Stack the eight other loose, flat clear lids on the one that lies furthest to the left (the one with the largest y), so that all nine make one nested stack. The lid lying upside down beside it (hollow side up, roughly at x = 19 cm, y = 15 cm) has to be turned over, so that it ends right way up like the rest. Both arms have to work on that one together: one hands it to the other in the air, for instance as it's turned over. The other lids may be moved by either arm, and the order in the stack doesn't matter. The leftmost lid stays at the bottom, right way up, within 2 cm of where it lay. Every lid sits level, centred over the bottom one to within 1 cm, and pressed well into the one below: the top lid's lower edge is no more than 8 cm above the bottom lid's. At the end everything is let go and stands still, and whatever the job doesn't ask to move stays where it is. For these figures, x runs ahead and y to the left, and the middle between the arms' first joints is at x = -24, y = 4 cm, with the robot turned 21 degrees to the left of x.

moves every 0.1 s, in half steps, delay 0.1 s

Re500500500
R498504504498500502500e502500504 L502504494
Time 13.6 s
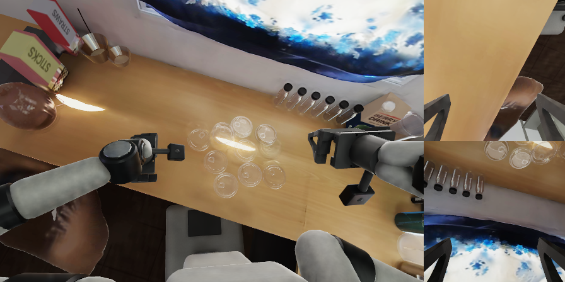C571 R574604288497582558400502493089e620602206 L466661283500600495507495400089e415572230

R496504508496502504500e502500506 L502504494
R495504510496502508500e503500510 L500502496
R495502514495504510500e503500512
R493504518495506512500e503500514
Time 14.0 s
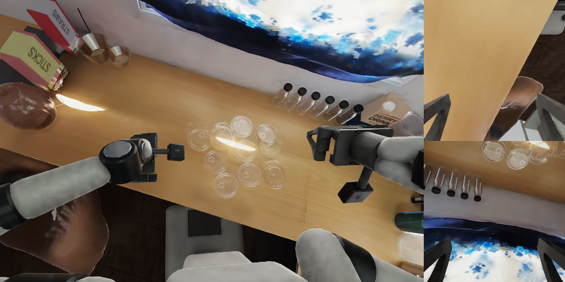C571 R574605289495583556400498494089e621602207 L466661283500600495507495400089e415572230

R491504521493506514500e503498518 L502504498
R491502523493506516500e505498520 L502504496
R488502527491508517500e505498522
R486502529491508519500e505496524
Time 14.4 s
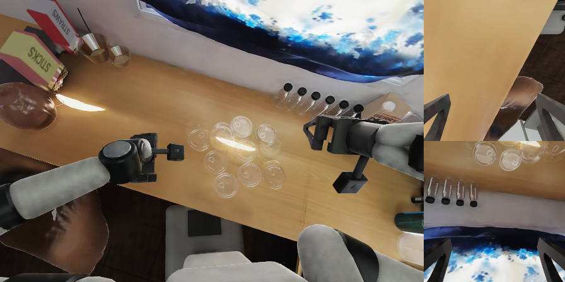C571 R572606294489585551401488500089e621601211 L466661283500600495507495400089e415572230

R484502529491508519500e504496526
R482500531489510519500e504496528
R480500533489510521500e504494530
R478498533489510521500e504492530
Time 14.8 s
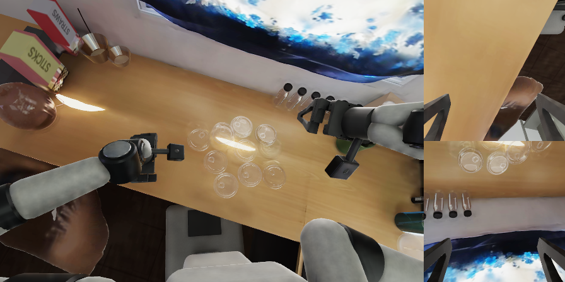C571 R569608300480588544404474508089e622601216 L466661283500600495507495400089e415572230

R476500533487510521500e504490530
R474500535487512521500e504488532
R472500534485512521500e502486534
R470502532483510519500e502486534
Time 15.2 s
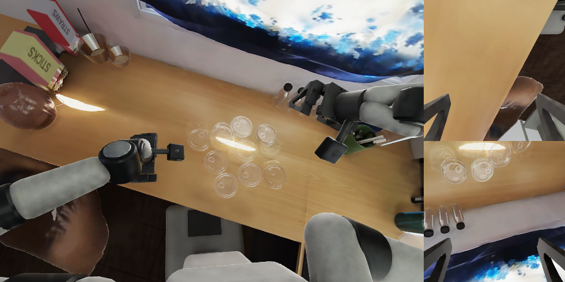C571 R564610306469588535410461519089e623599222 L466661283500600495507495400089e415572230

R468500530485512517500e500484534
R466496528485512517500e500482530
R462502526483512517500e500480530
R463506522483512515500e498478530
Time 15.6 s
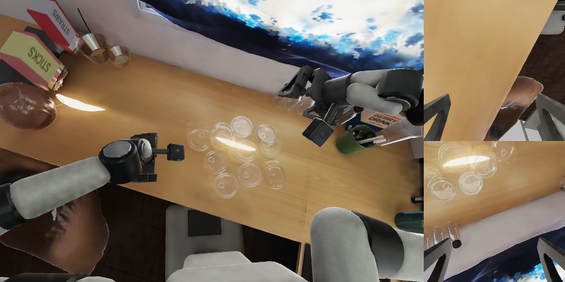C571 R558612312460588526418454533089e623596229 L466661283500600495507495400089e415572230

R463504520483512513500e498478528
R461508516481512511500e496476528
R461508512481512509500e496474526
R463508510484514507500e495472522
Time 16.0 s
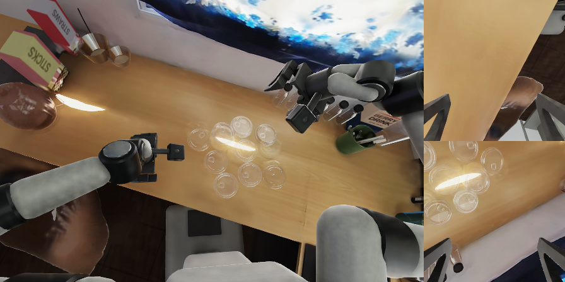C571 R551616315454588515426453548089e623591234 L466661283500600495507495400089e415572230

R466512504484514505500e495472520
R466516498484512503500e495472518
R466518492484512501500e493470516
R469520490484512501500e493470514
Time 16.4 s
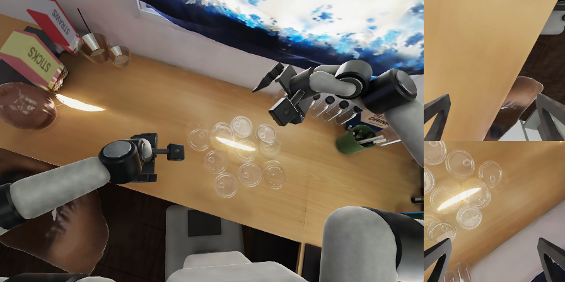C571 R544621315453588507433459562089e622586238 L466661283500600495507495400089e415572230

R471522486484512499500e491470513
R477524483486512495500e491472512
R481522481488512493500e492470508
R483524477486512493500e492470508
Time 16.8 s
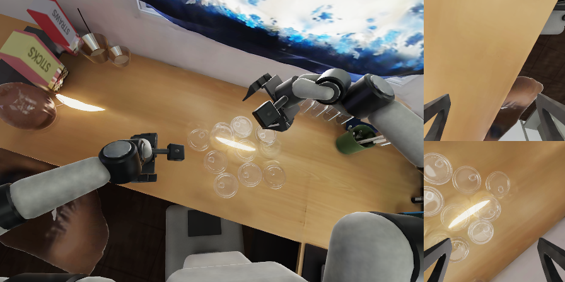C571 R540628311454589499439469573089e620580240 L466661283500600495507495400089e415572230

R486526473488510493500e492472506
R491524475490510491500e492474504
R496526474491510489500e492474502
R498524472491510489500e492476500
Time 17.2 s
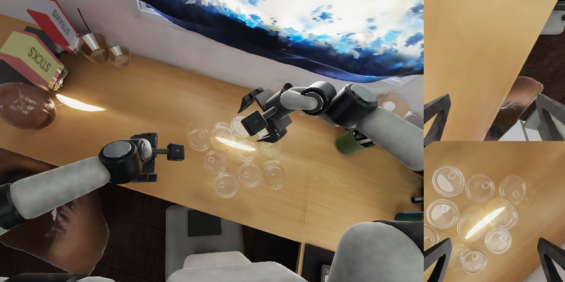C571 R538635304459591492443482580089e619575241 L466661283500600495507495400089e415572230

R500522474493510490500e492478500
R504522474495508490500e494478498
R506522474495508490500e494480498
R507518478497508490500e494482496
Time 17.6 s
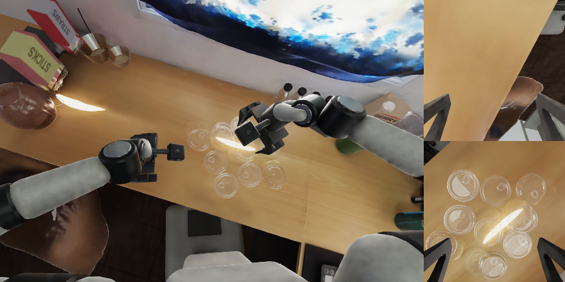C571 R538641297466593488448492585089e617571240 L466661283500600495507495400089e415572230

R507516480496506492500e496484498
R505514480496504494500e496488498
R505512484498504494500e496490498
R505508488500504494500e496492498
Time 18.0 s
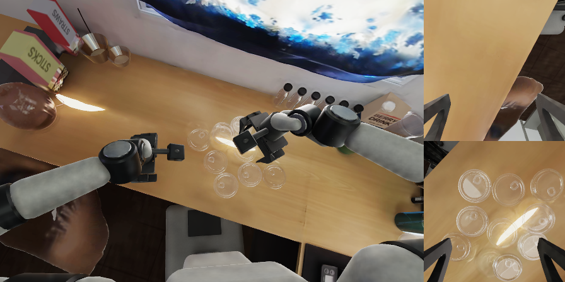C571 R540645292470594485451499587089e617568240 L466661283500600495507495400089e415572230

R504506492e498494498
R500502496500502498500e498496500
Re498498500
hold
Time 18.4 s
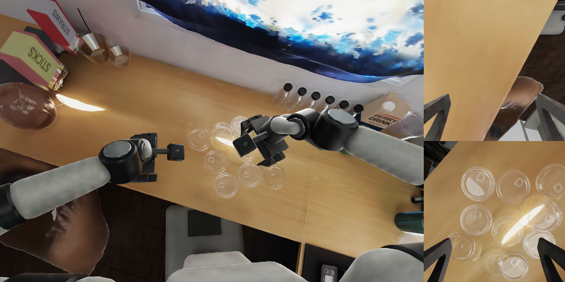C571 R541646291473595485453500588089e616567239 L466661283500600495507495400089e415572230

hold
hold
hold
R495506510506500498500
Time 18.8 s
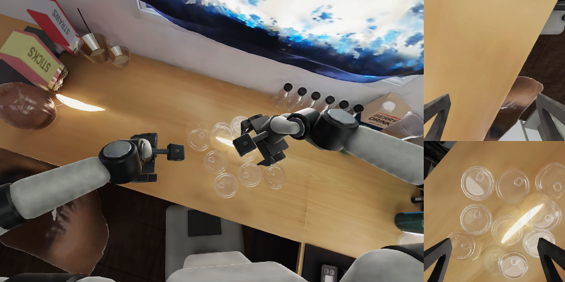C571 R541646291473595485453500588089e616567239 L466661283500600495507495400089e415572230

R491510521510500499500
R484528529518502499500
R484546535524504497500
R486572529526504498494e486530527
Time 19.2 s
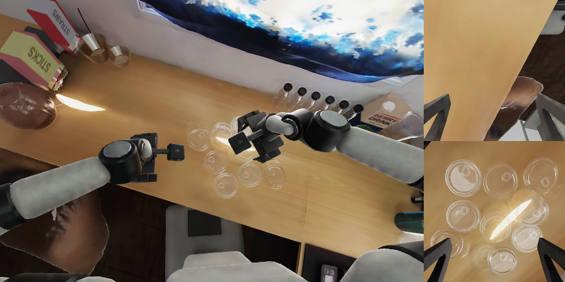C571 R539649296474597496454491588089e615570242 L466661283500600495507495400089e415572230

R486586531532504498494e482536529
R492590538538504494488
R486586541540504494488
R484588525532504496488
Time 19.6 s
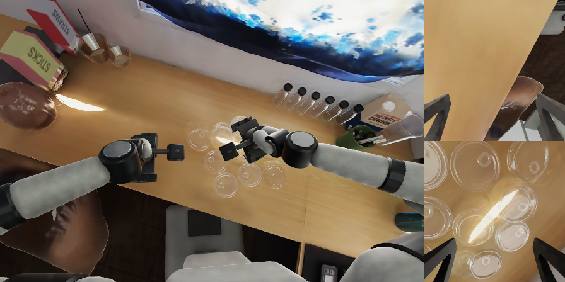C571 R537665304478595522456470585076e612579247 L466661283500600495507495400089e415572230

R485586513526504498488
R487562515516502499488
R489550513506500500488
R493538514502500500488
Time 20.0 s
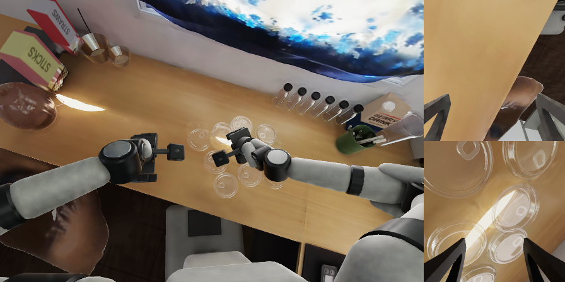C571 R535680307480591536457459580057e609591251 L466661283500600495507495400089e415572230

R493532512500500500488
R491524510500500502488
R491520510500498502488
R496516506500498502488
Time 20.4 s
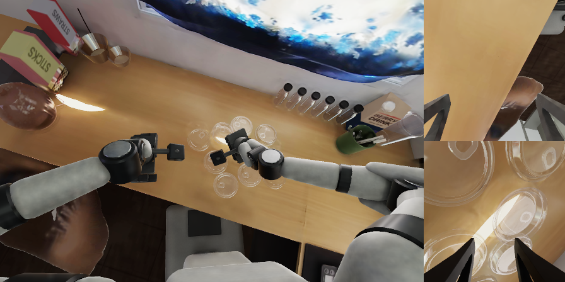C571 R534686309481591537457459580038e606596253 L466661283500600495507495400089e415572230

R498512504500498500488
R498506504502500500488
R498504502500500500493
hold
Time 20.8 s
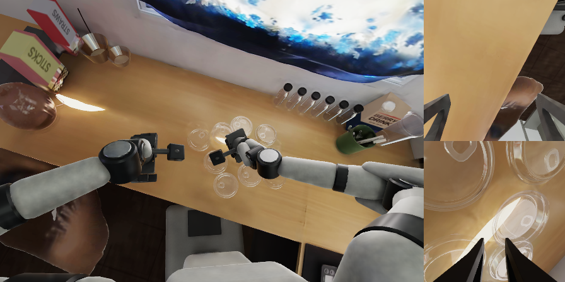C571 R533688310480591537457458580020e606597254 L466661283500600495507495400089e415572230

hold
hold
hold
hold
hold
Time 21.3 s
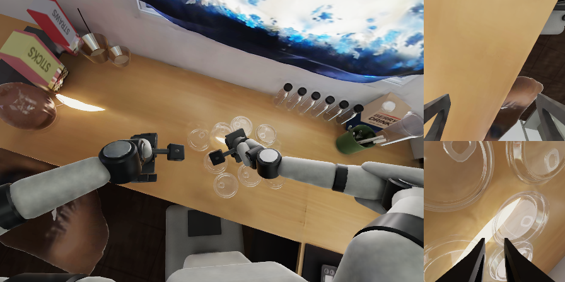C571 R533688310481591537457458580019e605597254 L466661283500600495507495400089e415572230

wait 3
R500508504
R497516510
R495522512
R491522510
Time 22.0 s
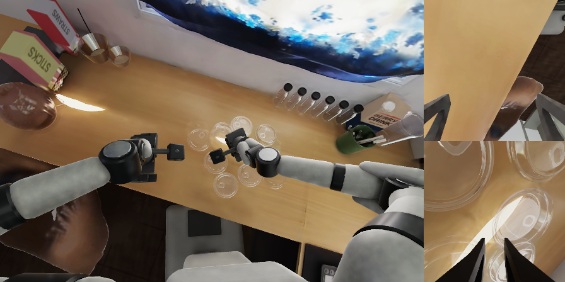C571 R534690312481591537457459580019e605599254 L466661283500600495507495400089e415572230

R492520508
R492516506
R492512504
R492508504
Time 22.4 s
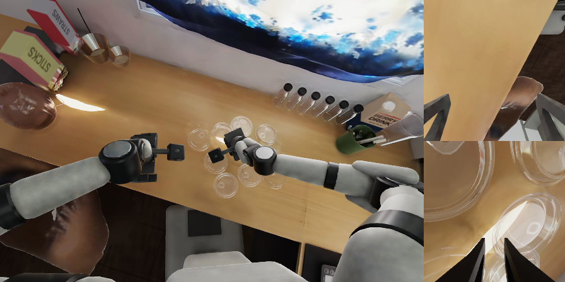C571 R533694313481591536457459581019e603602255 L466661283500600495507495400089e415572230

R494506504502498502494
R494504504502498502494
R496504502500498502492
R496504500
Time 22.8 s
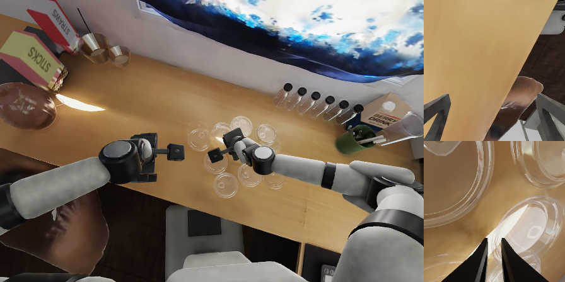C571 R532696314481591537457459580012e602603255 L466661283500600495507495400089e415572230

R498502500500500500493
R496502500500500500494
R496502500500500500495
R500502498500500500495
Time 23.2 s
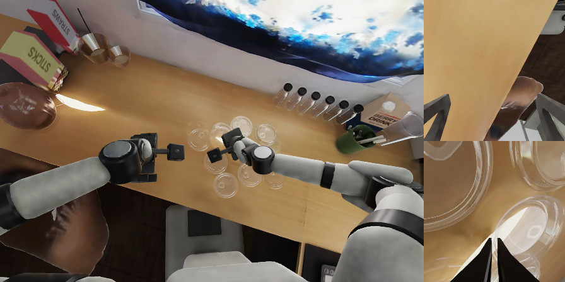C571 R532696314480591536457459580005e602603255 L466661283500600495507495400089e415572230

R502502498500500500495
R502502498500500500504
hold
R504502498
R504502498
hold
R500490498
R502478498
R502464500500502504500
R504452502498504506500
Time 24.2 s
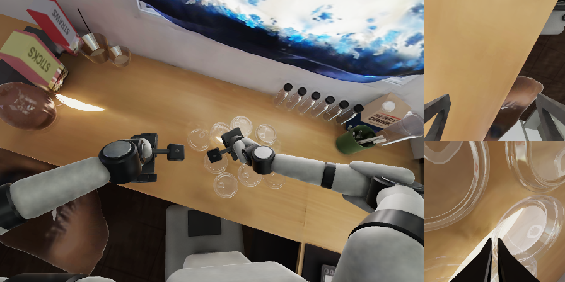C571 R531694314479591537457458580005e603602255 L466661283500600495507495400089e415572230

R504460498491506517500 Le508480504
R504466502486510529500 Le510478507
R504470498484512535500 L501492516506504496500
R501478484480512539500 L506488526511506491500
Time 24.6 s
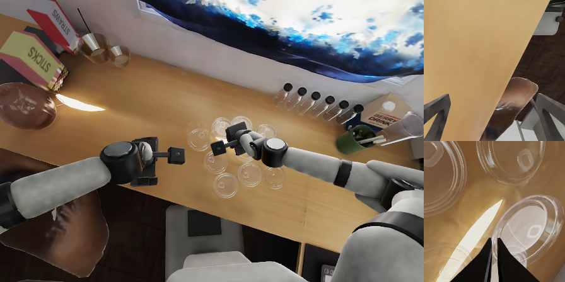C571 R531686315467589532468458585005e607598252 L467662281501600492507492401089e416570231

R499474484480512541500 L508488529511508485500
R503472490482512539500 L512488529513512479500
R501472490482512539500 L516490533516514471500e497478476
R499472488482514539500 L518490539518516467500e497480480
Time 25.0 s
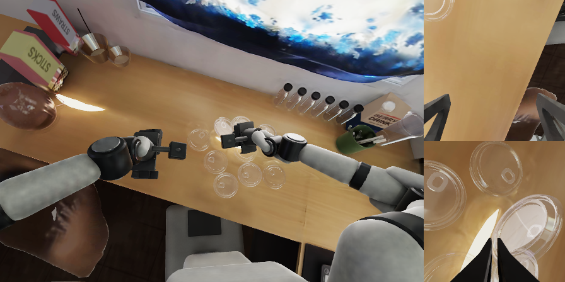C571 R530681312445580524487464592005e612597247 L471659287515599501497501400089e415568228

R503474490482514539500 L517484545520516467500
R507476490480514539500 L523484543520518465500
R506478492480514539500 L523490543520518465500
R501476488480512539500 L526494538518518465500
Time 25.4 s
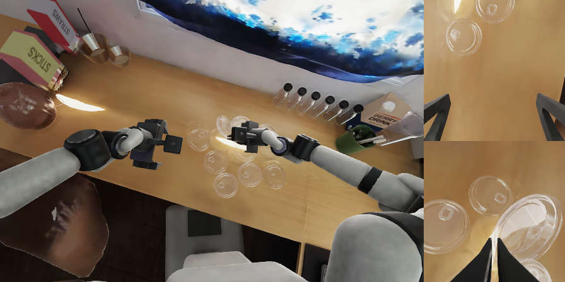C571 R529674311425563520506475597005e615597243 L477656295540591510484518403089e414567225

R501476488480512539500 L530494538518518463500
R501474488480512539500 L534494538518518463500
R501474488482512539500 L536496536518520463500
R499474488482512539500 L538494536518520463500
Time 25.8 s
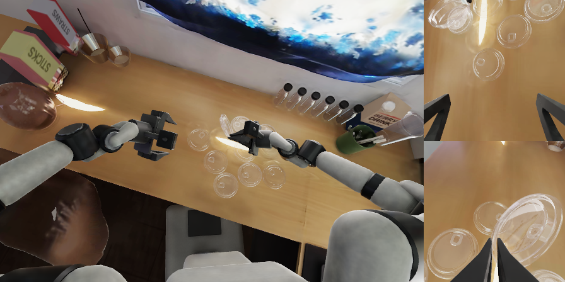C571 R529669309412542521520493598005e616599241 L483654303564576513477535409089e414574229

R497476488480512539500 L540498536518520463500
R495476490480510539500 L544500533518520463500
R492474492482510539500 L546502529518520461500
R488474493482512539500 L548502527518520461500
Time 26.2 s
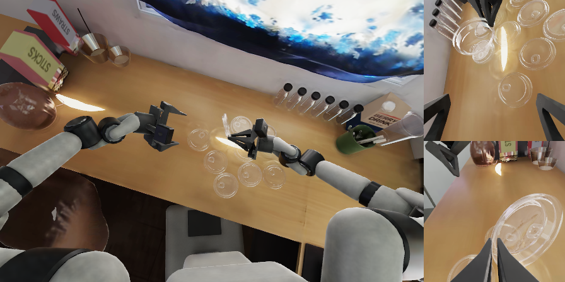C571 R528664307405519525527513595005e616602238 L491653310583555511476553419089e416587236

R482474495482512541500 L553506525516516469500
R478474497482512541500 L557508521514514475500
R478480501486510537500 L557508515507508484500
R480484503488508531500 L555514511
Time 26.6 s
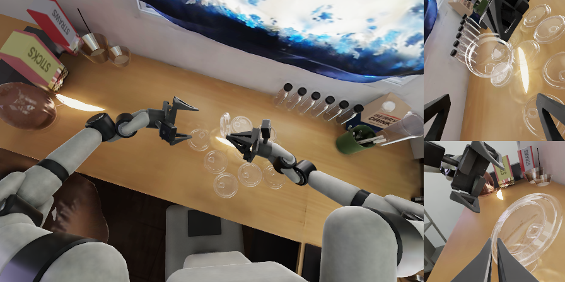C571 R525659307405497533530534589005e615608236 L501654315593535506480566428089e422603243

R482488505490506525500 L544512507
R488490505493504520500 L534510504
R490492505497502510500 L524508503
R492494504 L520508501
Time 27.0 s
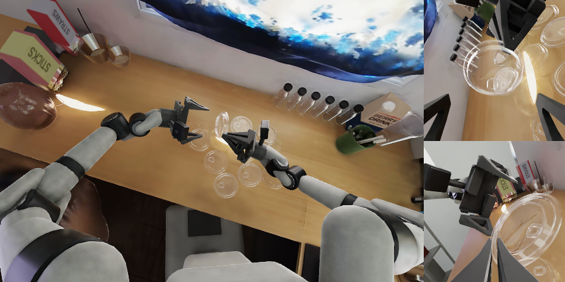C571 R522658307408486537527544585005e613614235 L509656316594535506480567428089e426607246

R494494504 L514506501
R494494504 L512506501
R496494504 L506504500
R498496502 L504502498
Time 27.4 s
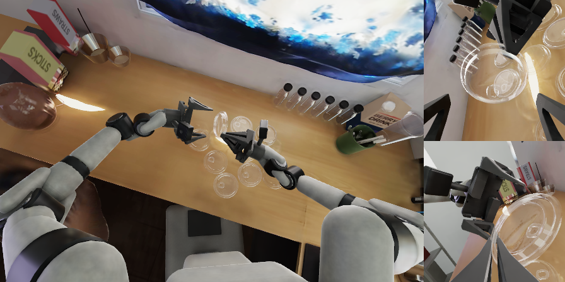C571 R521658307408484537527545585005e612614235 L511657317594534506480567428089e427608246

R498496502
L500504498
hold
hold
hold
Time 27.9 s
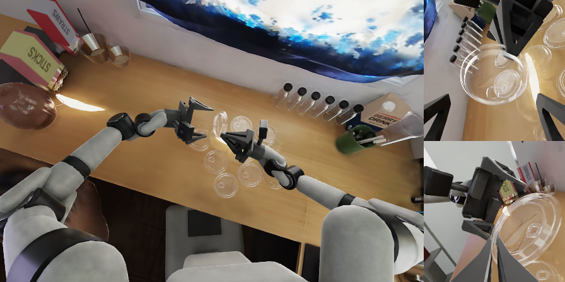C571 R521658307408484537527544585005e612615235 L512657317594534506480567428089e427609246

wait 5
L510502501
L520506499
L528506500
L530506500
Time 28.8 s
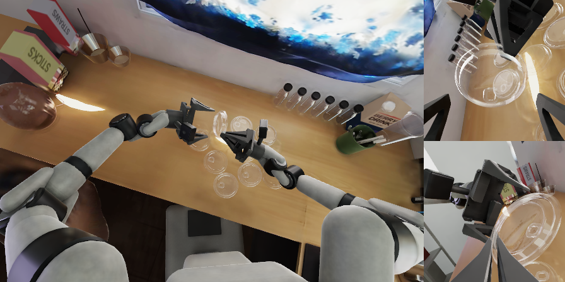C571 R521657308408484537527544586005e612614235 L513658317593535506480566428089e428609247

L524504501
L520506501
L514506501
L512504501
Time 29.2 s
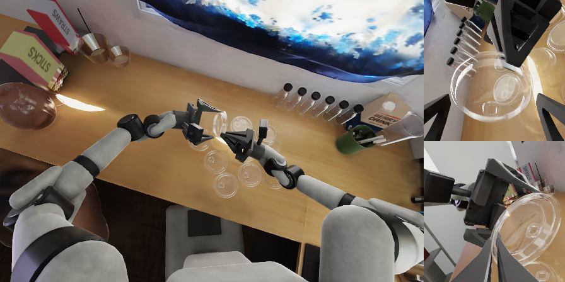C571 R521657308408484537527544586005e612614235 L518659317594534506480567428089e430611248

L506502500
L502502502
L500502502500500500494
L502500500500500500494
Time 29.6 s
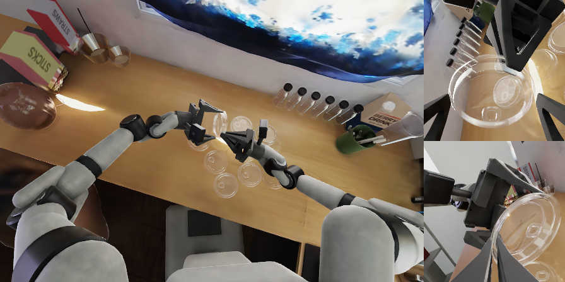C571 R521657308408484537527544586005e612614235 L519660316594534506480567428088e430612248

L500500502500500500488
L498502502500500500488
L498500500500500500488
L500500500500500500488
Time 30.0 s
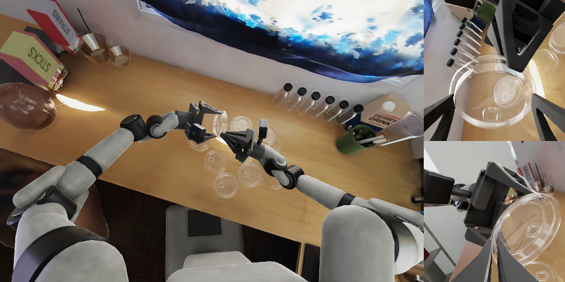C571 R521657308408484537527544586005e612614235 L519659317594534506480567428078e430612248

L498500500500500500494
L498502500500500500494
R500500500500500500514 L498502502500500500494
R500500500500500500514 L498502502500500500504
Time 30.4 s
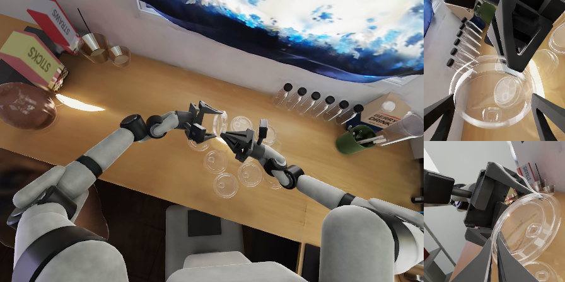C571 R521657308408484537527544586007e612614235 L519659317594534506480567428078e430612248

R502502498500500500510
R504502498
R514504493
R525506489
R547506485 L492500502500500506500
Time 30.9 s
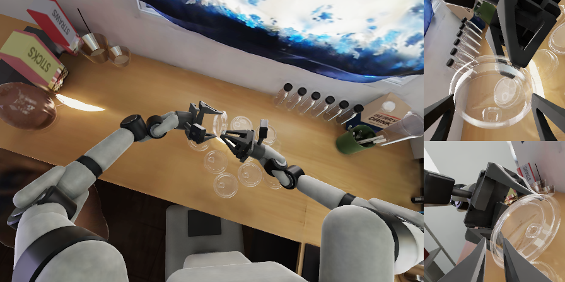C571 R522657307408484537527544586017e613614235 L519660317594534506480567428078e430612248

R561508484 L484498499499500510500
R561508486509492488500 L476500499499502522500
R551506489517482479500 L476498499500504532500
R553504493522474471500 L472500500502504540500
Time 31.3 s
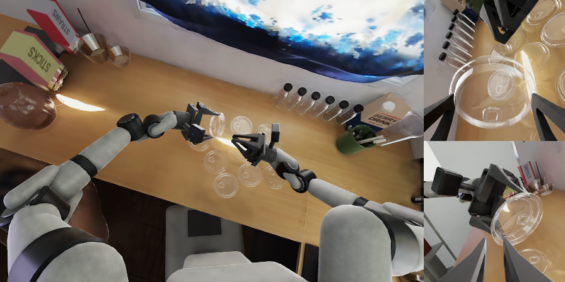C571 R531659304406486532525540588017e616609233 L516661316590544506474563427078e428608248

R556500499524472469500 L468506500501504544500
R558500499524472467500 L466514500501504548500
R556504495522472467500 L470514500501504548500
R556506495522472469500 L474514500501506548500
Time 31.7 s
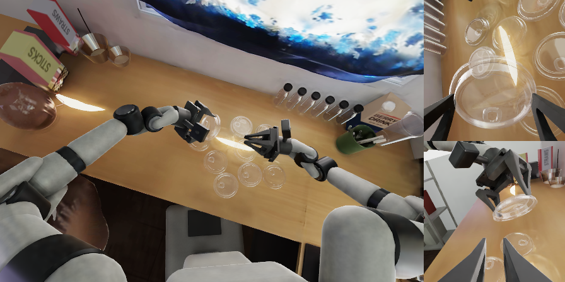C571 R541658303401502512512520597017e618601235 L511664316572569504454552427078e426598249

R556504499524474469500 L476518501499506548500
R556502499524474469500 L480520501499504548500
R556500499524472469500 L490518497501506548500
R558500503524472469508 L492518498501506548500
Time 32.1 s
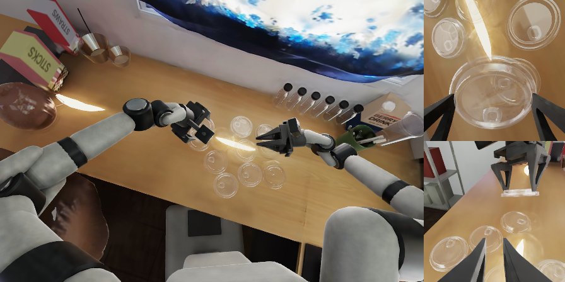C571 R551659303403523495495503600017e619596237 L505670316544590502438531428078e428592252

R558500501524472469508 L492518502499506546500
R558502501524472469513 L496516502499506542500
R558502501524472469510 L496518504500504540500
R556504503524472471515 L496518502500502530500
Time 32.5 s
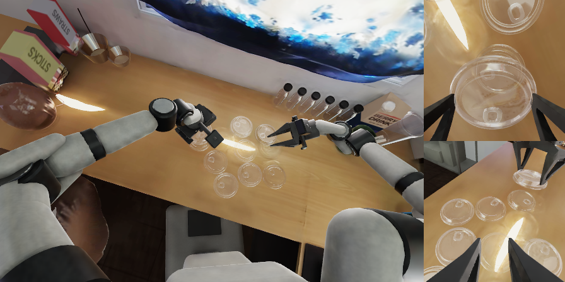C571 R562660303413545482474489596030e619592238 L503675315513599500429509430078e434590258

R556504503524472471511 L498516502501502520500
R556506503524472469515 L498522502501502512500
R552506503524472471510 L496526502
R552508505524472471514 L498524500
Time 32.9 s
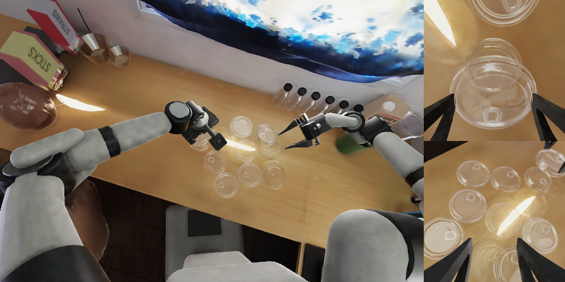C571 R573661304429566475452481586048e619590240 L503679316501600501427501431078e439591261

R552510503524472469510 L498524496
R550512503524470471515 L500518496
R550512505524472471511 L502512498
R548516507524472471515 L500506498
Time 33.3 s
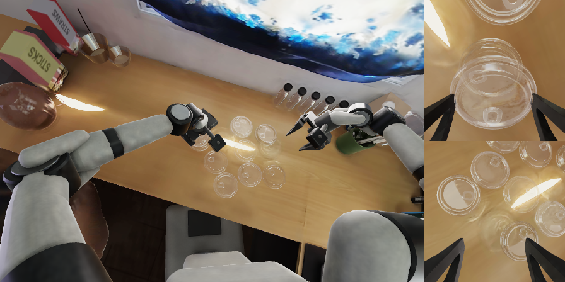C571 R584664304451584475432481570065e619589240 L502683316499600500428500431078e440593262

R546520505524472471510
R540526502524472473514
R538534498522472473510
R532542494520472473508
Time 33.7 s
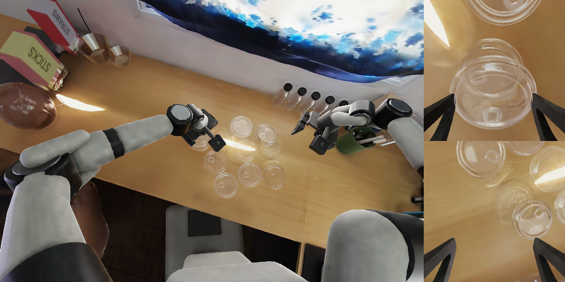C571 R593668307474595485416486552082e620588240 L502683316499600500428500431078e440594262

R526542496520472473500
R516538495515478477500
R512536495513484481500
R506526496511488485500
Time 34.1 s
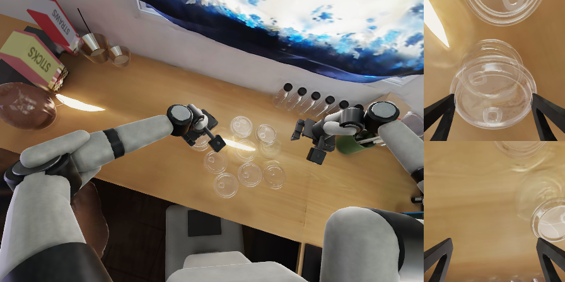C571 R597676307494600495406496534087e621590238 L502683316500600500428500431078e440594262

R506518496507492488500
R504508498504496494500
R504502500
R504500498
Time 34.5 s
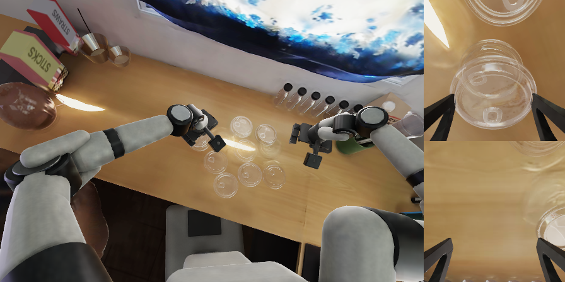C571 R597679307500600500404500529087e621591236 L502683316500600500428500431078e440594262

R504500500
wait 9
L506510498
L510522497
L508530496
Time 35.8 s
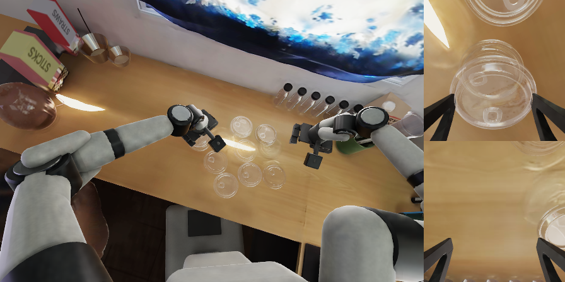C571 R598679307500600500404500529087e621590236 L503684316500600501428500431078e440594262

L504530496
L502524500
L504522498
L504516500
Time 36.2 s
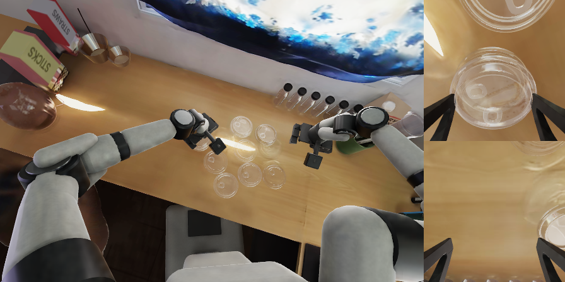C571 R598679307500600500404500529087e621590236 L503690315499600501428500431078e442597262

L502514500
L500510500
L500510500
L500506500
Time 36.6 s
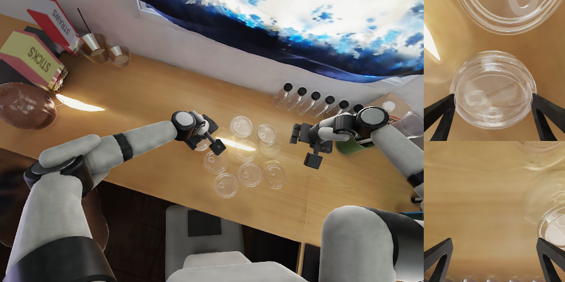C571 R598679307500600500404500529087e621590236 L504692315499600501428500431078e443599262

L502504500
L502504500498500500514
L500504500498500500512
L500502498498500500508
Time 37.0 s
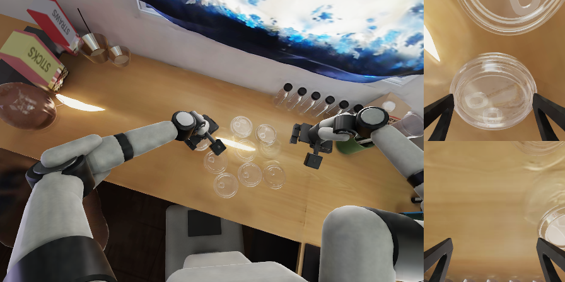C571 R598679307500600500404500529087e621590236 L504693315499600500428500431085e443599262

hold
L500488502
L500478502
L502456498
L504438494
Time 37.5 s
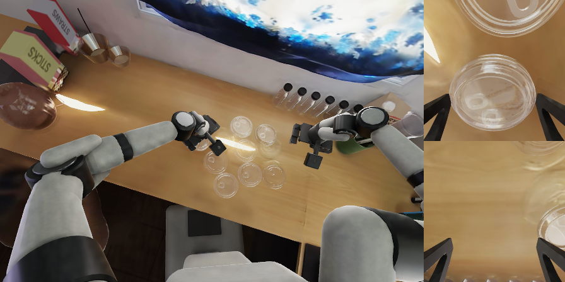C571 R598679307500600500404500529087e621590236 L504691315500600500427500431088e442598262

L522436465
L536444436
L549470413
L551490415
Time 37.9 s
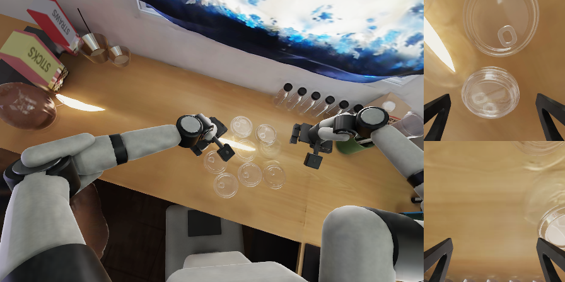C571 R598679307500600500404500529087e621590236 L511681306500600501427501431088e440593262

L540512436
L533522456
L517528481
L505532490
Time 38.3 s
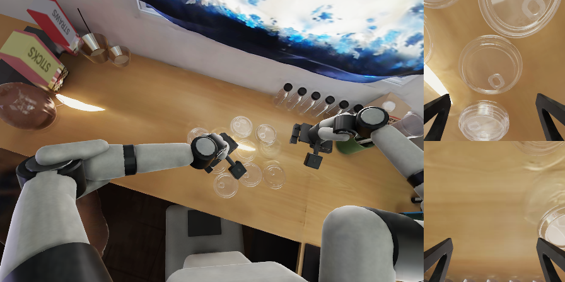C571 R598679307500600500404500529087e621590236 L518683294500600500427499431088e442595262

L500524504
L500520500
L502514498
L502512500
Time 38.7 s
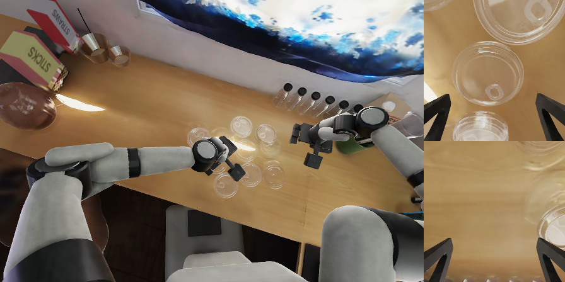C571 R598679307500600500404500529087e621590236 L518688293499600500428499431088e443598262

L502506502
hold
hold
hold
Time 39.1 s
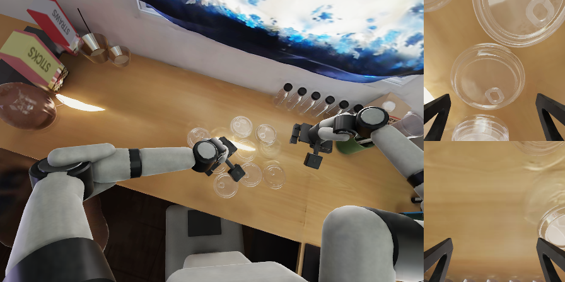C571 R598679307500600500404500529087e621590236 L518689293499600500428499431088e444599262

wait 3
L506510502
L510520503
L510522501
L508520500
L504516500
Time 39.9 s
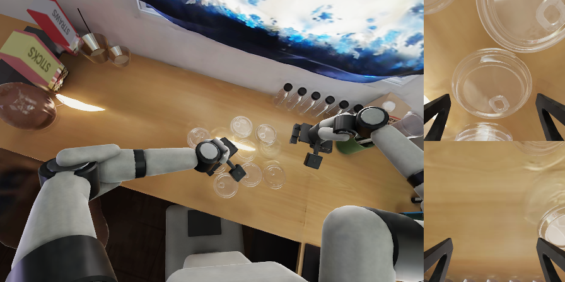C571 R598679307500600500404500529087e621590236 L519692294499600500428499431088e446601262

L502512498
L502506498500500498494
L500504498500500498494
L498502500500500500488
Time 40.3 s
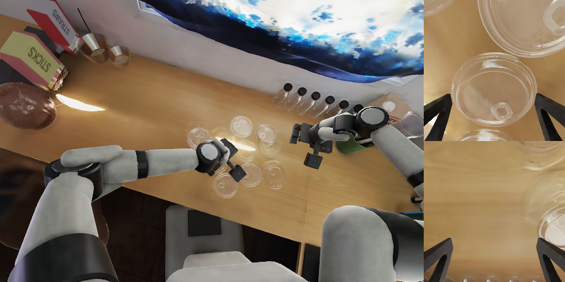C571 R598679307500600500404500529087e621590236 L520694294500600500428500431084e446603262

L498502500500500500488
L498502500500500500488
L498500500500500500488
L498490500500498500494
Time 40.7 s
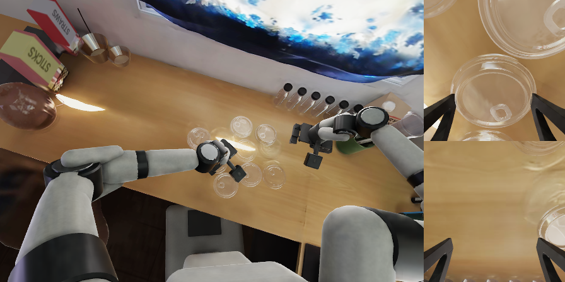C571 R598679307500600500404500529087e621590236 L520694294500600500428500431077e446603262

L498480500500498500494
L496462502500500502494
L494444506502500502504
L485424515
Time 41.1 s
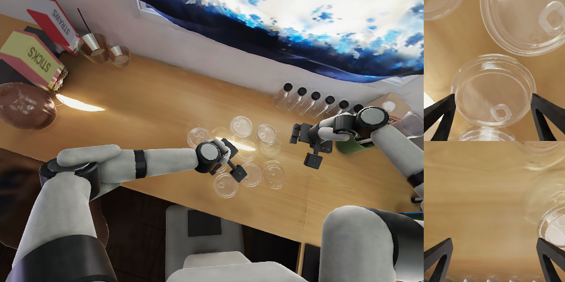C571 R598679307500600500404500529087e621590236 L521690294501600501427501432077e445600262

L476412525
L454418561
L439432583
L429468584
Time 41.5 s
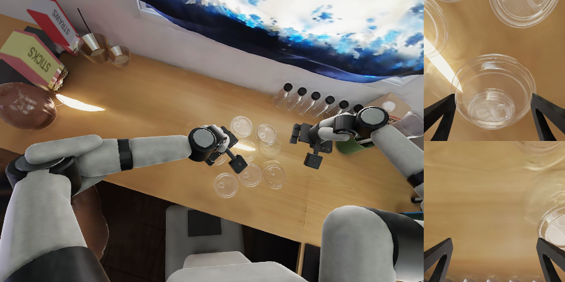C571 R598679307500600500404500529087e621590236 L516675300501600501426502432077e441591262

L429494578
L451512553
L468522534
L487530513
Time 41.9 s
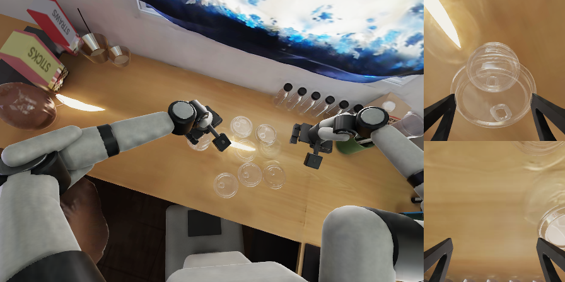C571 R598679307500600500404500529087e621590236 L504674314499600501427500431077e438588261

L500528506
L508520502
L506518502
L502514502
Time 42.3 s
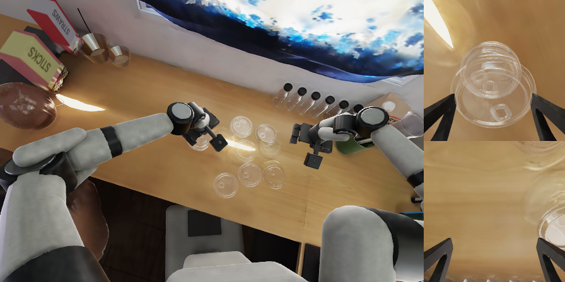C571 R598679307500600500404500529087e621590236 L503680315499600500428499431077e439591262

L502508502
hold
hold
hold
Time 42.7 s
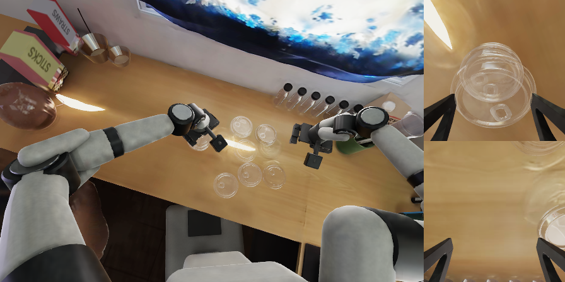C571 R598679307500600500404500529087e621590236 L503681315499600500428500431077e440593262

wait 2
L500510502
L502522500
L502526498
L504524498
L502522500
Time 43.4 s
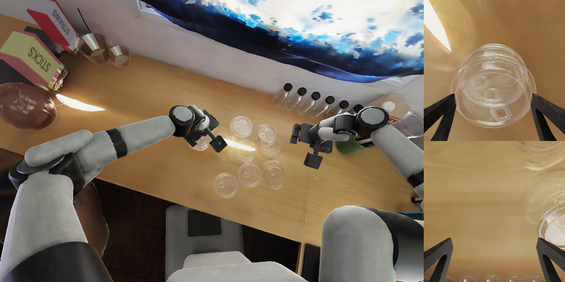C571 R598679307500600500404500529087e621590236 L504685316500600500428500431077e441595262

L500522498
L500518498
L500514498
L502512498
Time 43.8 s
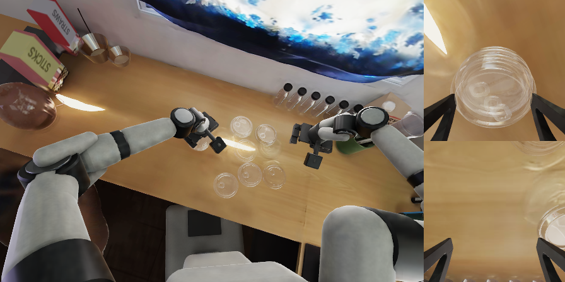C571 R598679307500600500404500529087e621590236 L504689316500600500428500431077e442597262

L502510498
L500506498
L500504498
L498504498500500500514
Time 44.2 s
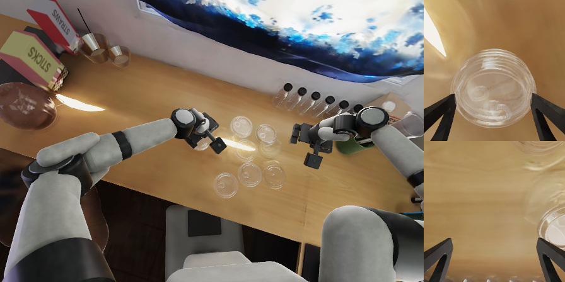C571 R598679307500600500404500529087e621590236 L504690316500600501428500431077e443598263

L498504498500500500513
L498504496498500500509
hold
hold
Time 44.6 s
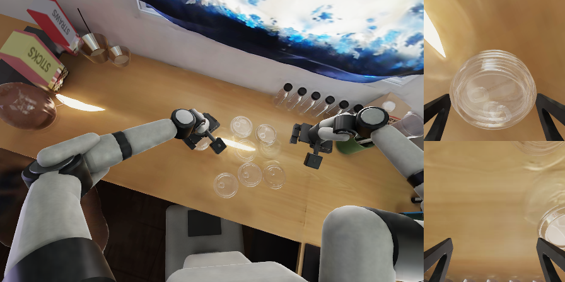C571 R598679307500600500404500529087e621590236 L504690316500600500428500431088e442598262

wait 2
L500500498
L498490500
L498480500
L504462492
L509448485
L523452457502494502500
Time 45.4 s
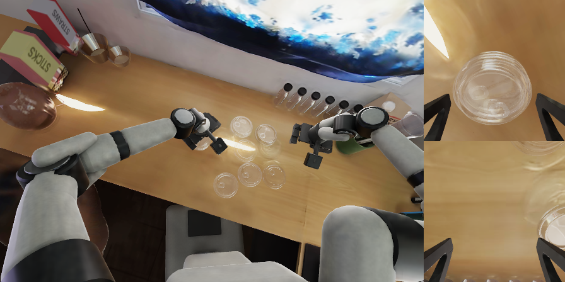C571 R598679307500600500404500529087e621590236 L505686315501600500427501431088e441596262

L528462432500490502500
L544474404498490502500
L548482399498486502500
L554490395500486502500
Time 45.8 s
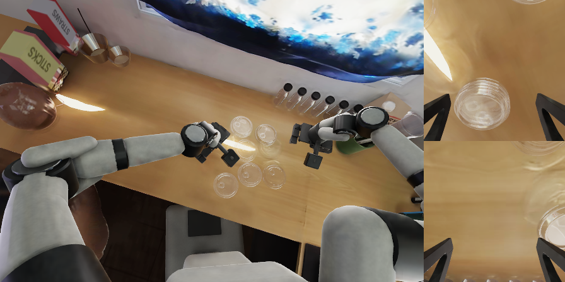C571 R598679307500600500404500529087e621590236 L513680300500600501433501426088e440593261

L558494395500488500500
L556502403500492498500
L551508413498492498500
L540516438
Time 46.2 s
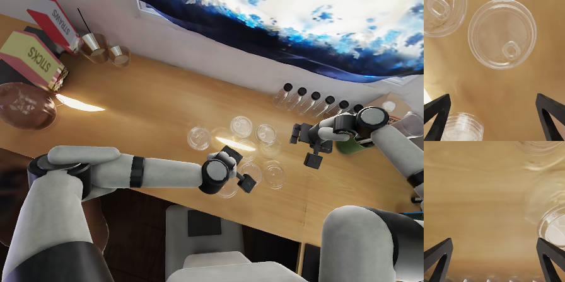C571 R598679307500600500404500529087e621590236 L522680280499600500440499420088e445597262

L533520456
L515524481
L504530494
L500524504
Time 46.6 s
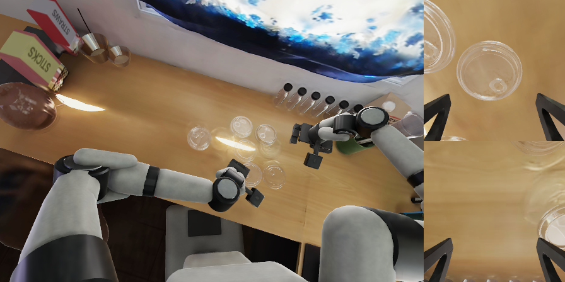C571 R598679307500600500404500529087e621590236 L528685272500600499441499419088e449603263

L500520498
L502514496
L500512498
L500506500
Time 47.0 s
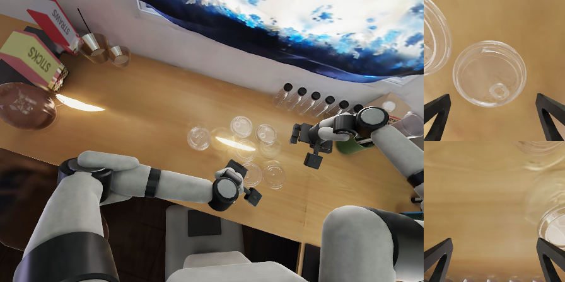C571 R598679307500600500404500529087e621590236 L527688272500600499442499419088e450605262

hold
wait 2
L508510498
L514518499
L512522499
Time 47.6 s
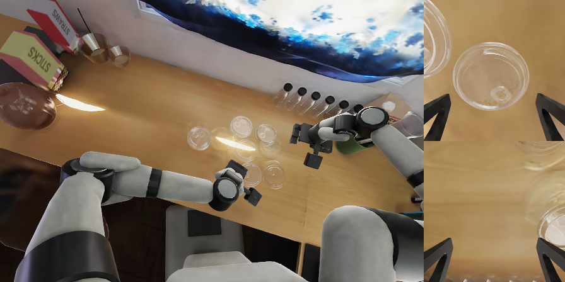C571 R598679307500600500404500529087e621590236 L528690272500600499442499419088e451606262

L506520498
L502516500
L500512498
L500506498500500500494
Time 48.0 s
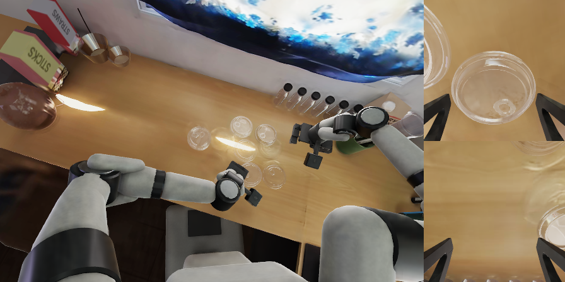C571 R598679307500600500404500529087e621590236 L529694272500600499441499419088e452609262

L500504500500500500494
L500502502502500500488
L500500502502500500488
L500500500500500500488
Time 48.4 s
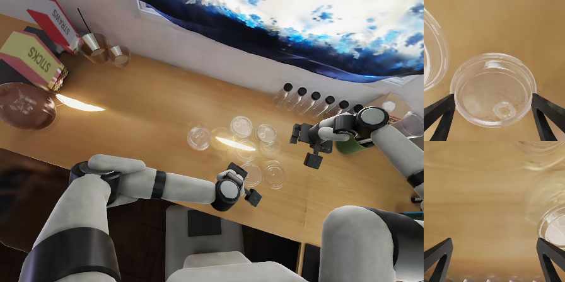C571 R598679307500600500404500529087e621590236 L529694272500600500441500419078e453610262

L500500500500500500488
L498490500500500500494
L498480500500500500494
R493500490500506500500 L498460502500500502494
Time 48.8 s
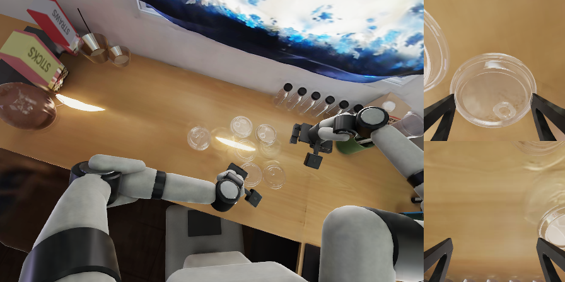C571 R598679307500600500404500529087e622590236 L530694272500600500441500419077e452609262

R485500481500514500500 L496446506500500502504
R474500466498524502500 L485430519
R467502454498530500500 L476420531
R459500441498538500500 L460420568
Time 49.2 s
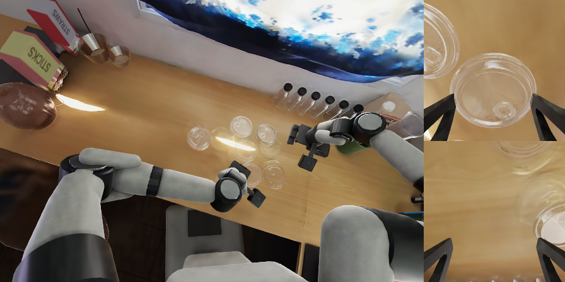C571 R594678303500600501409500541087e622584234 L529683273501600500440500420077e450602263

R454498435498544500500 L449430583
R452498433498546500500 L432454596
R450498437500546500500 L432468598
R453502445502544500500 L430486600
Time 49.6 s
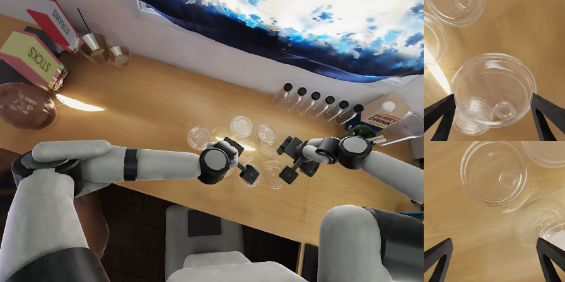C571 R584679290500600499426501568087e623574231 L521671289501600501439502421077e442591263

R459508451502540500500 L428494604
R468520462500526500500 L436502590
R474532468498512502500 L445506579
R485536485 L461516556
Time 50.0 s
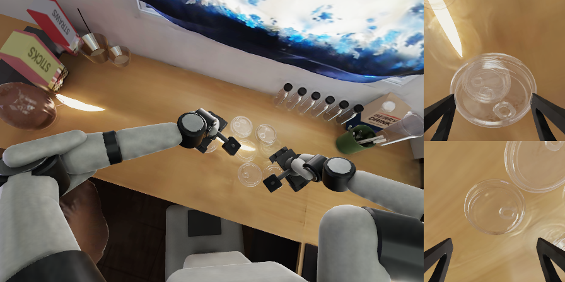C571 R577681281501600500444501583087e622573229 L508670309500600502440502420077e438588261

R488534493 L472522538
R496528500 L489528515
R502524502 L502524506
R500516502 L506520502
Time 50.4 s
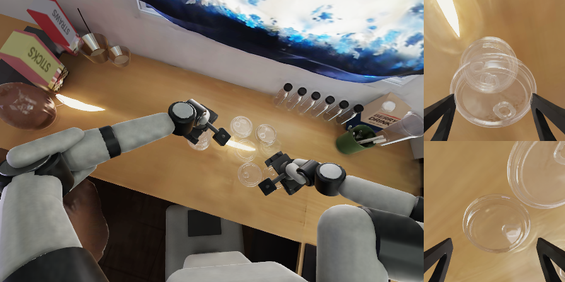C571 R575687279500600500444500583087e623579230 L503675315499600500441499420077e438590261

R500514502e492502506 L504518502
R502508502e490496507 L502512502
R497492522506498500500 L502508502
R492482540512498501500 L500502504
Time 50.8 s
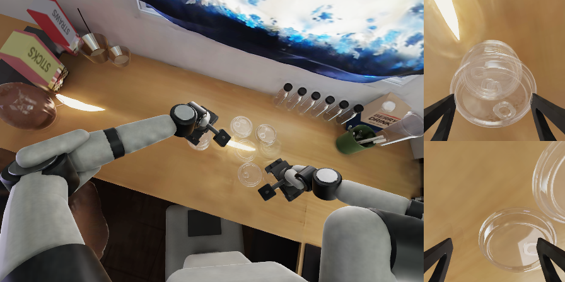C571 R576691276501600496446504584087e622580230 L503679316500600500441500419077e439592262

R495496510
R494502500
R494502500
R494500500
R494500502
R494500502
R494500502
R494500502
R494500502
R496500500
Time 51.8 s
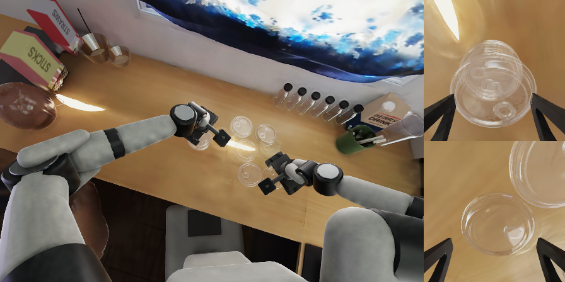C571 R576689279501600500445501584087e622579230 L503679316500600500441500420077e440593262

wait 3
L502510502
L502522504
L504530500
L504530496
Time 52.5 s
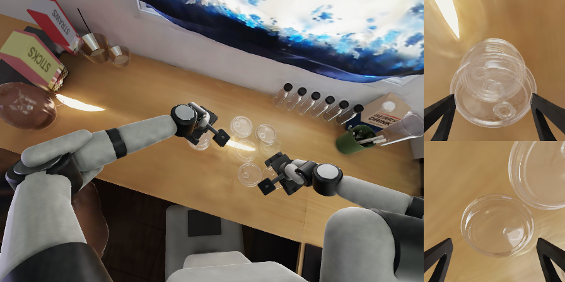C571 R576689279501600500445500584087e622580230 L503681317499600500441500419077e440594262

R500510504 L504524498
R500518508 L504522498
R502524506 L504518498
R508524500e493510512 L504516496
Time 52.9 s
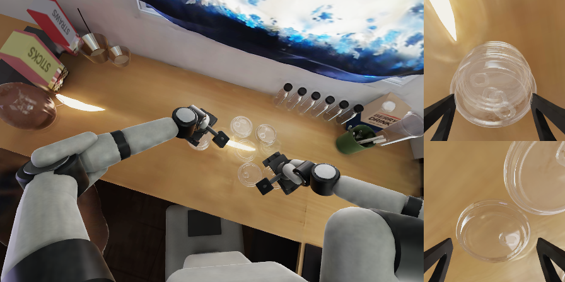C571 R574691280500600500445500584087e622581231 L503686317500600500441500419077e442597262

R506518502e493504512 L502512498
R501506510 L502510496
R499500518504498500494 L502508498
R506502506500498500494 L502508496
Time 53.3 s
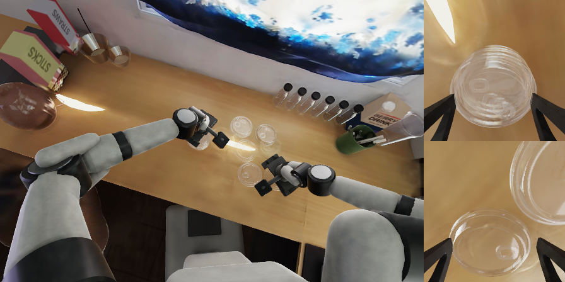C571 R574694279500600499445501584086e621583232 L503688317500600500441500419077e442598262

R508502504500500498488 L502504496500500500514
R504500504500500500488 L500504496500500500513
R504500502500500500488 L500504496500500500509
R504500502500500500488 L500504496
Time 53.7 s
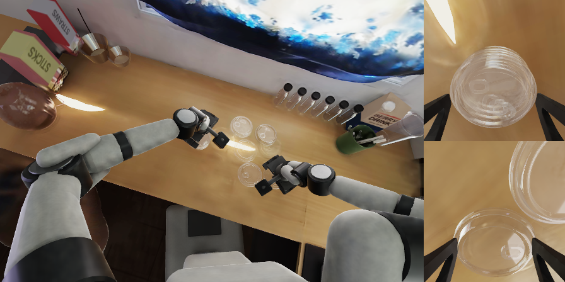C571 R574695279500600499445501584075e621583232 L504688317500600501441500419088e442598262

R506500504500500500494 L500504496
R506500502500500498494 L500504496
R506500502500500498494 L500504494
R504500502500500500504 L500502496
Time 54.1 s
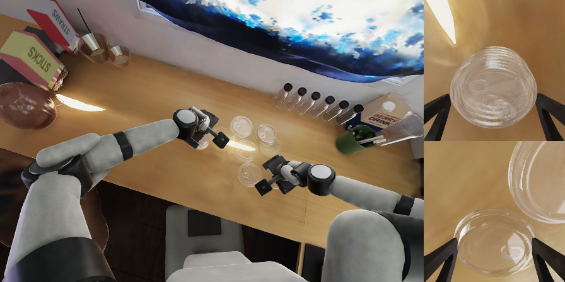C571 R574695279500600499445500584075e621583232 L504688317500600501441500419089e442598262

R506490502 L500492498
R504480502 L500480498
R504460504 L494464494
R500446504 L486450493
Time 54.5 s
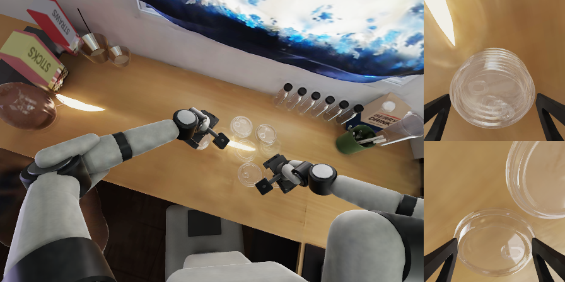C571 R574692280499600500445499584075e621581232 L504686317500600501440501420089e441597262

R487428511498494498500 L461444482500502502500
R475420517498488498500 L442442468500506504500
R442422533500480500500 L420450459506520508500
R423432543500476498500e484498537 L416454457510534509500
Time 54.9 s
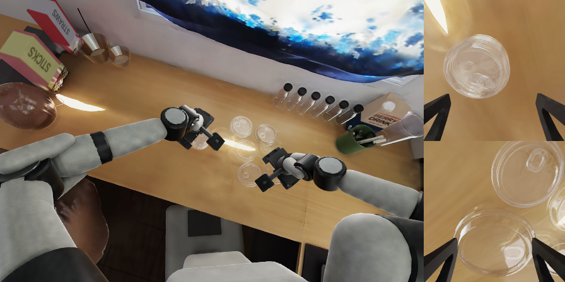C571 R569679283500600500441500581075e620575232 L497676312500600502437502423089e434588257

R399450554500472500500e474524563 L414460457512540509500
R390458564502470500500 L410460463515538509500
R390470568502472500500 L412464461515538509500
R388482557500472502500 L412468457513538509500
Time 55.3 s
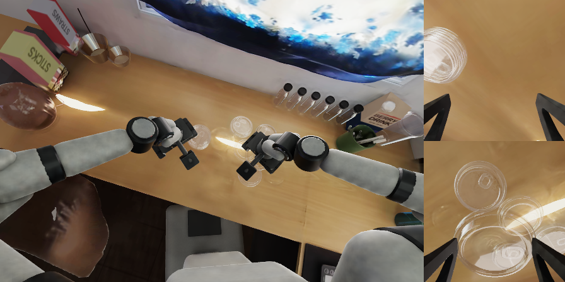C571 R550669293500600500428500569075e615580243 L481669302496599511417503444089e424574245

R390492558500472502500 L416468459513536509500
R390494558500472500500 L420470459513536509500
R388498557500472500500e417540581 L434476468512530507500
R384498557500472500500e407528577 L444480473508524506500
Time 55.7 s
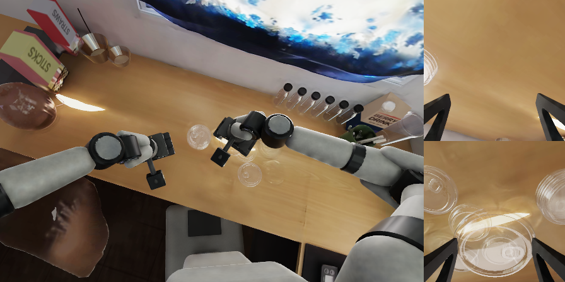C571 R528668305500600500416500555075e604592258 L465664293495598521405501469089e418563231

R397500554500482500500 L461484480506518504500
R403506542500490500500 L475486484506512502500
R432516532 L488492493504506500500
R453524521e446506525 L498494498
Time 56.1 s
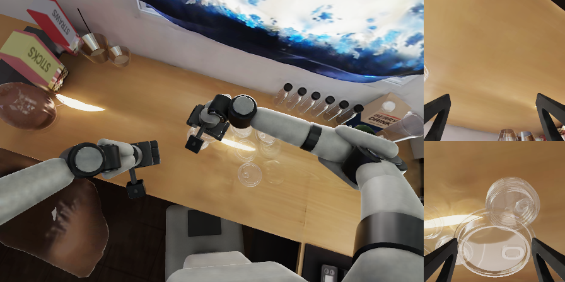C571 R508669315500600501411499546075e588598269 L457662290495596526402500480089e417559223

R480530507e469498514 L502496500
R496528504 L502496502
R502522502 L502496502
R502522500 L502496502
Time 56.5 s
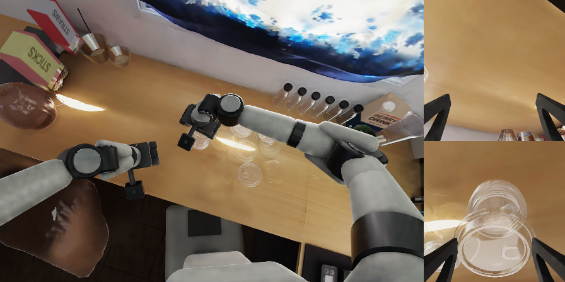C571 R504674317500600501411500546075e582599272 L457662289495597526402500481089e417558222

R500520496 L502496502
R502516498 L502496502
R502510498e496492504 L502496502
R502506498e496490504
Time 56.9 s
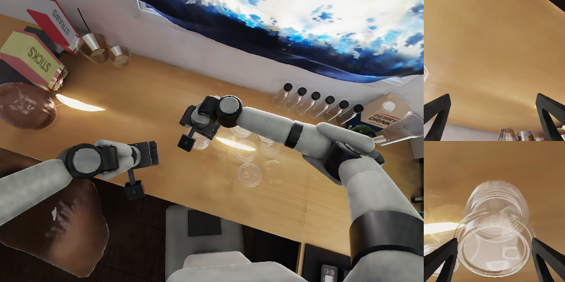C571 R504677317500600501411500546075e581600272 L457662289495596526402500481089e417558222

hold
R500498506
R502498504
hold
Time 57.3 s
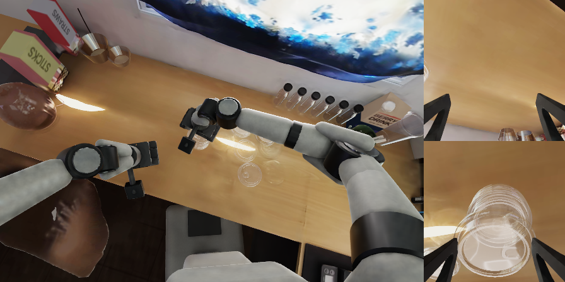C571 R504678316501600500411501545075e580600272 L457662289495596526402500481089e417558222

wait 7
R496502498
R492504496
R490506495
R488506493
R494512496
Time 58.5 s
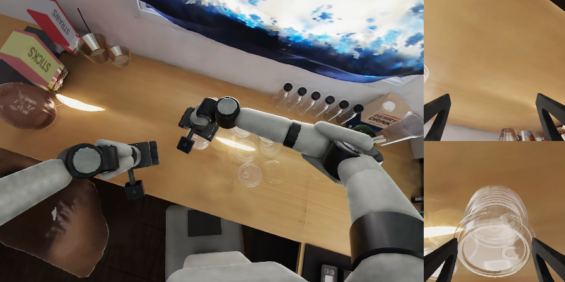C571 R503677316500600500410500544075e580600273 L457662289495596526402500481089e417558222

R498516498
R500524498
R498528496
R498528494
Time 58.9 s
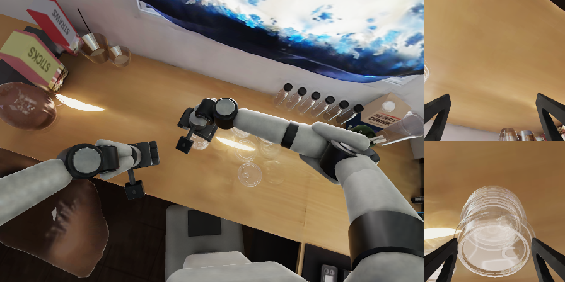C571 R503679316500600500411500545075e579601273 L457662289495596526402500481089e417558222

R498526494
R498522496
R498518494
R498514494
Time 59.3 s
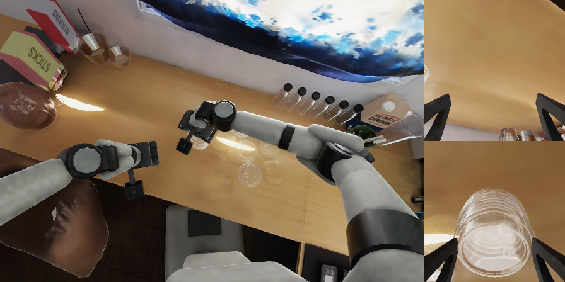C571 R503683316500600500411500546075e578603272 L457662289495596526402500481089e417558222

R498514496
R498512496
R498510494
R498508494498498500514
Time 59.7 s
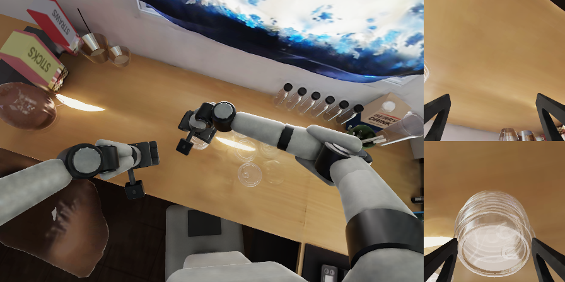C571 R502684316500600500411500546075e578603272 L457662289495596526402500481089e417558222

R500508494498498500514
R500506496500500500510
hold
hold
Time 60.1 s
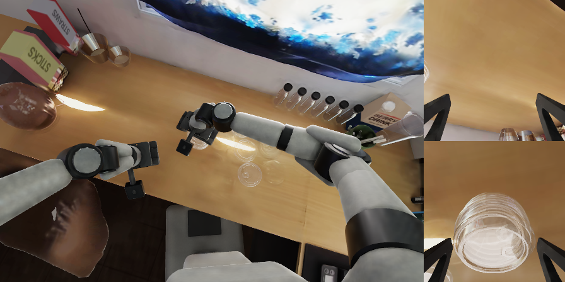C571 R502685316500600500411500545087e577603272 L457662289495596526402500481089e417558222

hold
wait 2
R500490500
R500480502
R516466501
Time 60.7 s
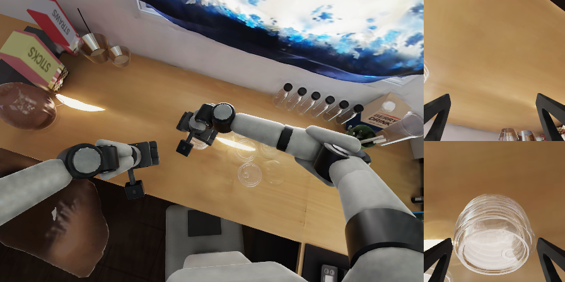C571 R502685316499600500411499545087e578603272 L457662289495596526402500481089e417558222

R538458506
R579466513
R603474514
R627482518e572446472
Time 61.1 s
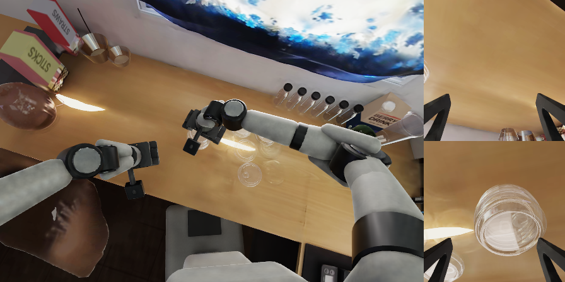C571 R511679315500600500410500544087e585598270 L457662289495596526402500481089e417558222

R633484520e568446466
R635488520
R633496516
R631500516
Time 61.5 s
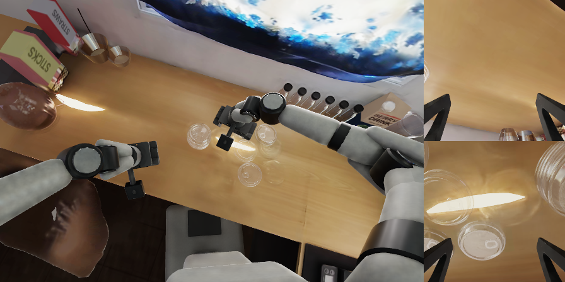C571 R536677319500600500410500544087e598589264 L457662289495596526402500481089e417558222

R633504518
R625512516
R613518513
R578530505
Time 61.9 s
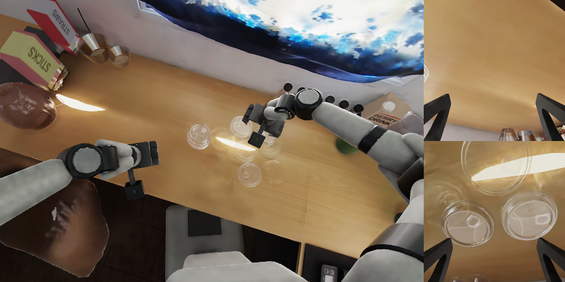C571 R560678322500600500410500544087e605585258 L457662289495596526402500481089e417558222

R554536501
R522534499
R502530500
R490522501
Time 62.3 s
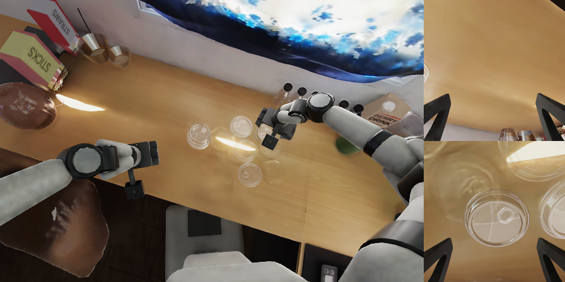C571 R571685322501600500411501546087e606587257 L457662289495596526402500481089e417558222

R492518502
R498512502
R498508504
R496502504
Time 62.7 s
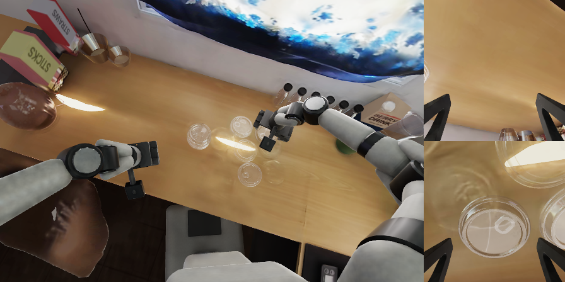C571 R570689322501600500411501545087e605589258 L457662289495596526402500481089e417558222

R496500502
R498498502
R496498502
hold
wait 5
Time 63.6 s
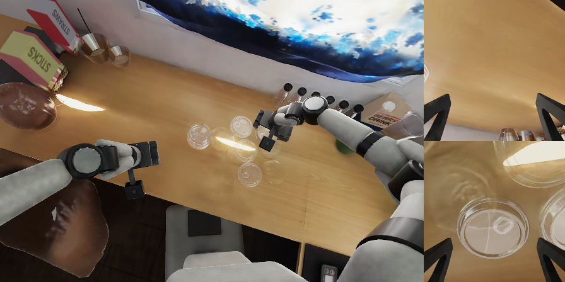C571 R570689322500600500411500545087e605590258 L457662289495596526402500481089e417558222

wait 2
R506508502
R510518507
R508522504
R500522498
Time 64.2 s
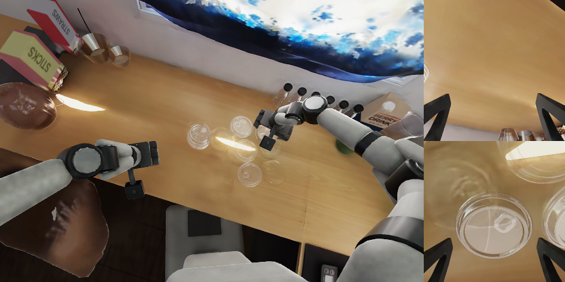C571 R571691323501600500411500545087e604591259 L457662289495596526402500481089e417558222

R496516498
R500512500
R502508502500500500494
R500504502500500500494
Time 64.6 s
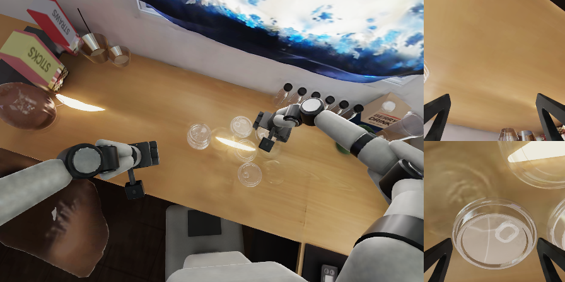C571 R571694323500600500411500545087e603593259 L457662289495596526402500481089e417558222

R498502500500500500488
R500500500500500500488
R500500500500500500488
R500500500500500500488
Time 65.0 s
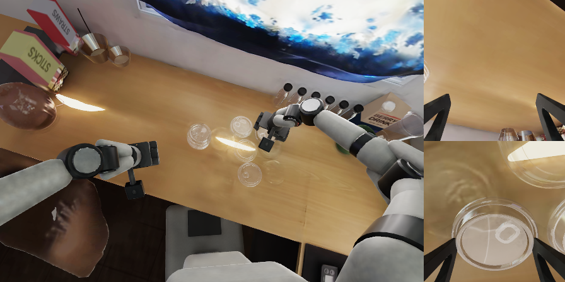C571 R571694323500600500411500545077e603594259 L457662289495596526402500481089e417558222

R500500500500500500494
R500500500500500500494
R500500500500500500494
R500500500500500500504
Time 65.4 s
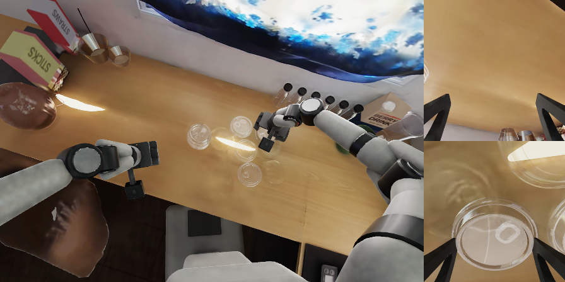C571 R571694323500600500411500545077e603593259 L457662289495596526402500481089e417558222

R500490500
R500480500
R500460498
R500440502
R490420501
R476408499
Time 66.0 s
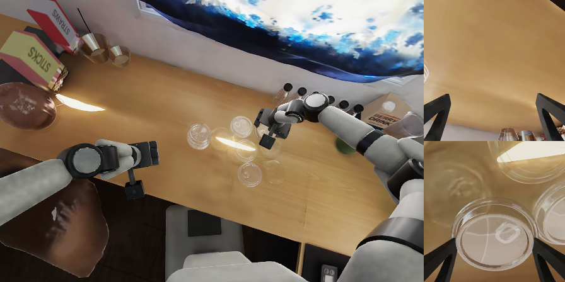C571 R569686323499600500410499544077e605589258 L457662289495596526402500481089e417558222

R440410498
R418418499
R394442490
R380460489
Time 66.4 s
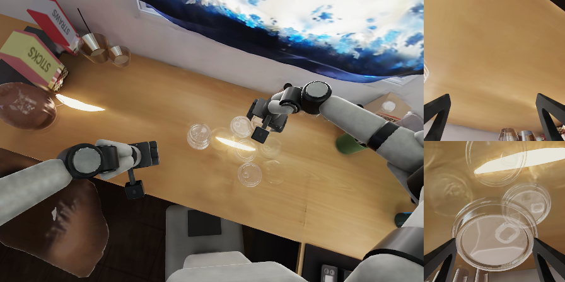C571 R556670323500600500411500545077e605581258 L457662289495596526402500481089e417558222

R371476486
R369484484
R369492484
R369496484
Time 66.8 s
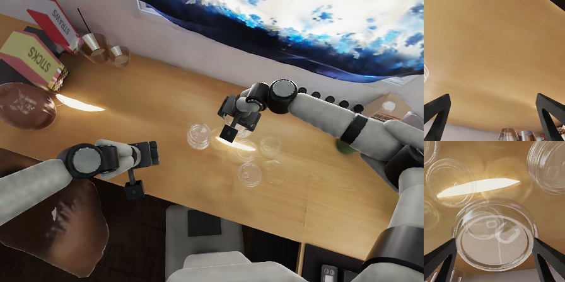C571 R531665321500600501411500546077e597584265 L457662289495596526402500481089e417558222

R381504485
R395512488
R426526490
R447530489
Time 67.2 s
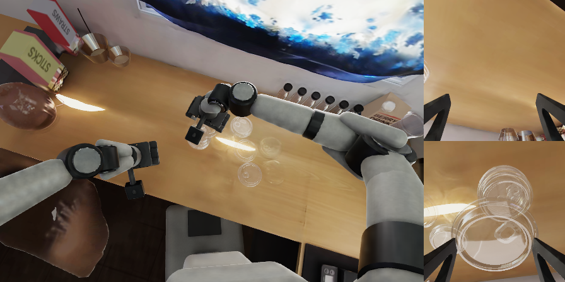C571 R508665319499600501410498544077e585590272 L457662289495596526402500481089e417558222

R476534493
R498534496
R506530498
R504524498
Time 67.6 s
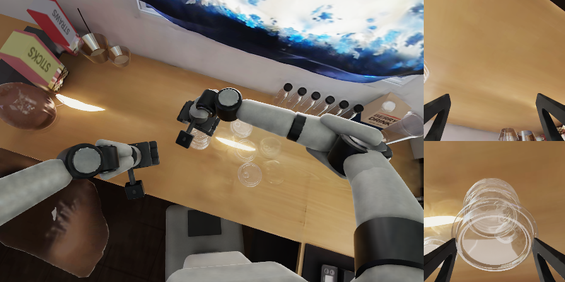C571 R503671318500600500410500544077e580594274 L457662289495596526402500481089e417558222

R500518498
R500514498
R502510498e496494502
R502506498e496492502
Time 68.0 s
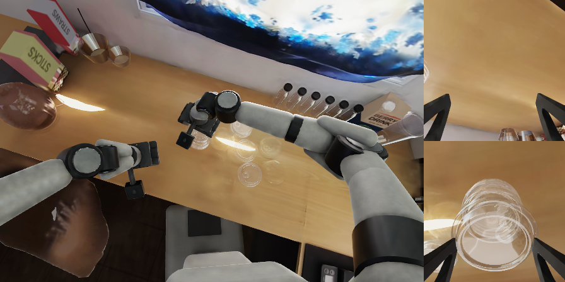C571 R503674318500600500411500545077e579596274 L457662289495596526402500481089e417558222

hold
R500496502
hold
hold
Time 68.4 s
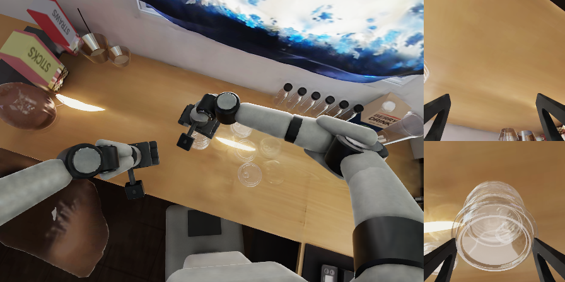C571 R503675318500600500410500544077e579595274 L457662289495596526402500481089e417558222

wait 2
R500508502
R500518502
R500524500
R498528496
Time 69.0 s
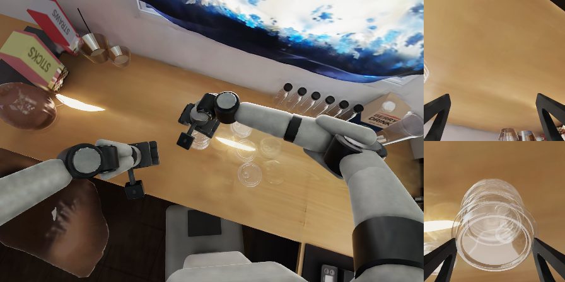C571 R503676319500600500411500545077e578595274 L457662289495596526402500481089e417558222

R498528494
R500524494
R500520496
R500516496
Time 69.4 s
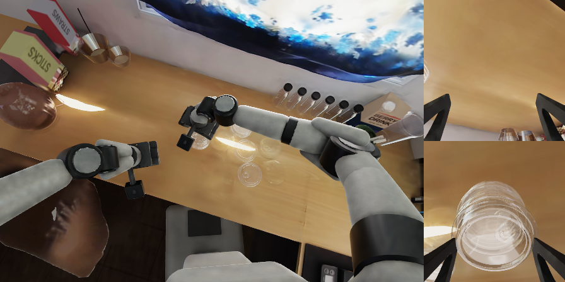C571 R503680319500600500411500546077e577598274 L457662289495596526402500481089e417558222

R498514494
R498512494
R500510496
R500510496
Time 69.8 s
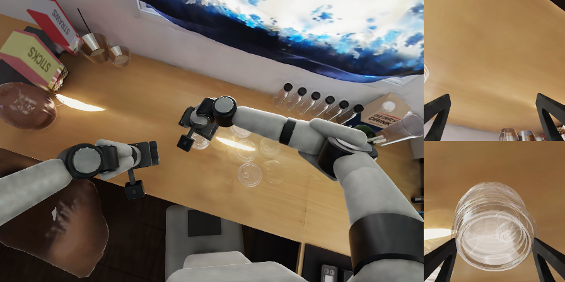C571 R503682319500600500411500546077e577598274 L457662289495596526402500481089e417558222

R500508496500498500514
R498506494500498500512
R500504494498498500508
R500504494
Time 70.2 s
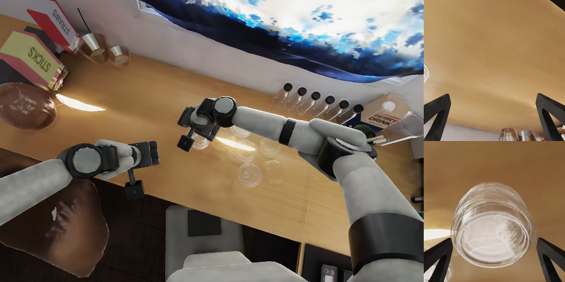C571 R503682319500600500411499546087e577599274 L457662289495596526402500481089e417558222

R500494496
R502484496
R515474487
R527464480
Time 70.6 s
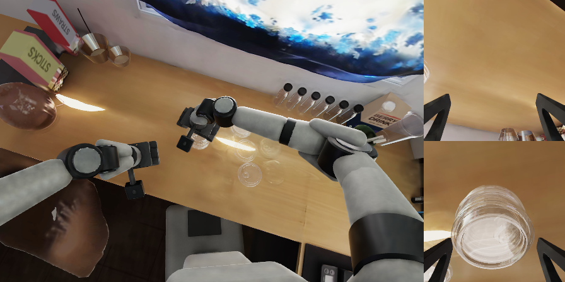C571 R502681318498600500411499545087e578598274 L457662289495596526402500481089e417558222

R560468468
R583480451
R602492440
R608494438
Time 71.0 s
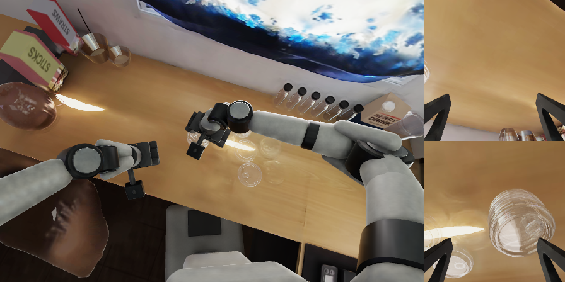C571 R513675309499600499410499543087e589591269 L457662289495596526402500481089e417558222

R610500434
R608502434
R608508434
R606512434
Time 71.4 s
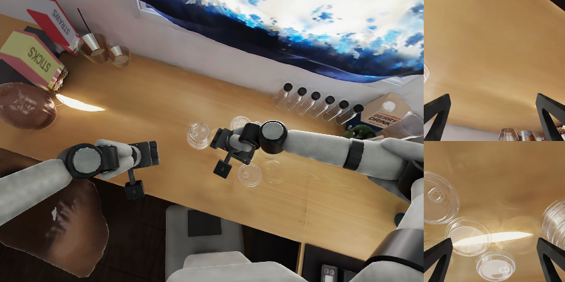C571 R533675296499600499411500545087e604582258 L457662289495596526402500481089e417558222

R594522439
R581526447
R554532463
R534538472
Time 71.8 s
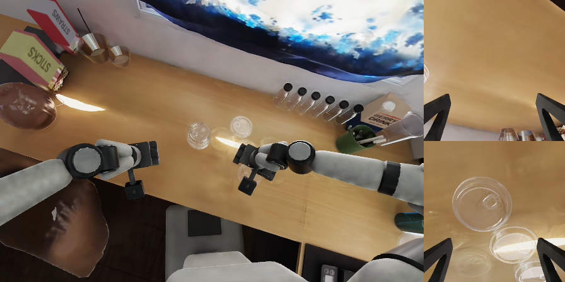C571 R550679285500600501411500545087e611575247 L457662289495596526402500481089e417558222

R511538483
R507536488
R498528494
R498524496
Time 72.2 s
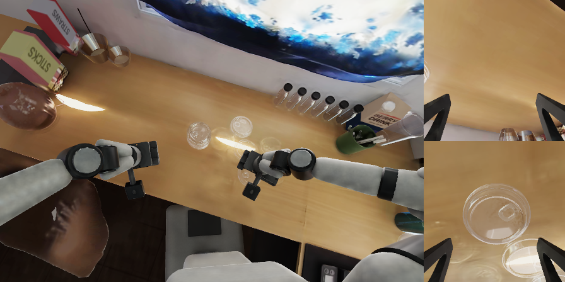C571 R553686283500600500411500545087e612577246 L457662289495596526402500481089e417558222

R500518498
R500516498
R500510498
R502506500
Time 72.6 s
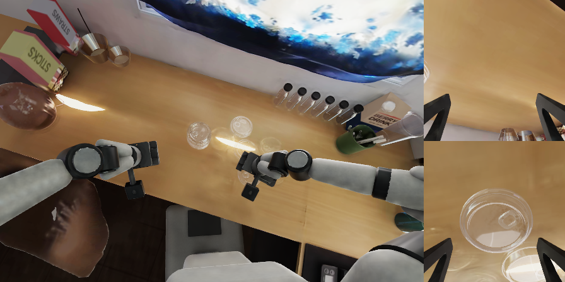C571 R553688282500600500411500545087e612579247 L457662289495596526402500481089e417558222

R502502500
hold
R498512498
R494520498
R494526498
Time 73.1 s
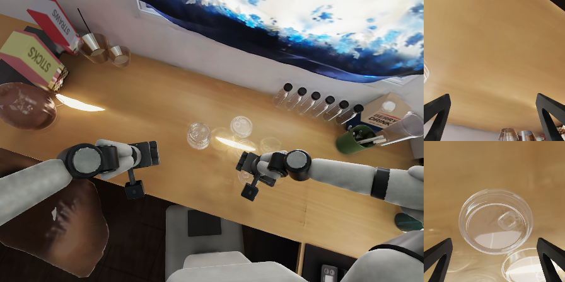C571 R553690283500600500411500545087e611580247 L457662289495596526402500481089e417558222

R496524498
R500518498
R500514498
R502510500502500498494
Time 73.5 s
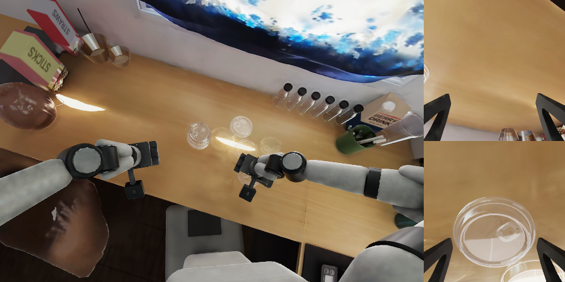C571 R552693282500600499411500545087e611583249 L457662289495596526402500481089e417558222

R502508498502500498494
R500504498500500500488
R500504496498500500488
R500504496498500500488
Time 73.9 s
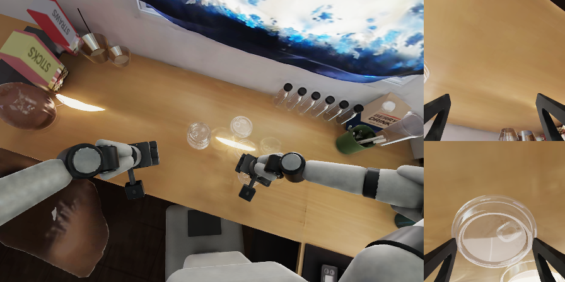C571 R552694283500600501411500545077e610583249 L457662289495596526402500481089e417558222

R500504494498500500488
R500504494498500500494
R500504496498500500494
R500504496498500500494
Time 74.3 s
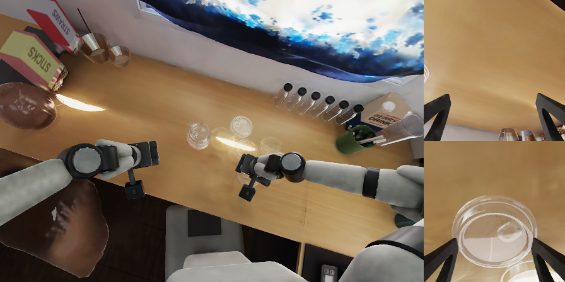C571 R552694283500600501411500545076e610583249 L457662289495596526402500481089e417558222

R500504494498500500504
R500494492
R500484494
R500464496
R500448498
R494428504
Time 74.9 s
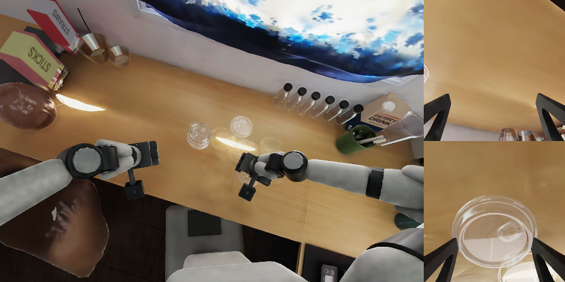C571 R551689283499600501411499545076e611580248 L457662289495596526402500481089e417558222

R487414509
R462408528
R447410547
R424430558
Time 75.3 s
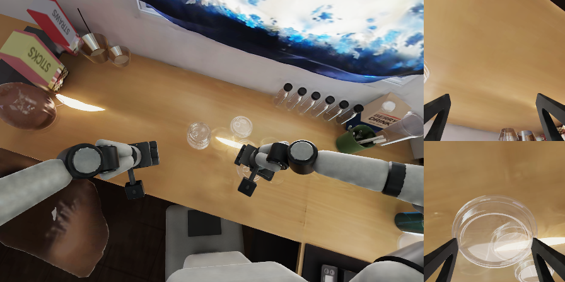C571 R547673286500600499411500546076e611573247 L457662289495596526402500481089e417558222

R406450559
R400472564
R404486566
R400494566
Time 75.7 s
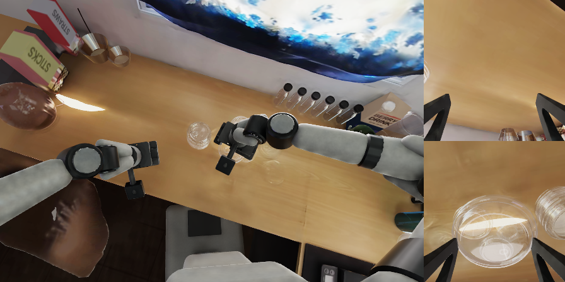C571 R529663300500600500411500545076e602577259 L457662289495596526402500481089e417558222

R398502560
R409510553
R417514547
R438522532
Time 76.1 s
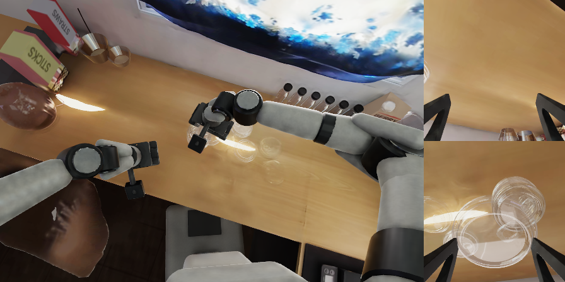C571 R511663314500600500411499546076e588585271 L457662289495596526402500481089e417558222

R455528519
R480532505
R494532500
R500528496
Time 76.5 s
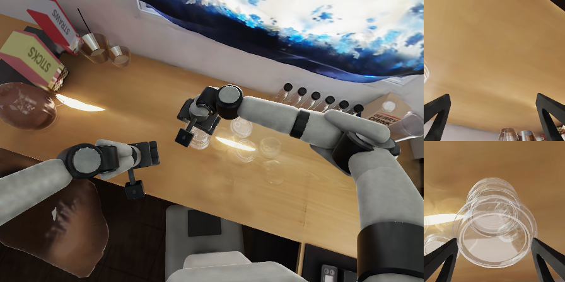C571 R503668318500600500411500545076e580591274 L457662289495596526402500481089e417558222

R500526496
R498518498
R500516496
R500510494
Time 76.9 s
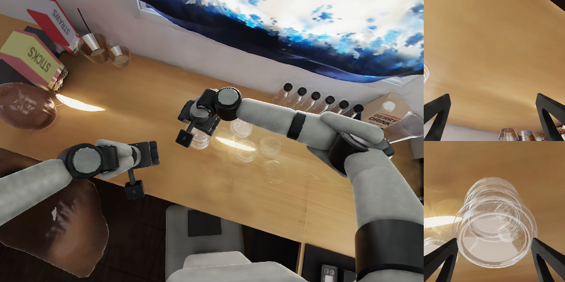C571 R503671319500600500411500546076e579592274 L457662289495596526402500481089e417558222

R500508494
R498506496
R498506496
R500504496
R502506496
R502504496
R502504496
R502504496
R500504496
R500504496
R502504496
R500504496
R502514496
R506522494
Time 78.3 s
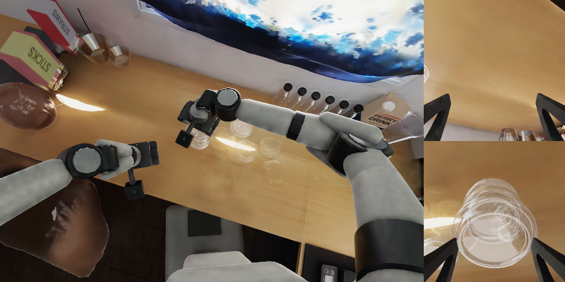C571 R503672319500600500411500546076e579593274 L457662289495596526402500481089e417558222

R504528494
R502528494
R500524496
R498522496
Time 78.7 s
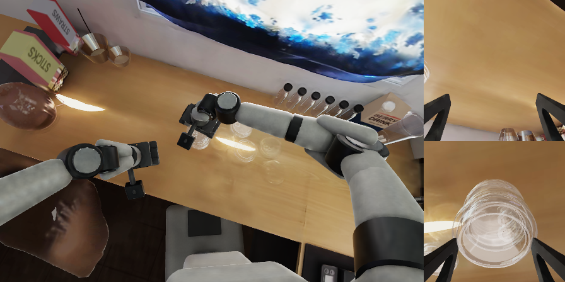C571 R504676318500600500411500546076e579595274 L457662289495596526402500481089e417558222

R500518498
R500514496
R498512496
R498510498
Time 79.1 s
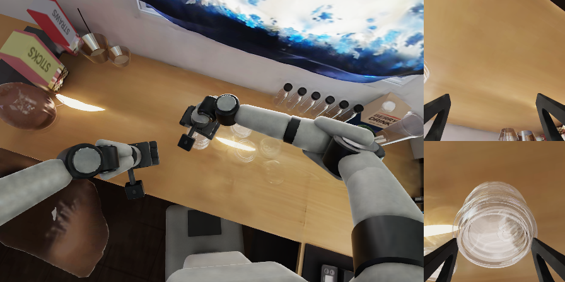C571 R504679318500600500411500546076e578596274 L457662289495596526402500481089e417558222

R500508498
R500506496
R500506496500498500514
R500504498500500500513
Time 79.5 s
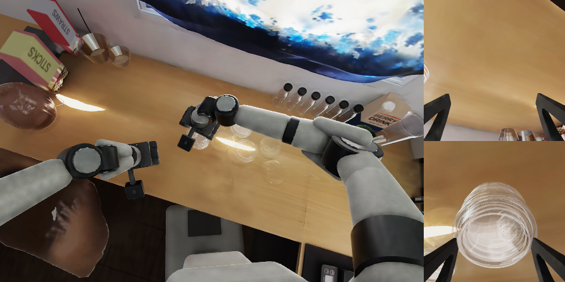C571 R504680318500600500411500546077e578597274 L457662289495596526402500481089e417558222

R500504496500500500509
R500504498
R500494496
R500484498
R514470495
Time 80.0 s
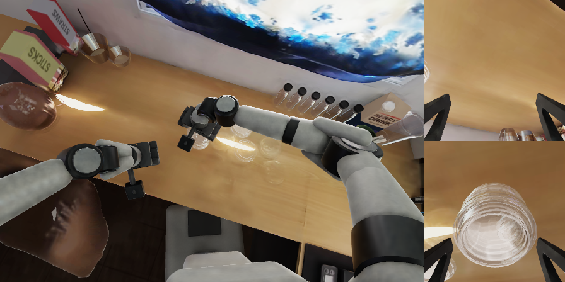C571 R503679318499600500411499545087e579596274 L457662289495596526402500481089e417558222

R532462494
R569468490
R593480484
R616496475
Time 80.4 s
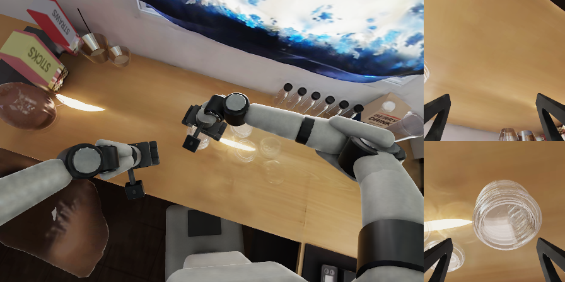C571 R510673315498600500410498545087e585591271 L457662289495596526402500481089e417558222

R622502471
R624512469
R624518471
R608528474
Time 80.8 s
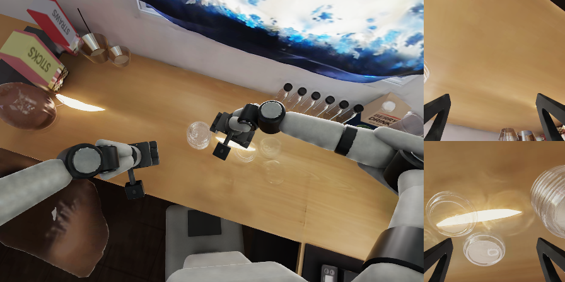C571 R533674310499600500411499545087e599584262 L457662289495596526402500481089e417558222

R592536477
R557540483
R535548482
R519544491
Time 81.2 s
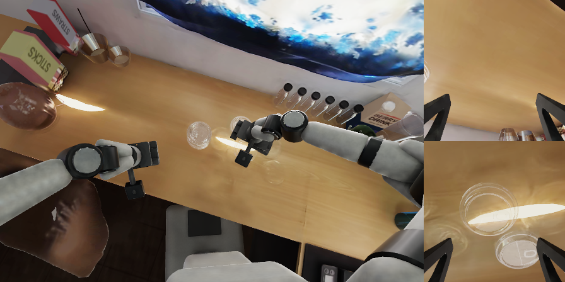C571 R548680307499600501411499545087e606581256 L457662289495596526402500481089e417558222

R506538494
R498528496
R494522496
R498518496
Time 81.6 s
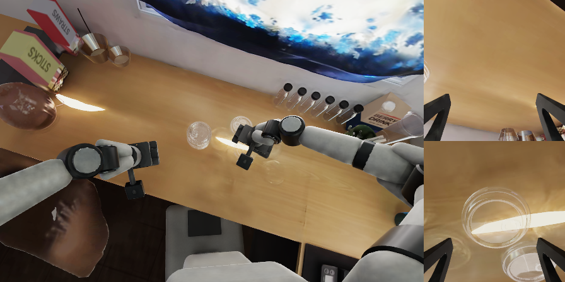C571 R550687306500600500411500546087e606585256 L457662289495596526402500481089e417558222

R500516496
R500510498
R500506498
hold
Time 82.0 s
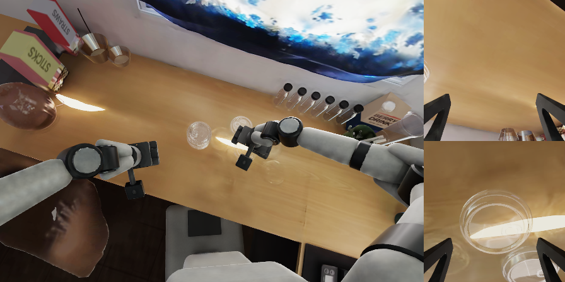C571 R550689306500600500411500546087e605586257 L457662289495596526402500481089e417558222

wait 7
R498510500
R496518500
R496522500
R496520500
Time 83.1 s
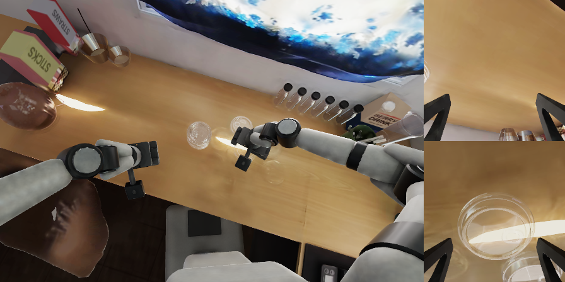C571 R549691306500600500411500545087e604588257 L457662289495596526402500481089e417558222

R498514502
R498510502
R500504504500500500494
R500502504500500500494
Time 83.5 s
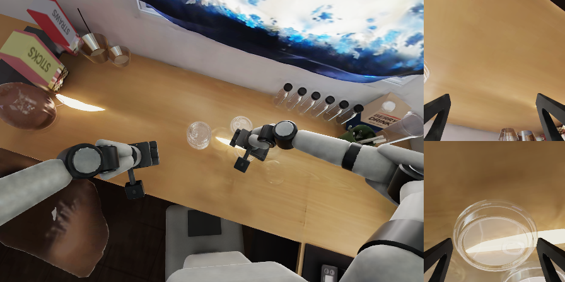C571 R549694305500600500411500545086e604590258 L457662289495596526402500481089e417558222

R500500502500500500488
R498498500500500500488
R500498502502500500488
R500498502502500500488
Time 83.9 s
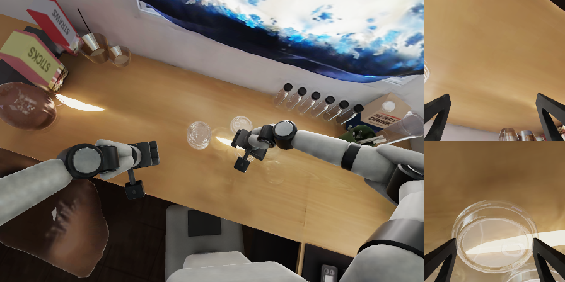C571 R549695305500600500411500545077e603590258 L457662289495596526402500481089e417558222

R500498502500500500494
R500498502500500500494
R498496502500500500494
R498496502500500500504
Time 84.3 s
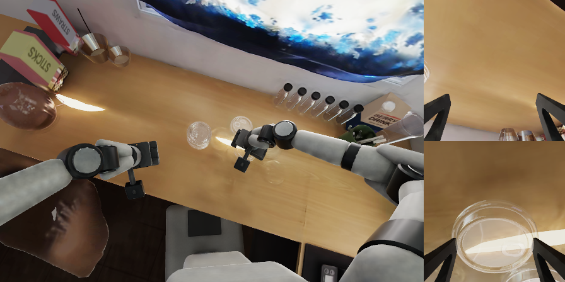C571 R549695306500600500411500545077e604590258 L457662289495596526402500481089e417558222

R498486502
R498476502
R498456502
R502440504
R500420508
R492404508
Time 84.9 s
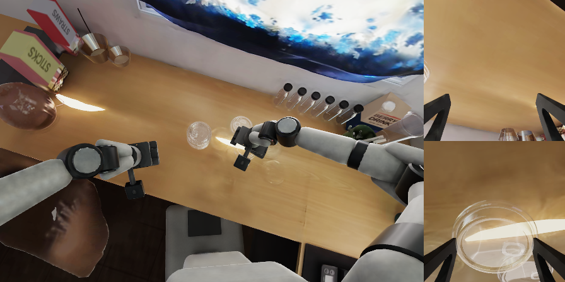C571 R547687305499600500410499545077e605585257 L457662289495596526402500481089e417558222

R465394514
R447394521
R418414531
R392434534
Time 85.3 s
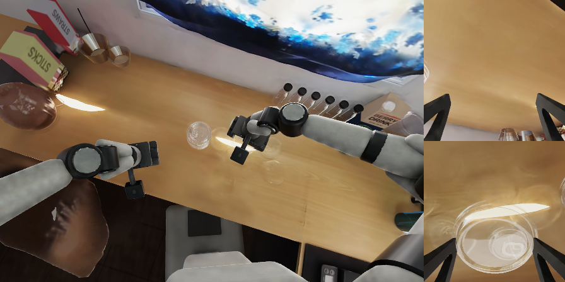C571 R540668308500600499411501545077e604578258 L457662289495596526402500481089e417558222

R376462527
R378478527
R392492528
R399504522
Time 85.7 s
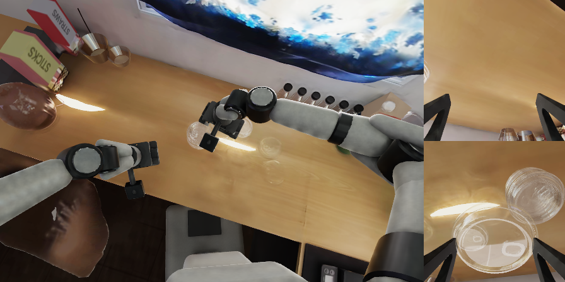C571 R517661314500600500410500544077e592582268 L457662289495596526402500481089e417558222

R425518514
R447522511
R476524507
R496526506
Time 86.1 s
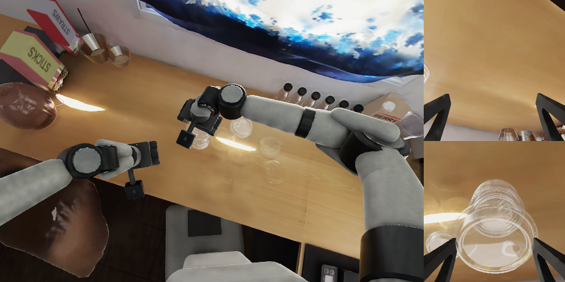C571 R503665316499600500410500543077e581588274 L457662289495596526402500481089e417558222

R502522502
R502520502
R498512502
R500510500
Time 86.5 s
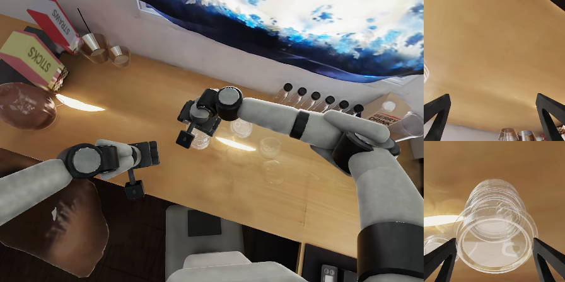C571 R503669317500600500410500544077e580590274 L457662289495596526402500481089e417558222

R498504500
hold
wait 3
R502510500
R502520500
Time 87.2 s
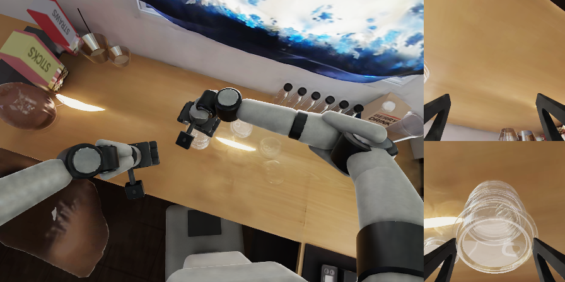C571 R503670317500600500410500544077e579591274 L457662289495596526402500481089e417558222

R502528498
R498526498
R498522498
R498518498
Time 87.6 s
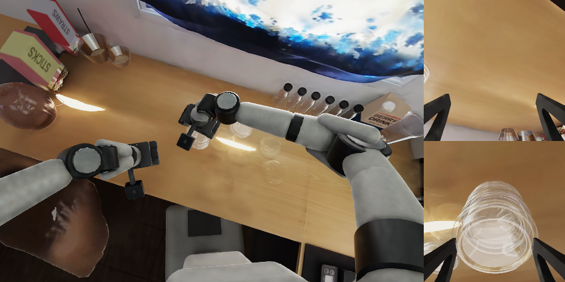C571 R504675317500600500411500545077e579593274 L457662289495596526402500481089e417558222

R498516498
R498512500
R498508498
R498506498
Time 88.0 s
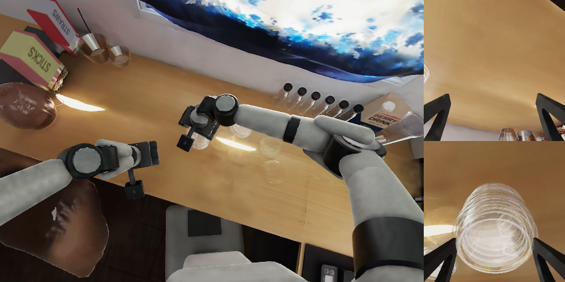C571 R503678317500600500411500545077e578595274 L457662289495596526402500481089e417558222

R500506498
R500506498
R500502498500500500514
R500502498500500500512
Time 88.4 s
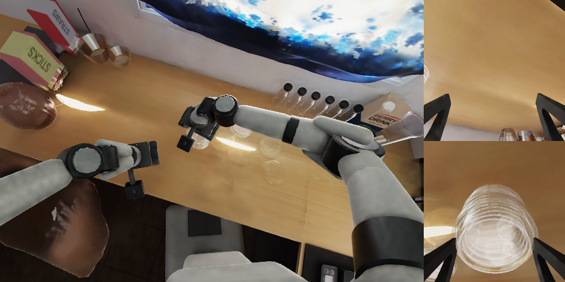C571 R503679317500600500411500545079e578596274 L457662289495596526402500481089e417558222

R500502498500500500508
R498500500
R498488500
R498478500
R514468505
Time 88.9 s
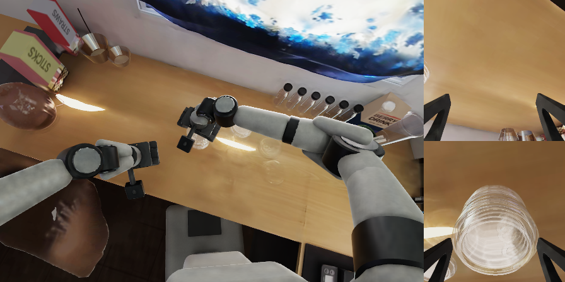C571 R503679317500600500411500545087e578595274 L457662289495596526402500481089e417558222

R527458512
R567468524
R584474531
R604488536
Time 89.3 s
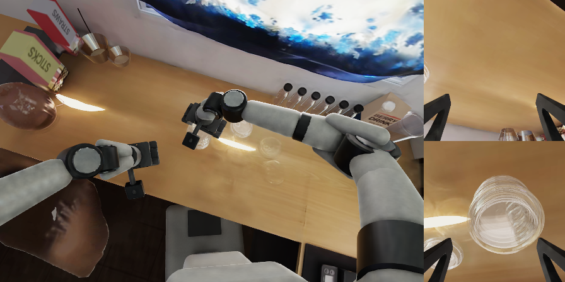C571 R510673319500600500410500544087e583591273 L457662289495596526402500481089e417558222

R610496539
R614508541
R620518541
R600528534
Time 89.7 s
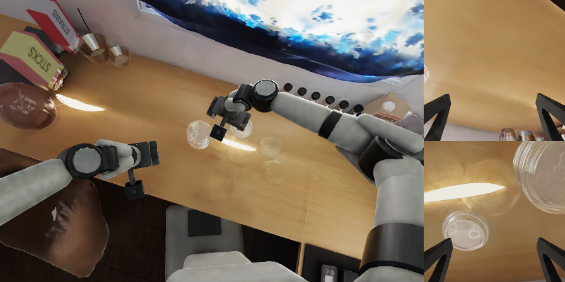C571 R530674326500600500410500544087e591588269 L457662289495596526402500481089e417558222

R583538525
R551544513
R530542508
R512536503
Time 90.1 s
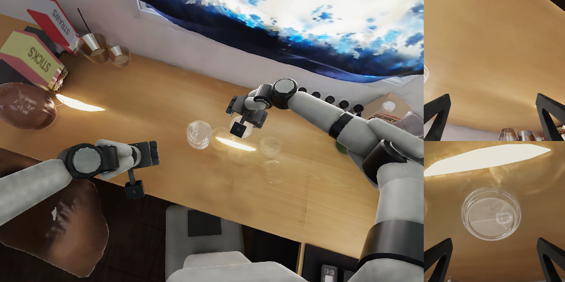C571 R546682331501600500411501545087e593590268 L457662289495596526402500481089e417558222

R494530500
R490520501
R496516502
R498510504
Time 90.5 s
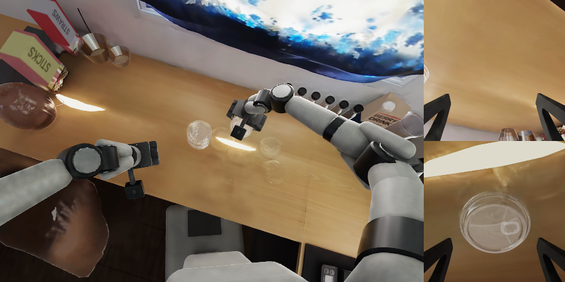C571 R546688331501600500411501545087e592593268 L457662289495596526402500481089e417558222

R498508502
R496502502
R498498502
R500496504
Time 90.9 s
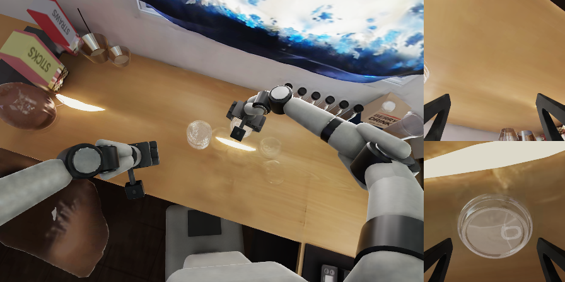C571 R546690331501600500411501545087e591594268 L457662289495596526402500481089e417558222

R500496504
R498496504
R498496502
R498496502
R498496502
R498496502
R498496502
R500496504
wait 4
R500508500
R500516500
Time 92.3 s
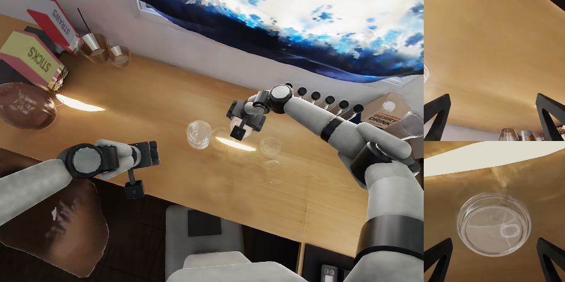C571 R546689331500600500411500545087e591595268 L457662289495596526402500481089e417558222

R500522498
R498522496
R498516498
R496512498
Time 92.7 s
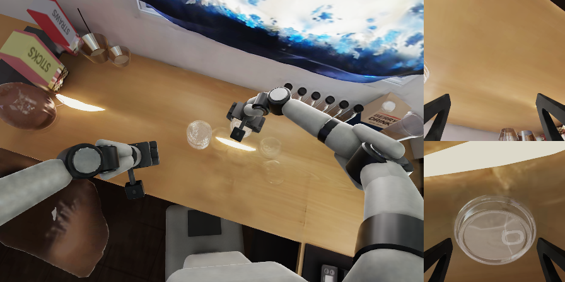C571 R547693331501600500411501545087e590596269 L457662289495596526402500481089e417558222

R498508500500500500494
R498506500500500500494
R500502500500500500488
R500500500500500500488
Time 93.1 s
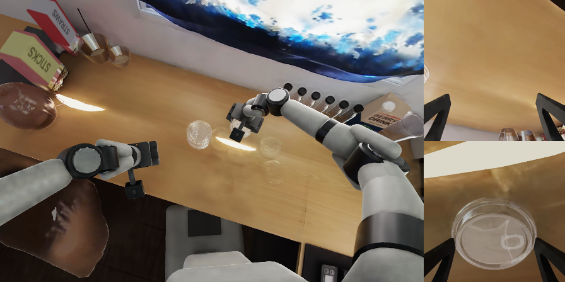C571 R546694331501600500411501545080e589597269 L457662289495596526402500481089e417558222

R500500498500500500488
R500500498500500500488
R500492498500500500494
R500482500500500500494
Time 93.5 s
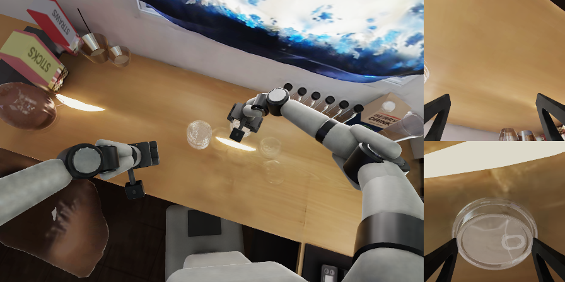C571 R546694331501600500411501545075e590597269 L457662289495596526402500481089e417558222

R500462498500500500494
R504444502500500500504
R502422502
R496408498
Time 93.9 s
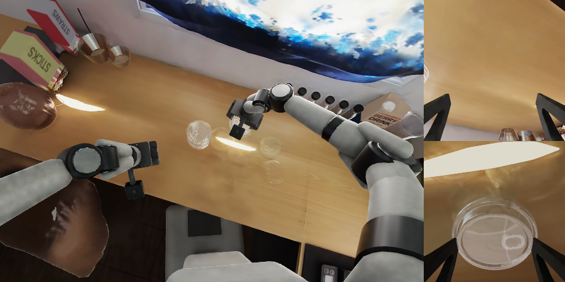C571 R544686331498600500410499544075e592592268 L457662289495596526402500481089e417558222

R474396492
R459394488
R431414476
R414436469
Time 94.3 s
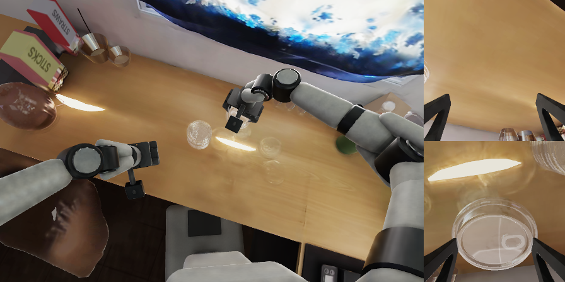C571 R537666329498600500410498545075e594583268 L457662289495596526402500481089e417558222

R400464462
R382480455
R390496457
R402506462
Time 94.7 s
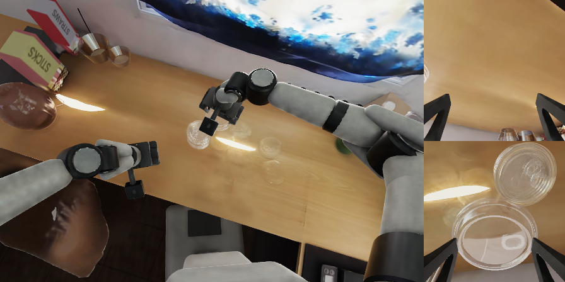C571 R517659323499600500411499545075e589581271 L457662289495596526402500481089e417558222

R430518472
R451526479
R481534487
R500536496
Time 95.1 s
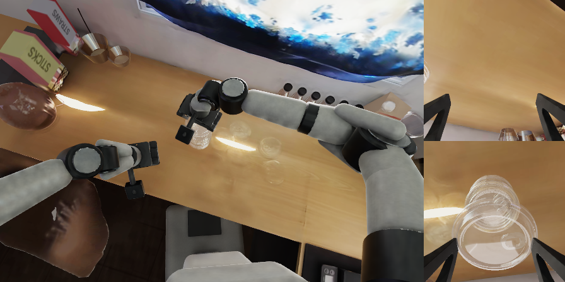C571 R503661318498600500410498544075e581585274 L457662289495596526402500481089e417558222

R504530498
R502526498
R498518496
R500516498
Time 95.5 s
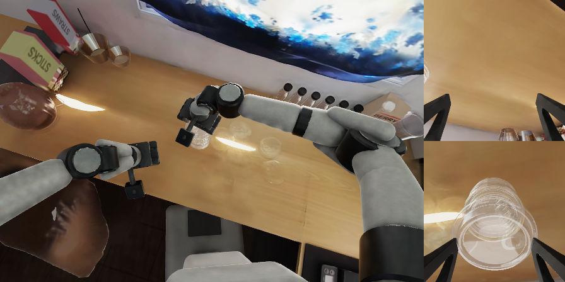C571 R503666318499600500410499544075e580588275 L457662289495596526402500481089e417558222

R502510498
R502506498
R502504498
R502504498
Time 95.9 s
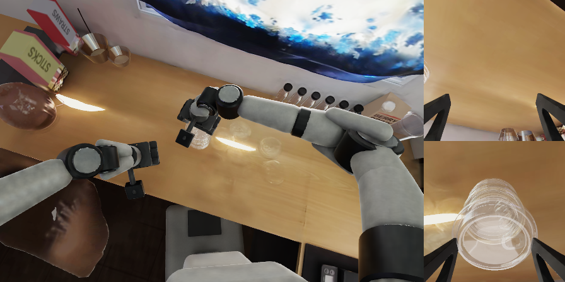C571 R503667318499600500410500544075e580588275 L457662289495596526402500481089e417558222

R502504498
R502504498
R502504498
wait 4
R502510502
R502520502
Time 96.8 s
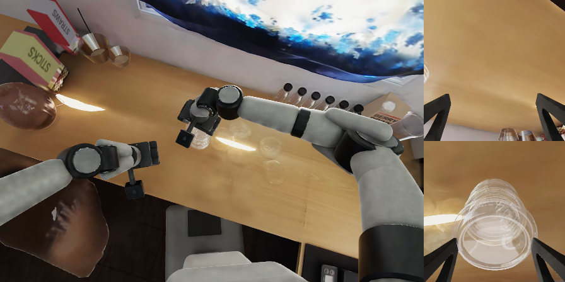C571 R503668317500600500410500545075e580589275 L457662289495596526402500481089e417558222

R502526500
R498526498
R496522498
R498518498
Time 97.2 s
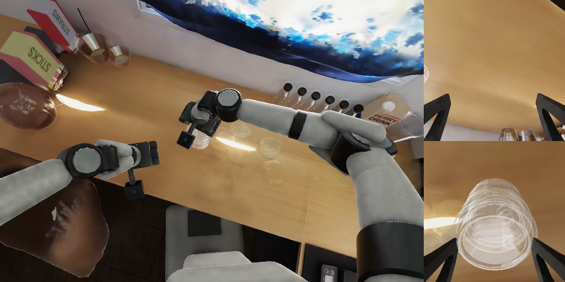C571 R504673318500600500411500546075e579591274 L457662289495596526402500481089e417558222

R498516498
R498512498
R496510498
R496508498
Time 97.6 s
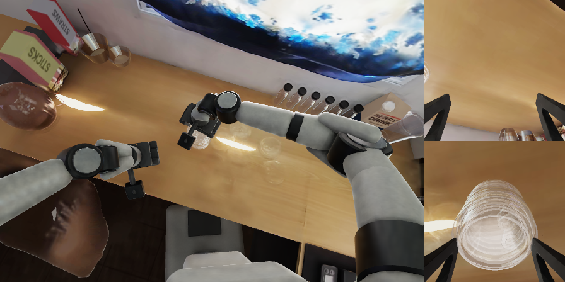C571 R504675318500600500411500546075e578592274 L457662289495596526402500481089e417558222

R498504498
R498504496
R498504496500498500514
R498504496500498500514
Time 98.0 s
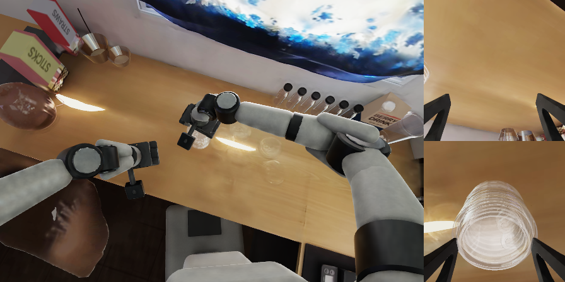C571 R504676318500600500411500546077e578593275 L457662289495596526402500481089e417558222

R498502496498498500510
hold
hold
hold
hold
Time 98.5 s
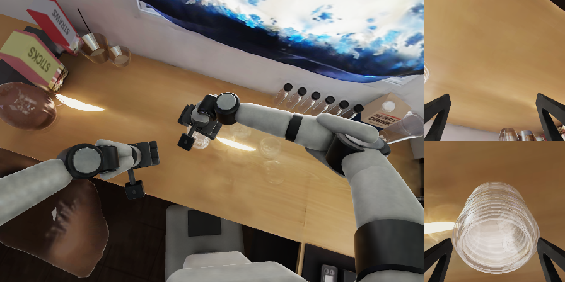C571 R504677318500600500411500545088e578593274 L457662289495596526402500481089e417558222

hold
hold
R500490500
R500480500
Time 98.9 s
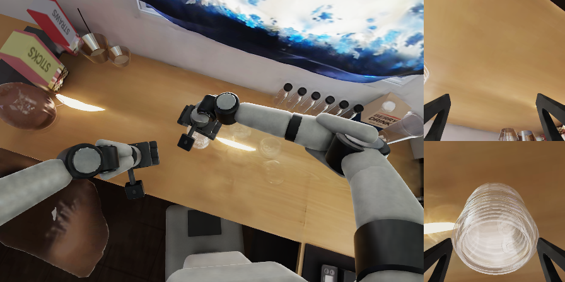C571 R504677318500600500411500545088e578593274 L457662289495596526402500481089e417558222

R506462496
R510446497
R537438488
R562438474
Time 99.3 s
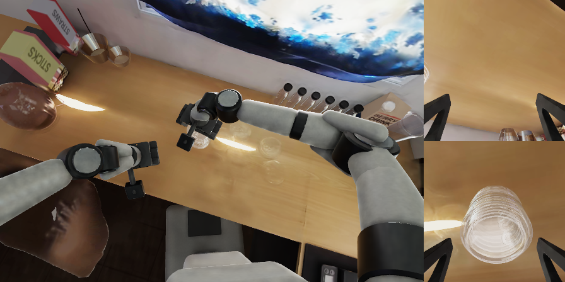C571 R504670315499600499410499543088e581589273 L457662289495596526402500481089e417558222

R586450461502504496500
R601468452502506496500
R591482455
R576488464
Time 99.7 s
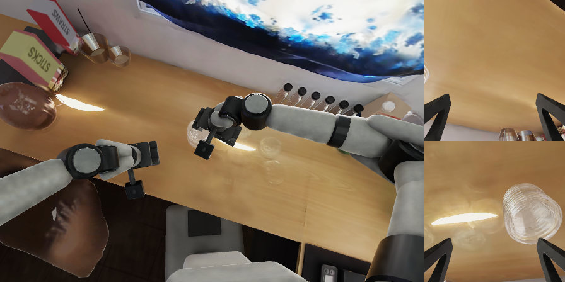C571 R519661306500600499410500543088e594579266 L457662289495596526402500481089e417558222

R551490477
R537492480
R519494491
R506496496
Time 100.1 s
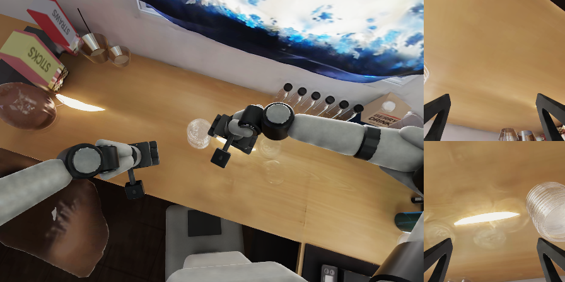C571 R528660302500600500411500546088e601574260 L457662289495596526402500481089e417558222

hold
hold
hold
hold
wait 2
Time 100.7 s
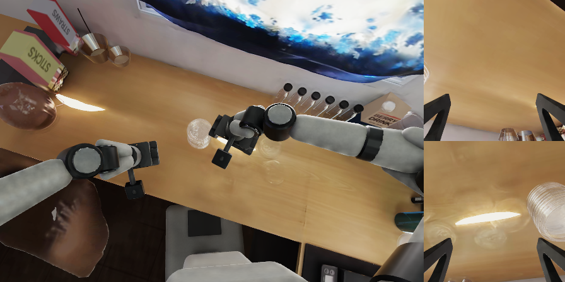C571 R529659301500600500411500545088e602573259 L457662289495596526402500481089e417558222

hold
hold
hold
hold
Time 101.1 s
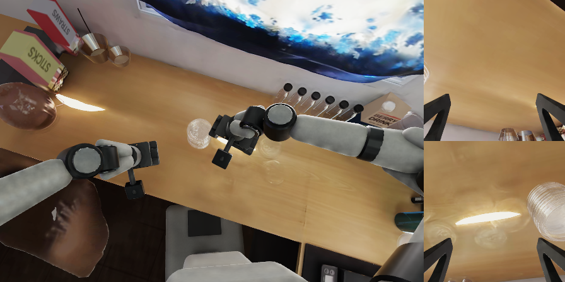C571 R529659301500600500411500545088e602573259 L457662289495596526402500481089e417558222

hold
hold
hold
hold
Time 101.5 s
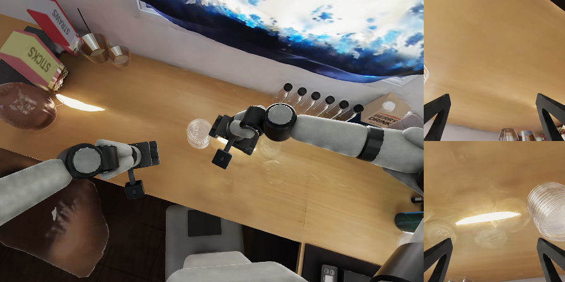C571 R529659301500600500411500545088e602573259 L457662289495596526402500481089e417558222

hold
hold
hold
hold
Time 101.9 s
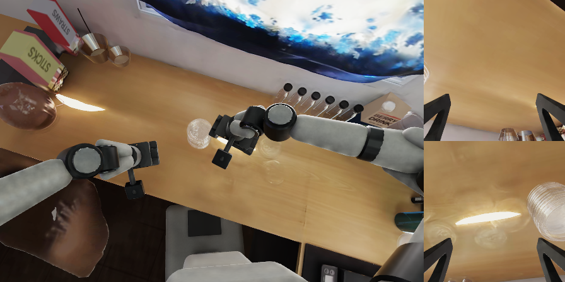C571 R529659301500600500411500545088e602573259 L457662289495596526402500481089e417558222

done
